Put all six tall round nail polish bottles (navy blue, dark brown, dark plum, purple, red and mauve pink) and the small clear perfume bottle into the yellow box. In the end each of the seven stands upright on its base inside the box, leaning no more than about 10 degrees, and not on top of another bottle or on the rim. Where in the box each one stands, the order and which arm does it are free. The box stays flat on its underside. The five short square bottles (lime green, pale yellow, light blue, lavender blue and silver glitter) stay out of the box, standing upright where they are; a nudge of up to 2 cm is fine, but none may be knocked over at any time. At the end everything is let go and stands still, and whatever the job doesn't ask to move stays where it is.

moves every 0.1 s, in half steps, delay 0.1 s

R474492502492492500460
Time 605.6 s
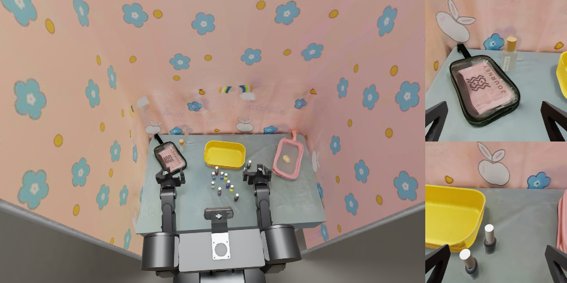C558 R556796393496538593600501504099e573807278 L443793389496534594600498505099e439807272

R449482507484486497460
R407458518482478497460
R378444525482474497474
R360454526480470497489
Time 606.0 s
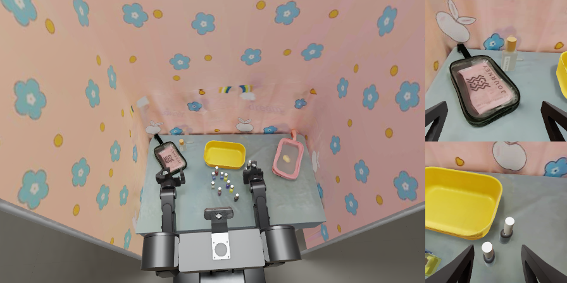C558 R545796393488553584599500514045e571807286 L443793389496534594600498505099e439807272

R360470524476470495500
R366488524476472493500
R364500524474472492500e454474601
R385524519477476491500e473474583
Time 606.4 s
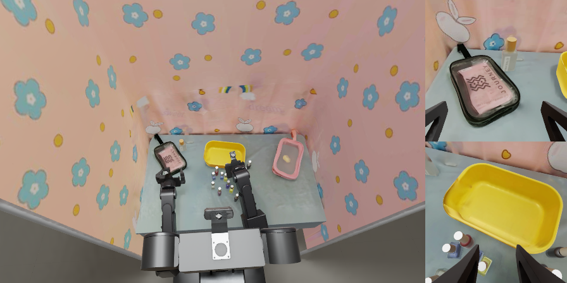C558 R518791396475568569595501533038e560805304 L443793389496534594600498505099e439807272

R407536518483478489500
R449550509486488493500
R476550505492494498500e515496511
R496530504e523496509
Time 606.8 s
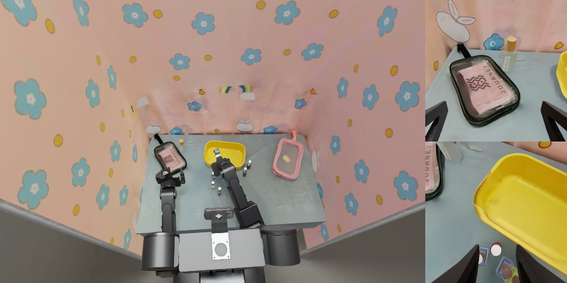C558 R503797398471575559590501543038e556802314 L443793389496534594600498505099e439807272

R506518502498498494500
R506504506
R506504506
R504504506
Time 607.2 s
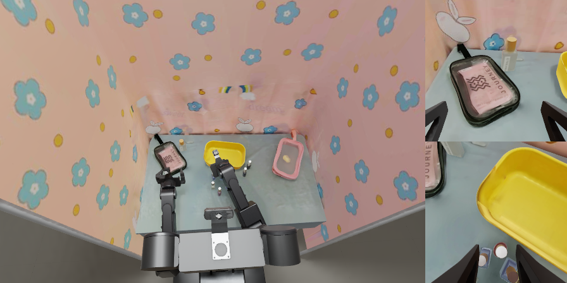C558 R502800397471576558590501544038e557802314 L443793389496534594600498505099e439807272

R506504506
R506502504
R504500504
R502498504
hold
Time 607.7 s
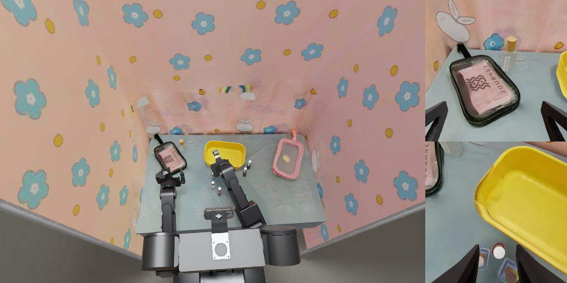C558 R503800398471576558590501544038e558802315 L443793389496534594600498505099e439807272

hold
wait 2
R502514500
R504530502
R504546498
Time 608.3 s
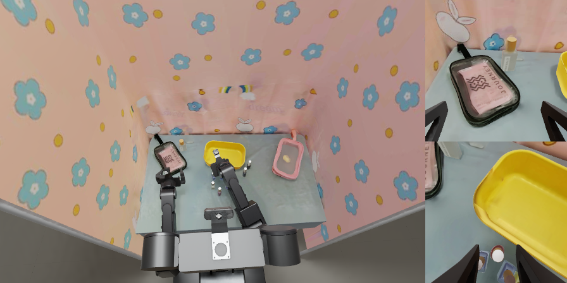C558 R503800399471575559590500543038e558802315 L443793389496534594600498505099e439807272

R502554492e523502489
R501552486e525502489
R501546484494498496500
R497528486
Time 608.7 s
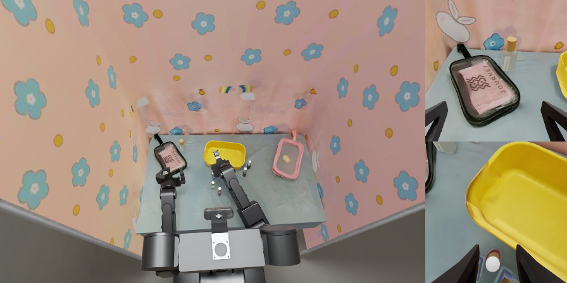C558 R503806400472575560590499543038e562802315 L443793389496534594600498505099e439807272

R493520486
R495516486
R495516486
R495514486
R495514486
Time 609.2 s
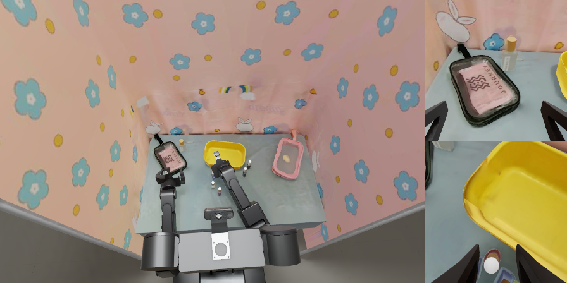C558 R504808400472575559590499543038e562802315 L443793389496534594600498505099e439807272

R495510488
R496504494
R496500498
hold
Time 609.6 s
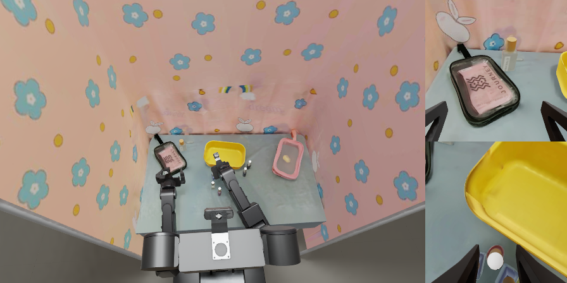C558 R503809399472576558590500544038e562802313 L443793389496534594600498505099e439807272

hold
R500500500500500500462
R500500500500500500462
R500500500500500500477
R500500500500500500486
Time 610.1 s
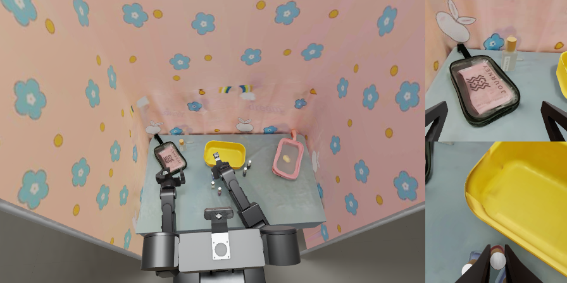C558 R503809399472576558590500544014e562802314 L443793389496534594600498505099e439807272

R500500500500500500486
R500500500500500500486
R497492510
R497484518
R497460518
R497440516
R495386518508500502490e498472560
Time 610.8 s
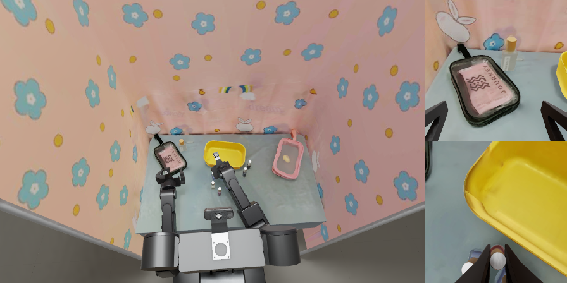C558 R504809399473579555590500544014e562801316 L443793389496534594600498505099e439807272

R493338518510500505490e497460582
R496334534516496503490
R505364542516498505490
R522426575508496502490
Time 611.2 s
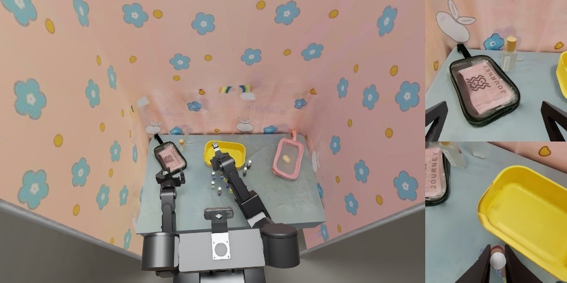C558 R502786401472578555589501545014e562795329 L443793389496534594600498505099e439807272

R533456616506492502490e549430585
R556490642502496496490e561420588
R570514644503498490490
R540558599
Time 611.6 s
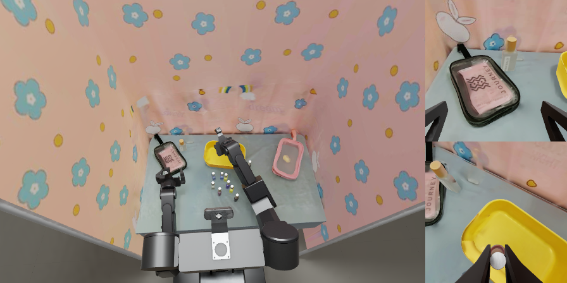C558 R507780421465575556585500552014e568784342 L443793389496534594600498505099e439807272

R530584568496502498490
R518604531
R519616513494504498490
R514602499494502496490
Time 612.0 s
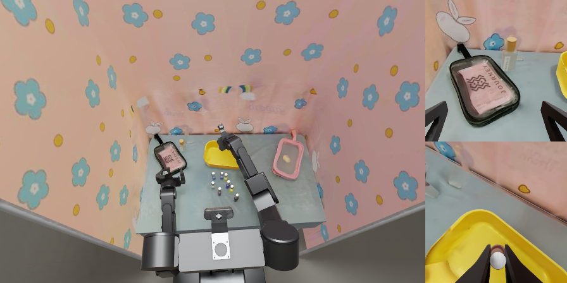C558 R509794433464574557585501553014e570781344 L443793389496534594600498505099e439807272

R512580497494502496490
R510540505
R508524504
R506514502
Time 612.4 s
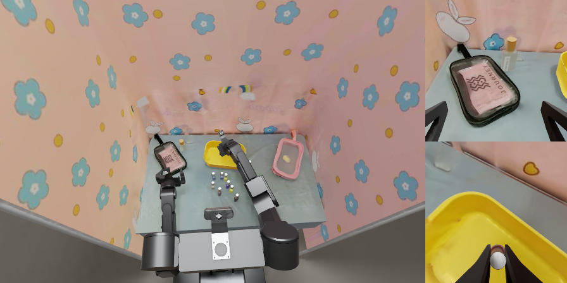C558 R510807432465576555585502553014e570784342 L443793389496534594600498505099e439807272

R506510500
R504502502
R504502502
R504502502
R506502502
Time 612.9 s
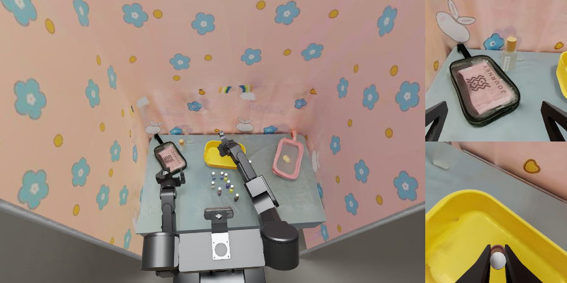C558 R510808432465576555585501553014e570784341 L443793389496534594600498505099e439807272

R504502502
R504502502
R504502500
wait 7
R502502500500500498518
R502502502500500498518
R500502500500500500516
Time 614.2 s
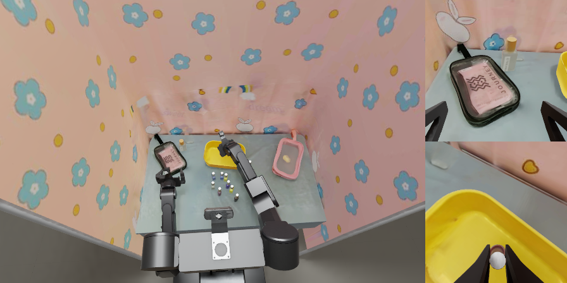C558 R511809433466576555585500552022e570784341 L443793389496534594600498505099e439807272

R496494500
R494492500
R494492500
R496494500
R496468500
R496442500
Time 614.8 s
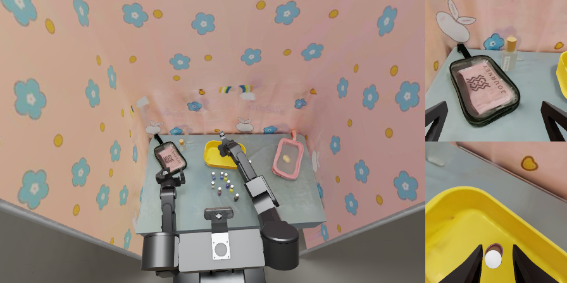C558 R511810432467577554585500552031e571784341 L443793389496534594600498505099e439807272

R504410500504498502500
R516392499506496502500
R555398489510494505507
R584424469510492505507
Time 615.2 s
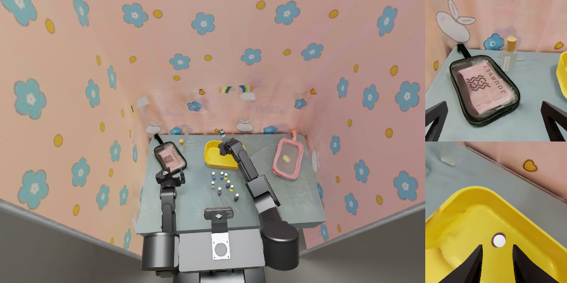C558 R513799428465579551583501555032e574783341 L443793389496534594600498505099e439807272

R613460451508494502500
R616492433502492502500
R614500431502490500500
R614490437506492500500
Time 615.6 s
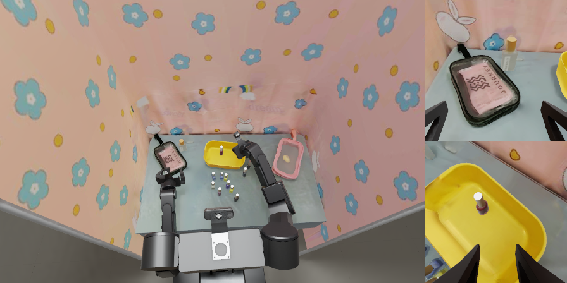C558 R533793418460577549579501561037e591783332 L443793389496534594600498505099e439807272

R595504450504494500500e594480435
R573526458502494500500e577478445
R537538476
R507544486
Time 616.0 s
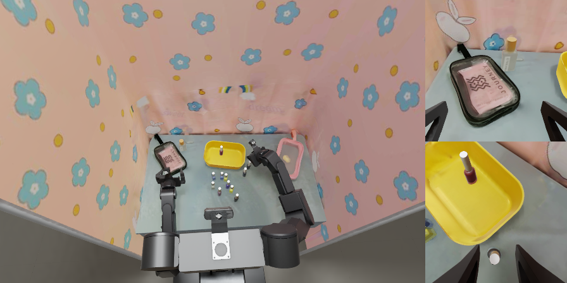C558 R551796409458576549576500565037e608781320 L443793389496534594600498505099e439807272

R492526498
R496516500
R494508500
R494508500
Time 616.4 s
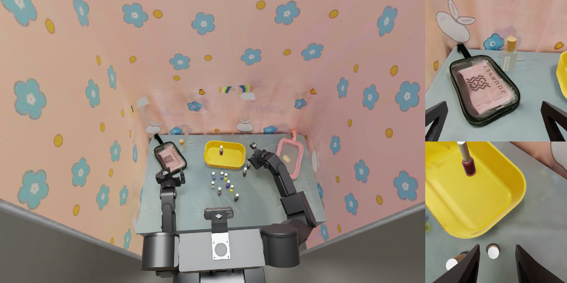C558 R552799408458576549575499566037e609781318 L443793389496534594600498505099e439807272

R494508500
R494508500
R494506500
R498504500
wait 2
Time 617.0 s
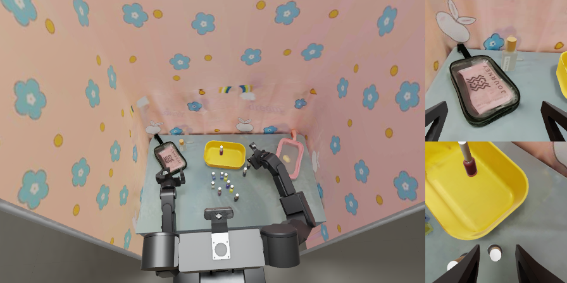C558 R551800408457576549575500566037e609782318 L443793389496534594600498505099e439807272

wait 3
R498516496
R496530494
R496544492
R498546496
R500536498
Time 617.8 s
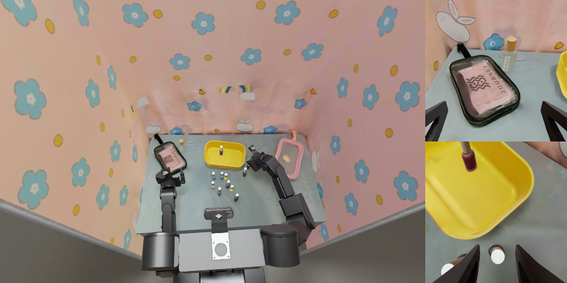C558 R550805407457576549575500566037e608783316 L443793389496534594600498505099e439807272

R502528498
R500514500
hold
hold
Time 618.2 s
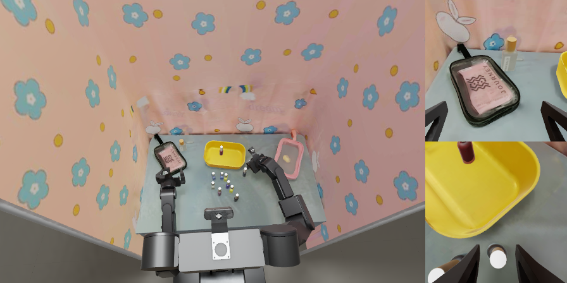C558 R551810407457576549576500566037e608784315 L443793389496534594600498505099e439807272

hold
hold
R498498500500500500463
R498498500500500500463
R498498500502500500477
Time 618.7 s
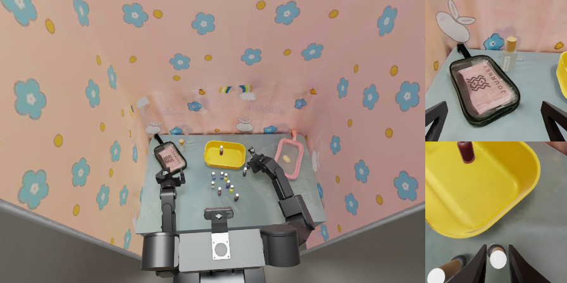C558 R551810407457576549575500566018e608784315 L443793389496534594600498505099e439807272

R500498500502500500486
R498498498500500500486
R498498498500500500486
R498466508
R497434516
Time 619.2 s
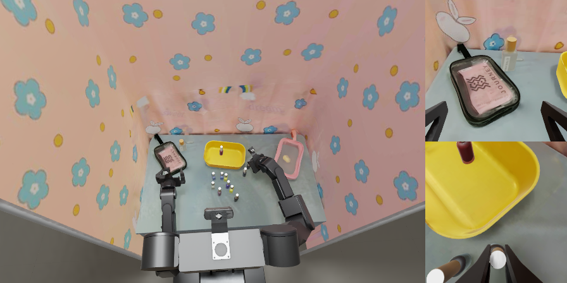C558 R551810407458577548575500566014e608783316 L443793389496534594600498505099e439807272

R497380522
R495332524510498503490
R488336531516500503490
R484368535514504501490
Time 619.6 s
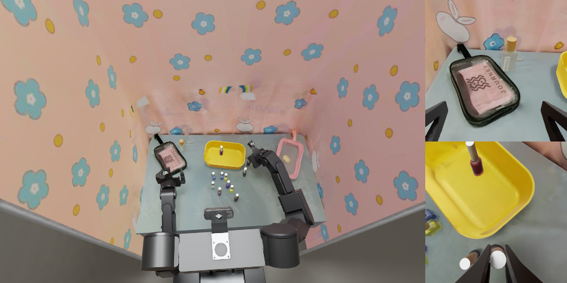C558 R549793408458579545575503566014e607780322 L443793389496534594600498505099e439807272

R445424553508510500490e474464575
R401454574508512502490e440470591
R379486579504508498490
R385506583502512502490
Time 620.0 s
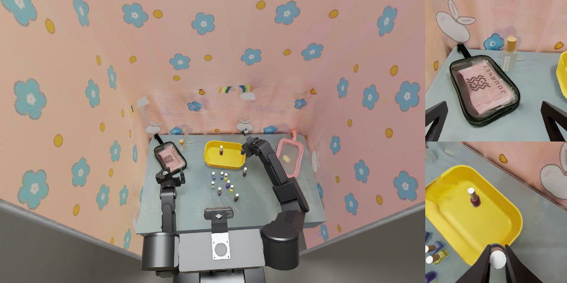C558 R537780418462577552580500560014e600775335 L443793389496534594600498505099e439807272

R424546564500510500490
R455574545498508500490
R495604524496508496490
R510620509494504498490
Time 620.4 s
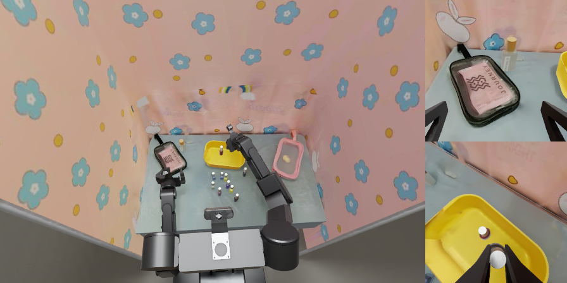C558 R521789430463574556583499555014e585777343 L443793389496534594600498505099e439807272

R510608495492502498490
R510582497494502498490
R504540504
R504526504
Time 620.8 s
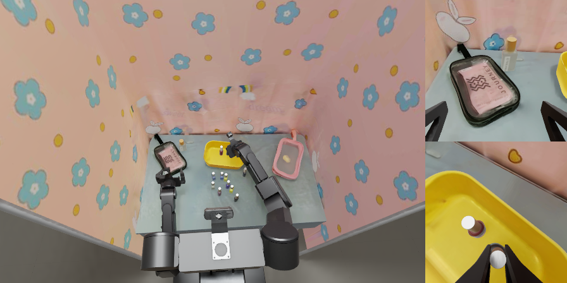C558 R522807429464576554584500555014e584780340 L443793389496534594600498505099e439807272

R504516502
R504510500
R504504502
R504502502
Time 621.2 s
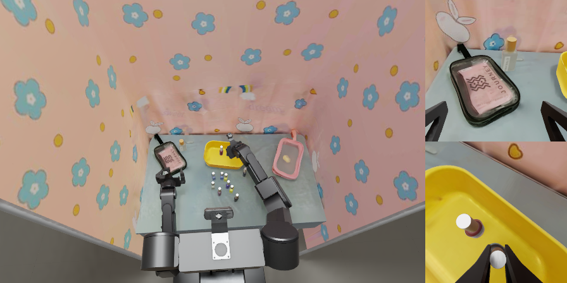C558 R522809430464576554584500554014e584781340 L443793389496534594600498505099e439807272

R504502502
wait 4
R500500500500502500518
R500498500500500500518
R498500500500500500516
hold
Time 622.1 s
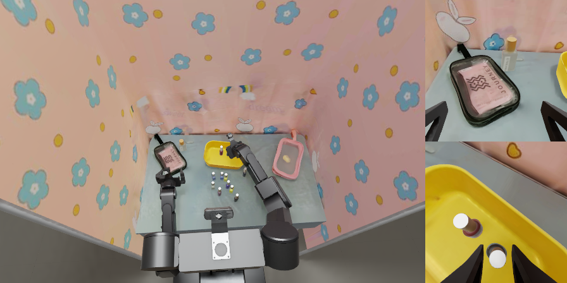C558 R522809430465576555584500554030e584781340 L443793389496534594600498505099e439807272

hold
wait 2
R500470500
R500440500
R505406490
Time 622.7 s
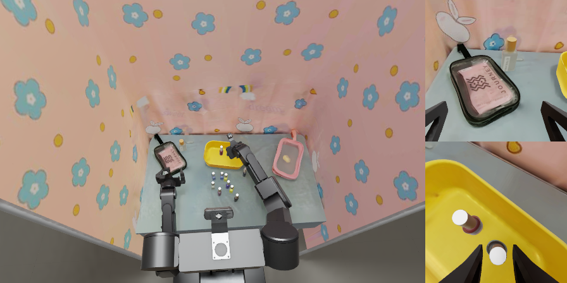C558 R523810429467578552584500554031e584781340 L443793389496534594600498505099e439807272

R515386485508502504500
R545404453512506503507
R571436418510510503507
R581478385506510500500
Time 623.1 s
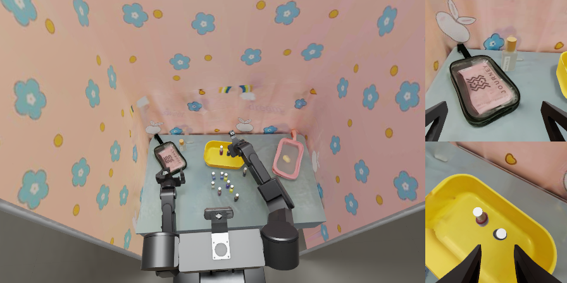C558 R527794422467577554586501551035e589781336 L443793389496534594600498505099e439807272

R578496376504510500500
R562498398506508500500
R555506421508508500500
R533522456504504500500e539498448
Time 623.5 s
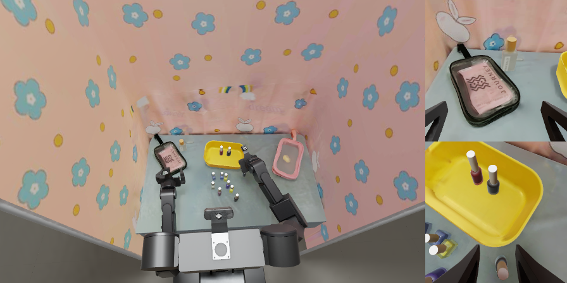C558 R540797400471577556590501544037e601787318 L443793389496534594600498505099e439807272

R517532481e526494473
R508516496
R504506498
R506506498
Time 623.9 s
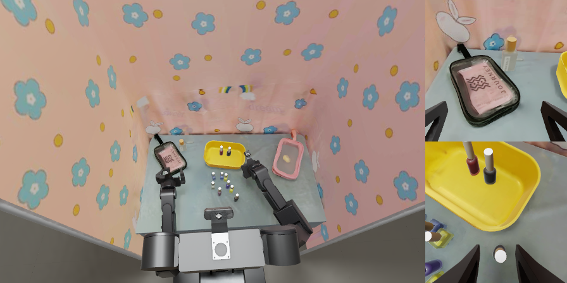C558 R543800396471576559590501543037e605787311 L443793389496534594600498505099e439807272

R506506498
R506506498
R506506498
R506504498
R506502498
hold
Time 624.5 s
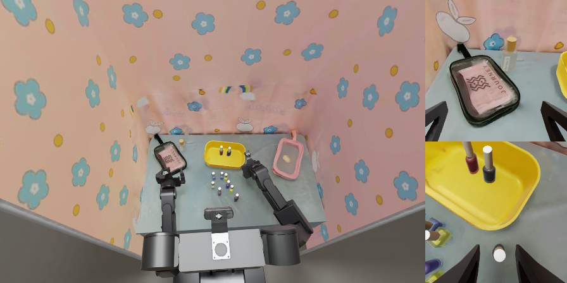C558 R543801396472576558590500543037e605787311 L443793389496534594600498505099e439807272

hold
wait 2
R500514500
R502530500
R502544498
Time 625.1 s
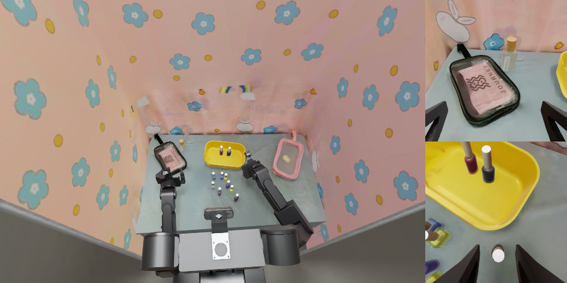C558 R543802397471576559590501543037e606787311 L443793389496534594600498505099e439807272

R502546498
R500534500
R500526502
R498512502
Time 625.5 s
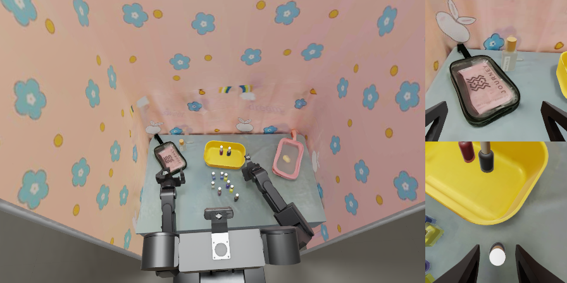C558 R544810396472576558590501543037e606788308 L443793389496534594600498505099e439807272

R498504502
R496500502
R496498502
R496498502
R496498502
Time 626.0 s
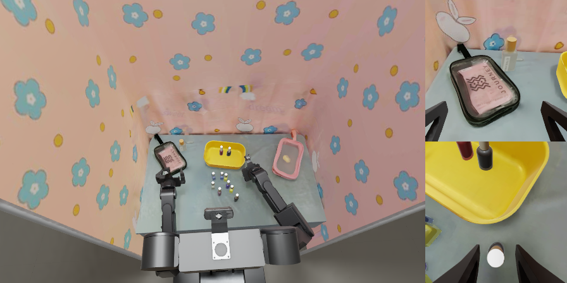C558 R544811396472577558590501543037e606788308 L443793389496534594600498505099e439807272

R496498502
R496498502
R496498502
R496500502
hold
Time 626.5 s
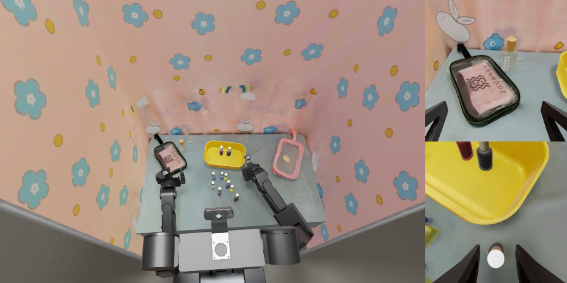C558 R544811396472576558590500543037e606788308 L443793389496534594600498505099e439807272

hold
hold
hold
R500498500502500500463
R500498500502500500463
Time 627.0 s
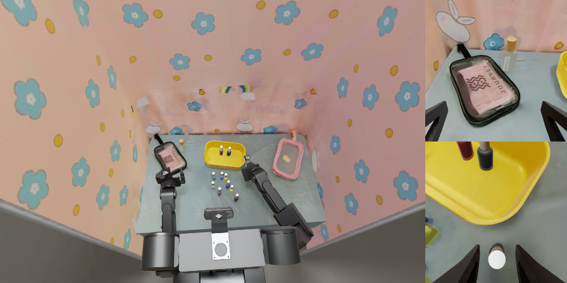C558 R544811396472576558590500543030e605789308 L443793389496534594600498505099e439807272

R500500498500500500477
R498500498500500500486
R500500498500500500486
R498500498500500500486
R498468508
R495436516
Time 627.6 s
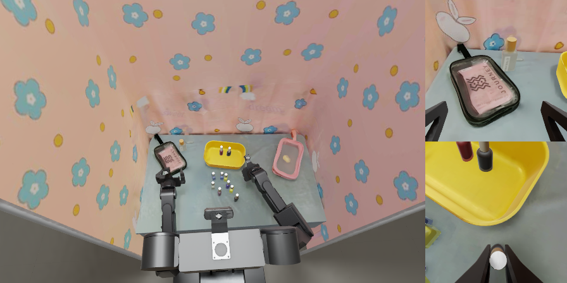C558 R544811396473577558590500543015e605788309 L443793389496534594600498505099e439807272

R495382520
R491336519510498505490
R488332539514498505490
R487354553512498503490
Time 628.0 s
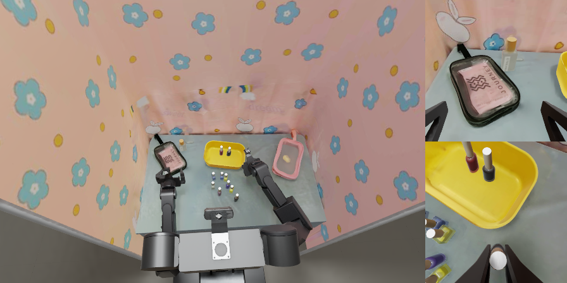C558 R543794397474579555590500543015e605784317 L443793389496534594600498505099e439807272

R477404589508496504490e492436600
R465444618508496504490e482430603
R481502625498498496490
R479528619
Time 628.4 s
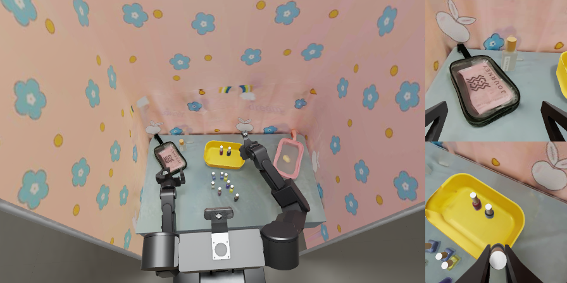C558 R537777414469575559588500547015e602775334 L443793389496534594600498505099e439807272

R485576581494502500490
R495604548
R511624517494502498490
R512636501492502498490
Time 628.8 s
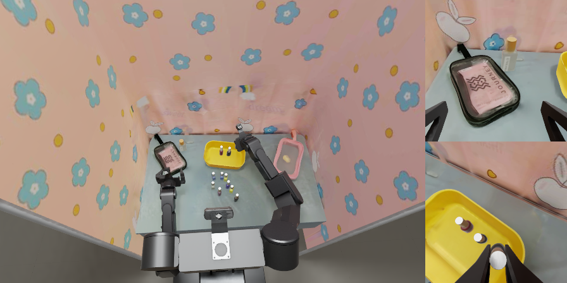C558 R533789429468574559588500548015e595773341 L443793389496534594600498505099e439807272

R508608496494502498490
R504574496494502498490
R504540502
R502528502
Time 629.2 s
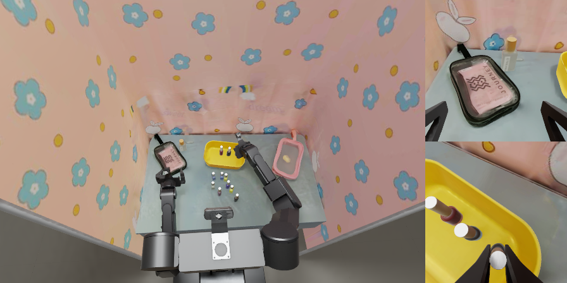C558 R534807429469576557588500548015e594777338 L443793389496534594600498505099e439807272

R502520500
R502514498
R502506498
hold
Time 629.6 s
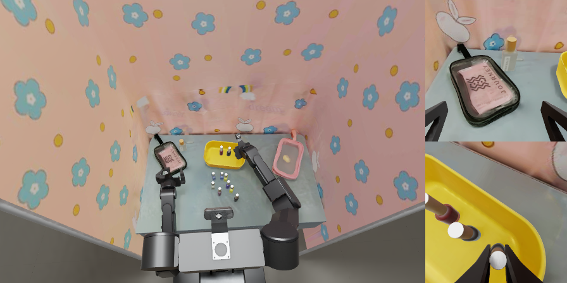C558 R534810429470576557588500547015e593778338 L443793389496534594600498505099e439807272

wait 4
R502500500500500500518
R502500500500500500518
R502500500500500500515
hold
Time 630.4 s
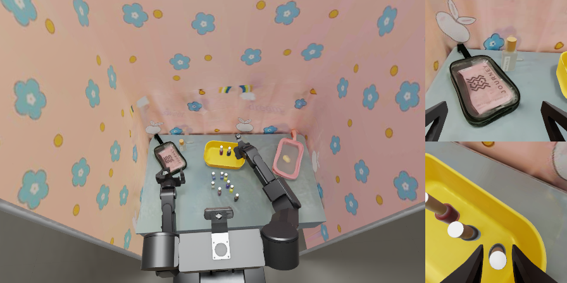C558 R534810429470576557588500547030e593778338 L443793389496534594600498505099e439807272

hold
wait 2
R502470500
R502438500
R495402488506498502500
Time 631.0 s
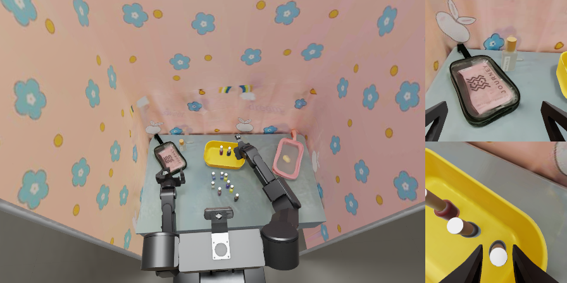C558 R534810428471579555588500547031e594778337 L443793389496534594600498505099e439807272

R493380476510496505500
R494400434510492505507
R490434391510490505507
R487472355506486502500
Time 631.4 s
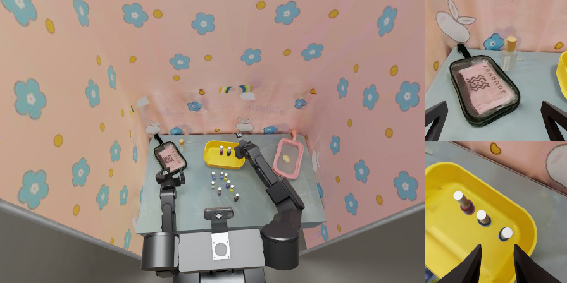C558 R534795419469577555587500549035e598777334 L443793389496534594600498505099e439807272

R485490345502482500500
R485478353506482502500
R487472355508484502500
R487480351506484500500
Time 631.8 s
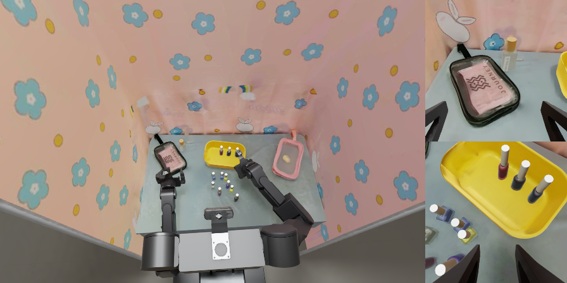C558 R532795390464578552583501556037e607783318 L443793389496534594600498505099e439807272

R485480351504484502500
R486498369504486502500
R487516383504486502500e534492432
R492534427500490500500e527490456
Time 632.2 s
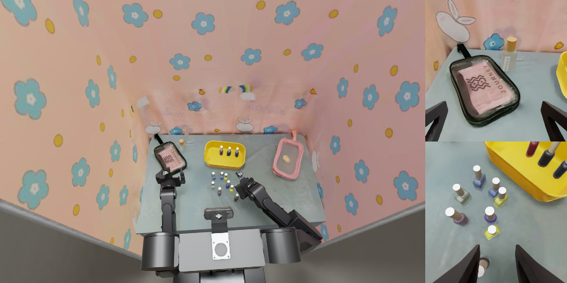C558 R530796364459576551579500562037e613785302 L443793389496534594600498505099e439807272

R500538468498494498500
R500520496
R502514498
R500504498
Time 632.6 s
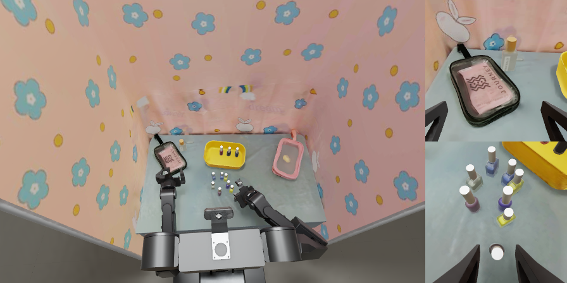C558 R530801358458576550577501564037e615784296 L443793389496534594600498505099e439807272

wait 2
R498516500
R496530502
R500542498
R500546496
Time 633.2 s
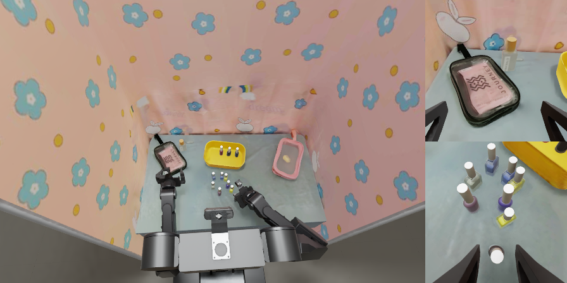C558 R529804358458576550577500564037e615784296 L443793389496534594600498505099e439807272

R502538496
R502530498
R500514498
R500506498
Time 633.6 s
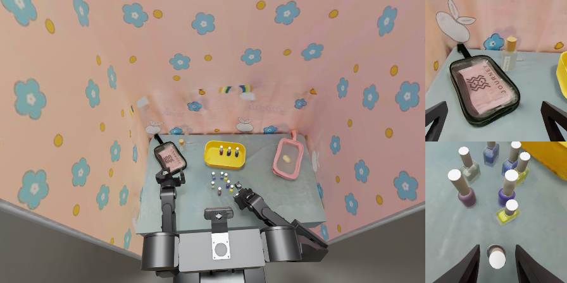C558 R530810358458576550577500564037e615785294 L443793389496534594600498505099e439807272

hold
hold
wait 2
R498500500500500500463
R498500500500500500463
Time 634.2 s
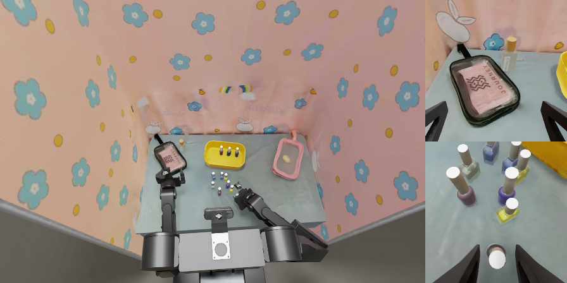C558 R530810358458576549577500564029e615785294 L443793389496534594600498505099e439807272

R498500500500500500478
R498500500500500500486
R498500500500500500486
R498500500500500500486
R496468508
R491436515
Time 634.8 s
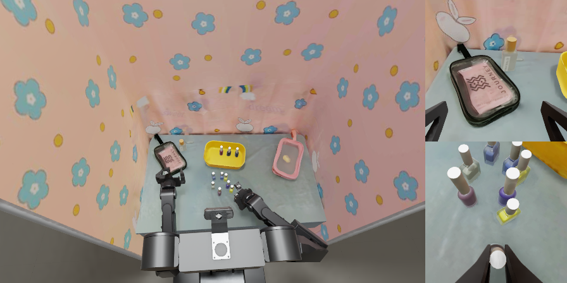C558 R530810357459577549577500564014e615785295 L443793389496534594600498505099e439807272

R488384527506500504490
R484340529512498507490
R476354561516498507490
R463386588513496509490
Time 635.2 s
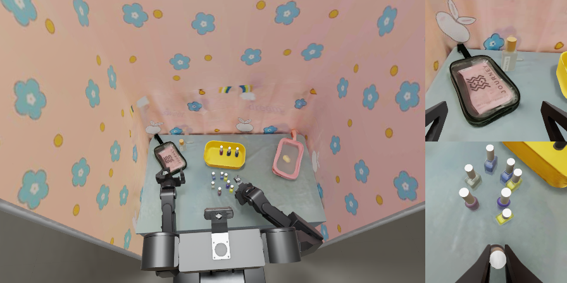C558 R529794360461580546577501564014e612785305 L443793389496534594600498505099e439807272

R461438620508500504490e463468620
R465472644506504502490e465458614
R467498646
R461502644
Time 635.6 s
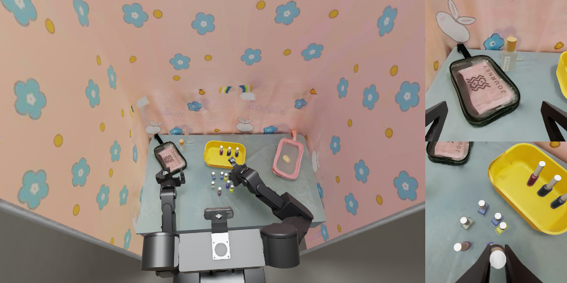C558 R520783382457576549576500565014e604780326 L443793389496534594600498505099e439807272

R459502644
R463502646500506498490e447450589
R475532619498506498490e458462564
R485560589
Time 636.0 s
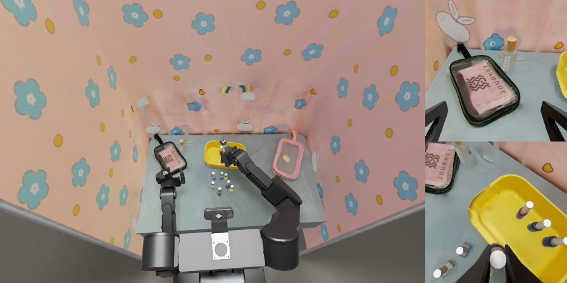C558 R511785408457575550576500565014e593775341 L443793389496534594600498505099e439807272

R497596546496504498490
R503612518
R508598500
R508578496494502498490
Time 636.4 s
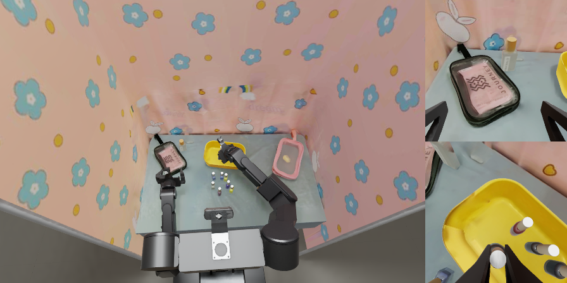C558 R509801416458575551577499564014e589775343 L443793389496534594600498505099e439807272

R504540504
R502522504
R500512500
R500508500
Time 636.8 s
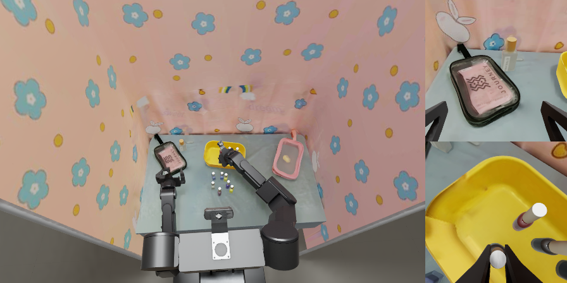C558 R509809417459576550577500564014e588777341 L443793389496534594600498505099e439807272

hold
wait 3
R502502500500500500518
R502502500500500500518
R502502500500500500516
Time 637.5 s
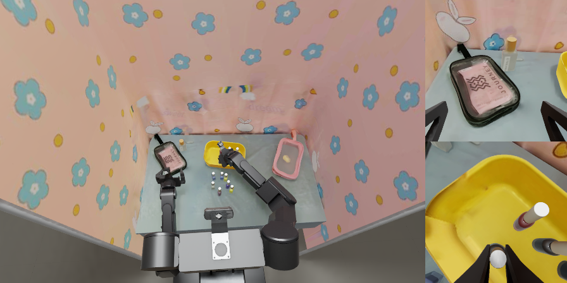C558 R509810417459576550577500564022e588778341 L443793389496534594600498505099e439807272

hold
hold
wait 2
R500468500
R500436500
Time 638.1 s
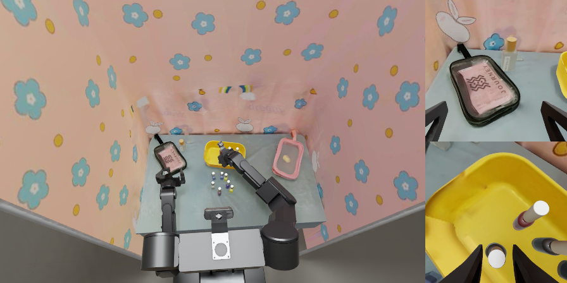C558 R510811416459577549577500564031e588777341 L443793389496534594600498505099e439807272

R501402488
R503380482508498504500
R519400443510496505507
R530432404508496504507
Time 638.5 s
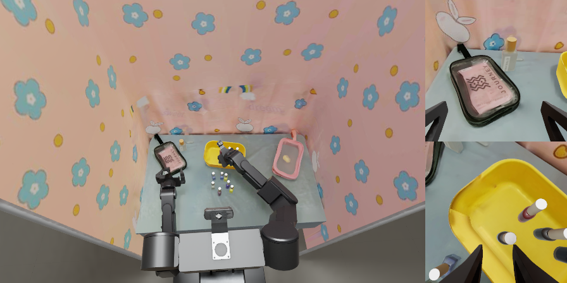C558 R510799410460578547576500564032e591777340 L443793389496534594600498505099e439807272

R534470368504494504500
R533490356504492502500
R525498379506492502500
R522508401506494502500
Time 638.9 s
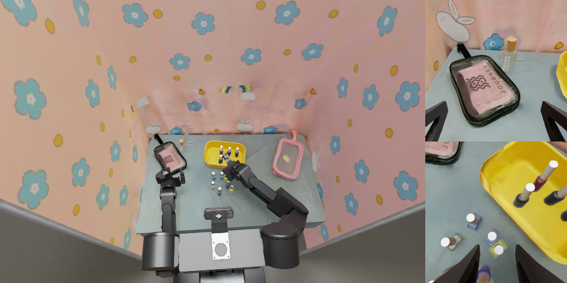C558 R516796387457577547575501566037e601780328 L443793389496534594600498505099e439807272

R513526443
R508536472
R506520498
R510510503
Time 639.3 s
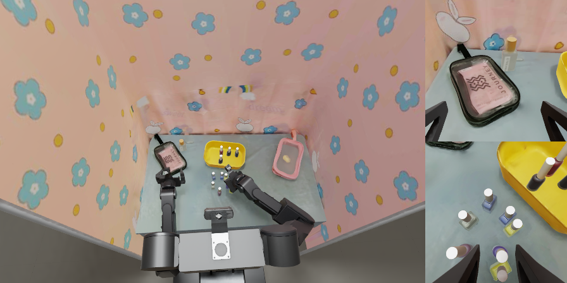C558 R517800376455575548573501568037e606783319 L443793389496534594600498505099e439807272

R512506505
R510504505
R510504503
R510504503
R508504502
R504502502
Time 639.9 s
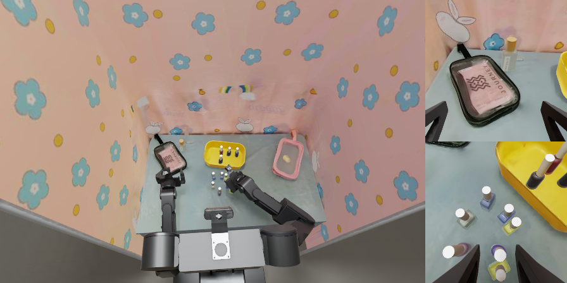C558 R518801377456576548574501567037e606783319 L443793389496534594600498505099e439807272

hold
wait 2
R502514500
R500528500
R502544496
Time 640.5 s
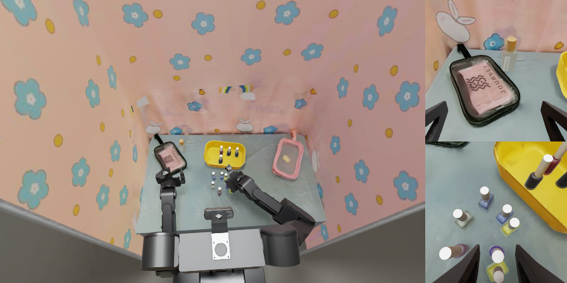C558 R518802377456575549574500567037e607783318 L443793389496534594600498505099e439807272

R500548494
R502538496
R502528498
R500514498
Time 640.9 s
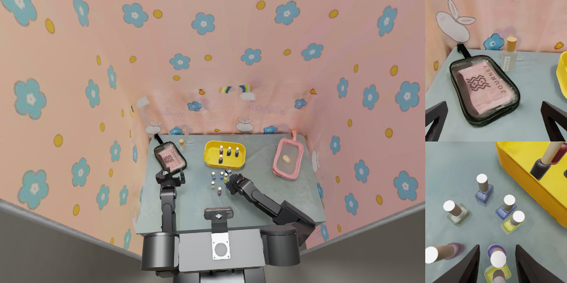C558 R518809377456576548574500567037e607784316 L443793389496534594600498505099e439807272

R500506498
R498502498
hold
hold
hold
R498502498
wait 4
R498500500500500500463
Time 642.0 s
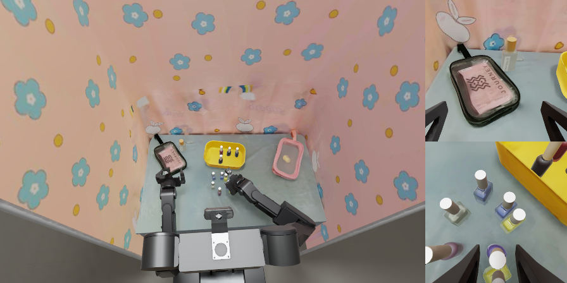C558 R519810377456576548574500567037e607784316 L443793389496534594600498505099e439807272

R498500498500500500463
R500500500500500500478
R500500498500500500486
R500500500500500500486
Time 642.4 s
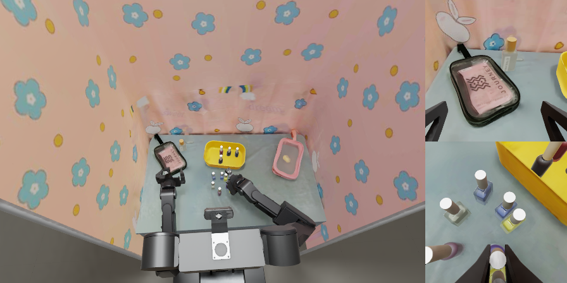C558 R519811377456576548574500567014e606784316 L443793389496534594600498505099e439807272

R498500500500500500486
R489492513
R480484527
R480460525
R489436519
R495390524506500504490
R492352530508498506490
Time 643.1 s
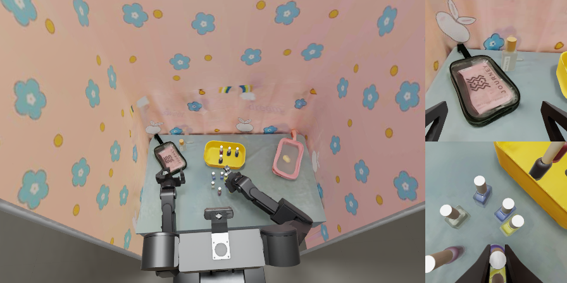C558 R518807378459580545574501567014e604783320 L443793389496534594600498505099e439807272

R497360578514504507490
R500394608513508509490
R510450629506514504490
R521480646502518500490
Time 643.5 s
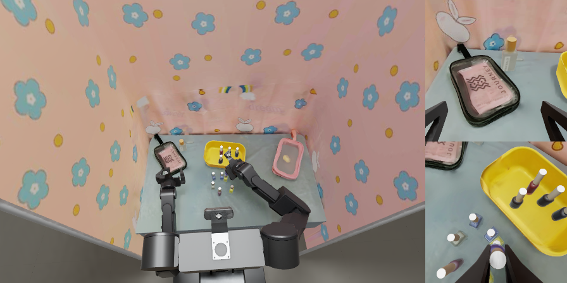C558 R518788391458577549576500565014e602777331 L443793389496534594600498505099e439807272

R520512631500516502490e479466553
R517532615502514502490e478478539
R516572567498508498490
R504596530
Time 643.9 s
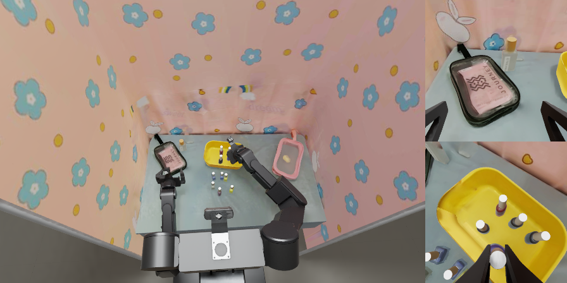C558 R521793414462576553581500558014e598773339 L443793389496534594600498505099e439807272

R500584508
R498576496
R496542502
R494522506
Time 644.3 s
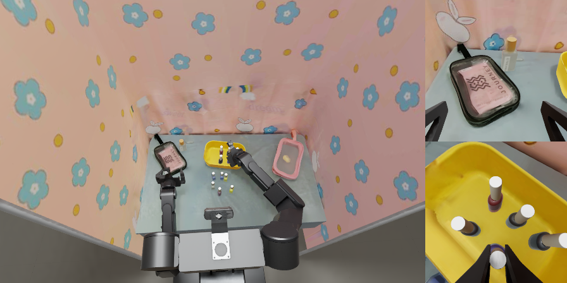C558 R522808416463577553582500557014e597776337 L443793389496534594600498505099e439807272

R494508504
R496504500
R494504500
R494502500
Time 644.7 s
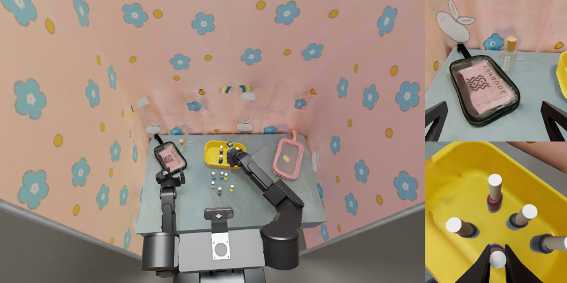C558 R522810417463576553582500557014e596777337 L443793389496534594600498505099e439807272

R496502500
R496502500
R496502500
R496502500
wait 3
R500502500500500500518
R500502500500502500518
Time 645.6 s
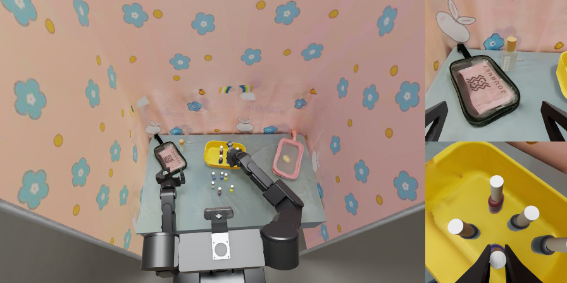C558 R521810417463576553582500557015e596777337 L443793389496534594600498505099e439807272

R500502500500500500516
R498496500
R500492502
R500492502
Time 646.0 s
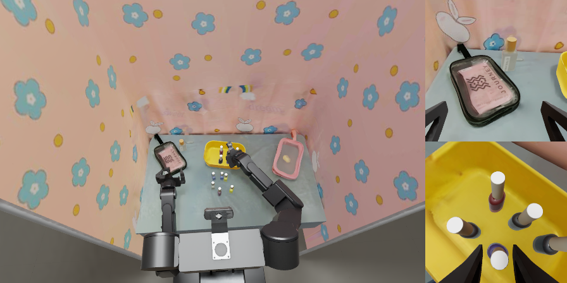C558 R521811416463576553582500557031e595777337 L443793389496534594600498505099e439807272

R500494502
R500464502 L503492518494502500460
R502436502 L506482538488506501460
R490404491504496502500 L509458577488508503464
R491382487508496502500 L514450599486510503484
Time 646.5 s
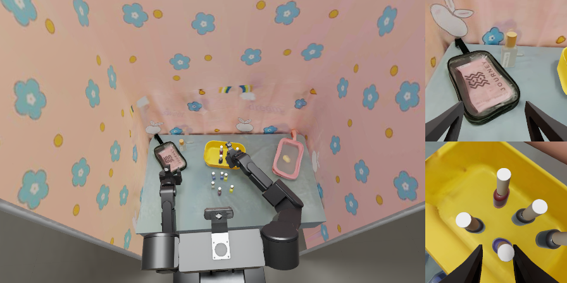C558 R521808414464579550582501558031e596777337 L443792392497542591600499504057e438806279

R481404447510488505507 L517464611482514503500
R470438406508480504507 L515480613478514503500
R463470374504476504500 L509498615476512505500
R460494359502474502500 L511504615476512505500
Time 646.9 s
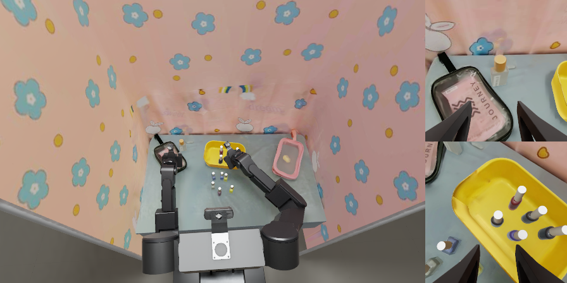C558 R517793402459577549577500564037e599776336 L448785413505553584600499495047e436800306

R456498357502474500500 L511516613474510504500
R458492361502474502500 L509522611476510505500
R465508382502476502500 L509538585478508503500
R476528402502482500500 L507554558478506501500
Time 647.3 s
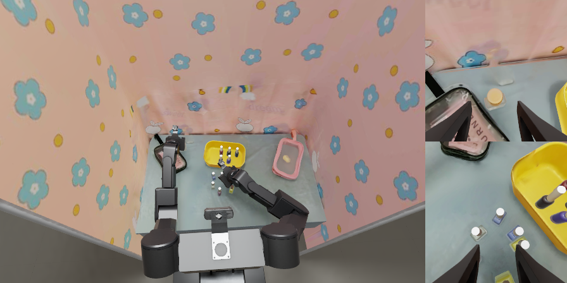C558 R508794376451576542565501576037e601781328 L451785435509565575599501487047e434789327

R491540443500490500500 L506556526486504501500
R498542472 L504554506492502502500
R508526496 L504530498
R510518501 L502518496
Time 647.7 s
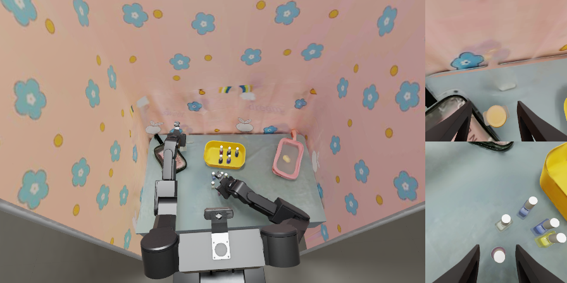C558 R505799366447575539560501580037e602784322 L451792441511569571599500485047e434784333

R510508501 L504514496
R508508500 L504514496
R506506500 L502512496
R504504500 L500508498
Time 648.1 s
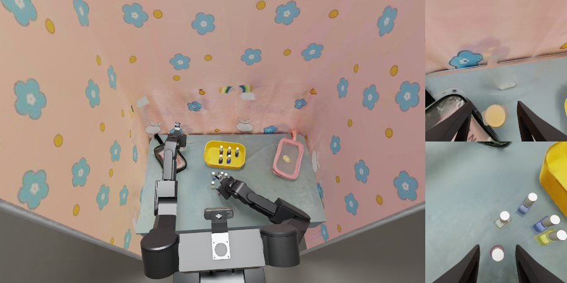C558 R506801366448576539560501580037e602784322 L451794441511570571599500484047e434784333

hold
hold
hold
hold
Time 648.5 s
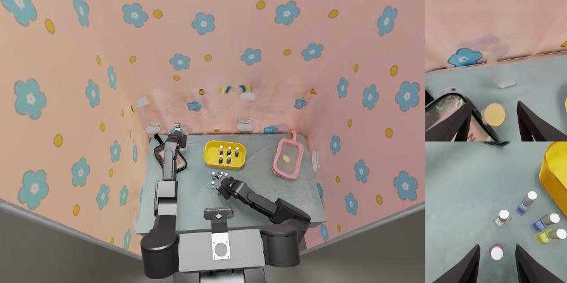C558 R506801366448576539561501580037e602784322 L452794440511570570599500484047e434785332

R498514500 L500514498
R496528498 L500528496
R498542496 L500544494
R498544496 L498552494
R500536500 L498540496
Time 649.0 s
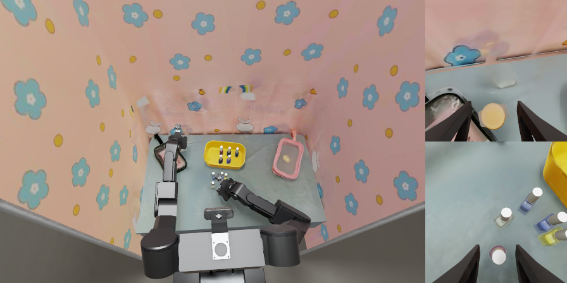C558 R506806366448575539560500580037e602785320 L452799440512569571599500484047e434786331

R502526498 L498530496
R500512500 L498516498
R500504500 L498508498
hold
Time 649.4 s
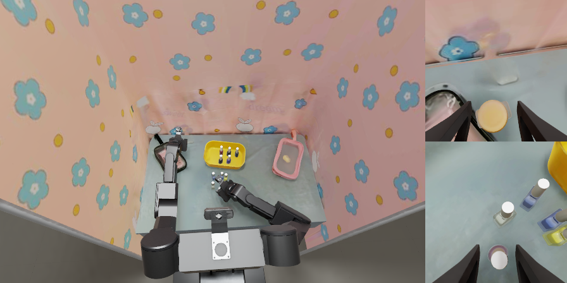C558 R506810366448576539561501579037e602786319 L452804440512570570599500484047e434786330

hold
hold
hold
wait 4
R500500500500500500463 L500498500500500500460
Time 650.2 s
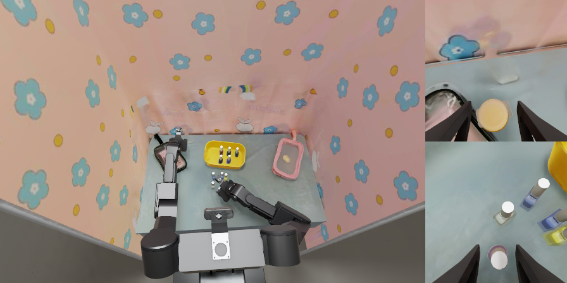C558 R506810366448576539561501579037e602786319 L452804440511570570599500484047e434787330

R500500500500500500463 L500498500500500500460
R500500500500500500477 L500498502500500500467
R500500500500500500486 L500500500500500498476
R500500500500500500486 L500498500500500500476
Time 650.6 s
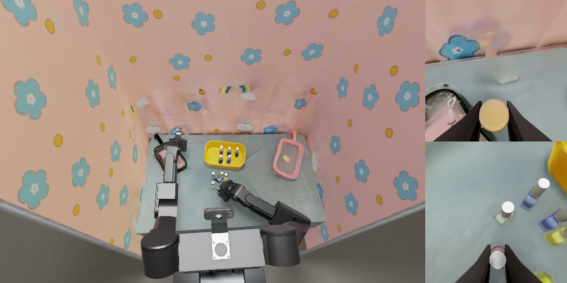C558 R506810366448576539561501580014e602786319 L452804440511570570599500484025e434787330

R500500500500500500486 L500500500500500500476
R494468508 L499466510
R487434515 L501432518
R492392528504502502490 L503384518
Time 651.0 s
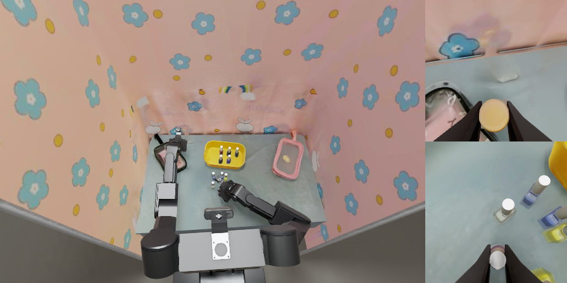C558 R507810366451579537561500579014e602785320 L452804439511573568599500484025e434786331

R494354538508502508490 L505336520508502498490
R520376573511510511490 L542332508514514495490
R542414605512516509490 L570360494514522495490
R565460620504522502490 L612422471510534497490
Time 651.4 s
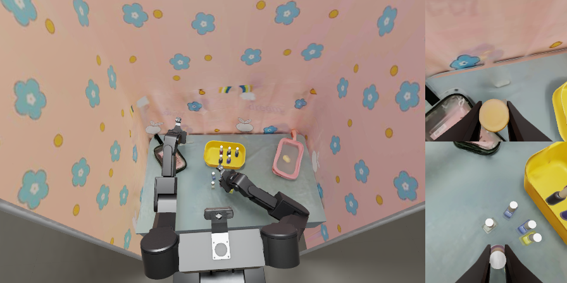C558 R509791374451577540564501577014e602780328 L455782439514573566598501479025e434781337

R586484639502528498490 L647456459508546496490
R588490643502528500490e524454528 L659480451506548496490
R586490641502528500490e516456531 L655500449502546496490
R577506623502526498490 L621542459500538498490e510510493
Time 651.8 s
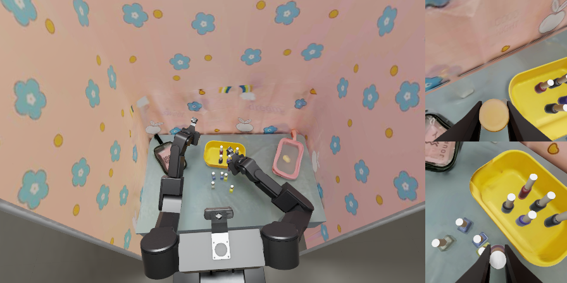C558 R522790398457577548575501566014e605773333 L480775432534571562587501451025e440781338

R564524602500522500490 L592570473502528498490e497512488
R537562558498512500490 L545606483498516502490
R518582531500508502490 L508628492494504502490
R504578506 L492606498494500504490
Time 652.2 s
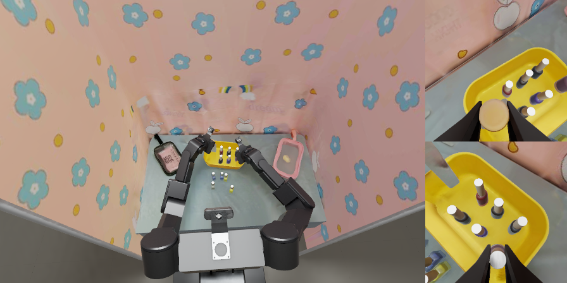C558 R533797415463575555582499557014e606771335 L499788426547568556577500436025e443785335

R493578490492500500490 L494574498
R488548495 L496538504500502502490
R490526501 L494524504
R492512500 L490510505
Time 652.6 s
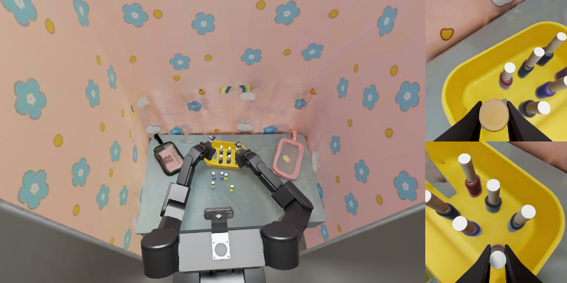C558 R534809416464576554583499556014e605774333 L500803425548570553576498435025e442787332

R490508495 L486506505
R488504497 L486504505
R490504497 L486504505
R492504498 L486504505
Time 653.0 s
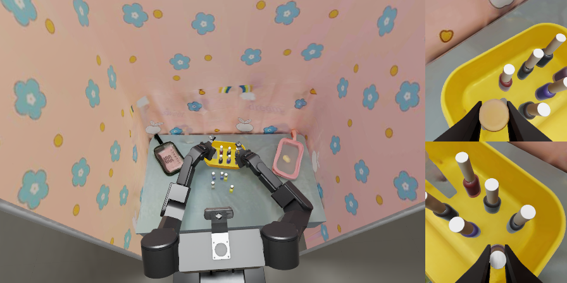C558 R534810416464576554583499556014e604774333 L500803425548570554575498434025e442787332

R496504498 L488504505
R498504498 L488506503
R498504498 L490506503
R498504498 L490506501
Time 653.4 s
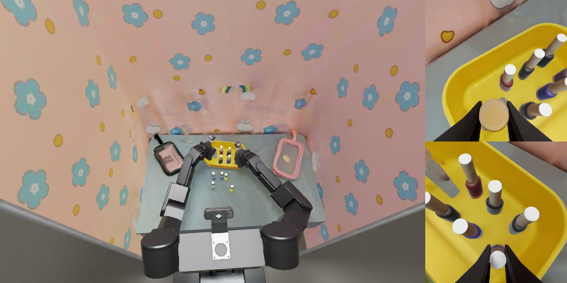C558 R533810416464576554582499557014e604774333 L500803425548569554575499434025e442787332

L492506500
L496502500
hold
hold
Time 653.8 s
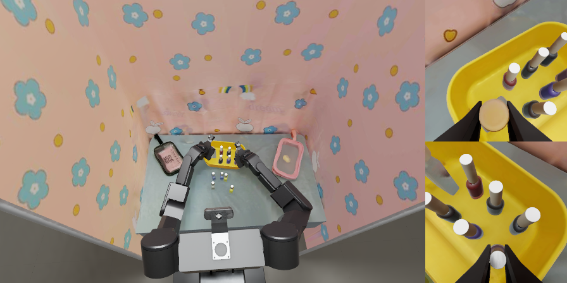C558 R533810416463576554582500557014e604774333 L499803426547570554576500435025e441787332

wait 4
R500502498500500500518 L500500500500500500524
R500502498500500500518 L500500500500500500524
R500502498500500500516 L502500500500500500521
R502486508 L506492500
R501480510 L508492500
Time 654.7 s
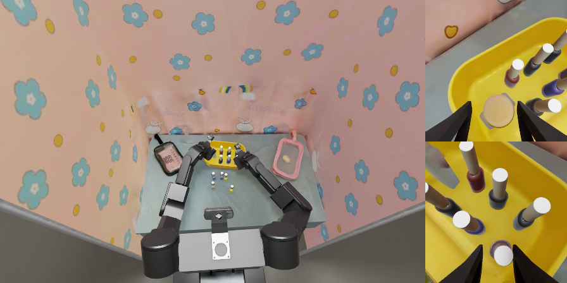C558 R533813414464577552582501557031e604775332 L498804426546571554576499435047e441787332

R501482510 L510492501
R502484508 L508494498
R502452508 L508462498
R502420506 L508428498
R509388488506498504500 L493396486506500496500
R528380468506498504500 L477374475508500494500
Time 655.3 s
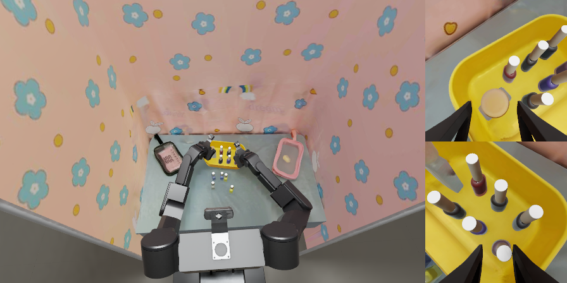C558 R532805414464578551582501557031e605773333 L497800424544574551576500435047e440787332

R543412452506498500500 L466398462508500494500
R537438450508498500500 L452434461508498496500
R518474463 L461470476506498498500e461502484
R505500476 L479498489e473502488
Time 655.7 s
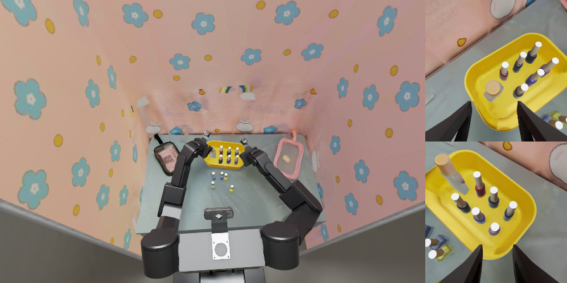C558 R539789407464576554582499557031e613768330 L492782418546570554576501435047e438787331

R499506488 L492504496
R499504490 L502502496
R499504490 L504504496
R499506490 L504502496
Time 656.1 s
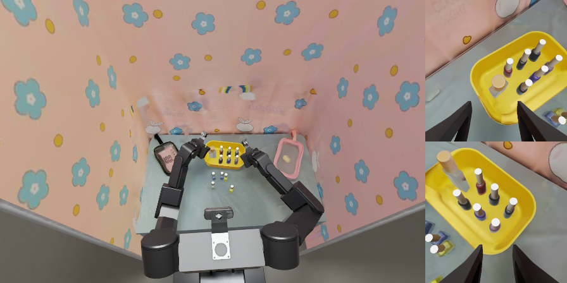C558 R540789406464576554582499557031e614768329 L490782417545570555576502435047e435787330

R500504494 L502502496
hold
hold
hold
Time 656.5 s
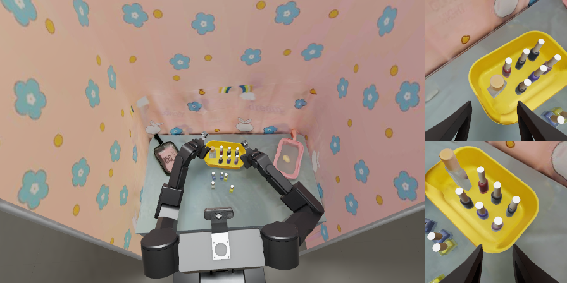C558 R539789405463576553582499557031e614769328 L490782417545570555576501435047e435787330

hold
hold
hold
hold
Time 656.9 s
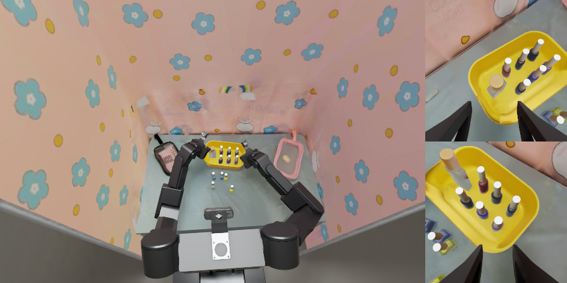C558 R539789405463576553582499557031e614769328 L490782417546570555576501435047e435787330

hold
hold
hold
hold
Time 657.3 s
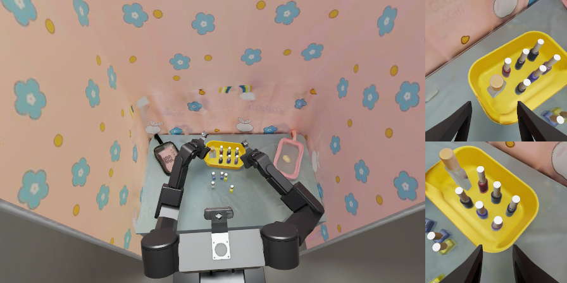C558 R540789405463576553582499557031e614769328 L490782417546570555576501435047e435787330

hold
hold
hold
hold
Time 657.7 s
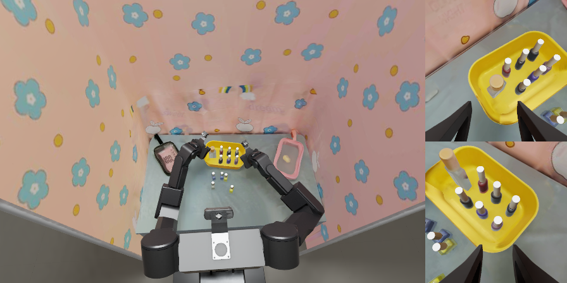C558 R540789405463576553582499557031e614769328 L490782417546570555576501435047e435787330

done
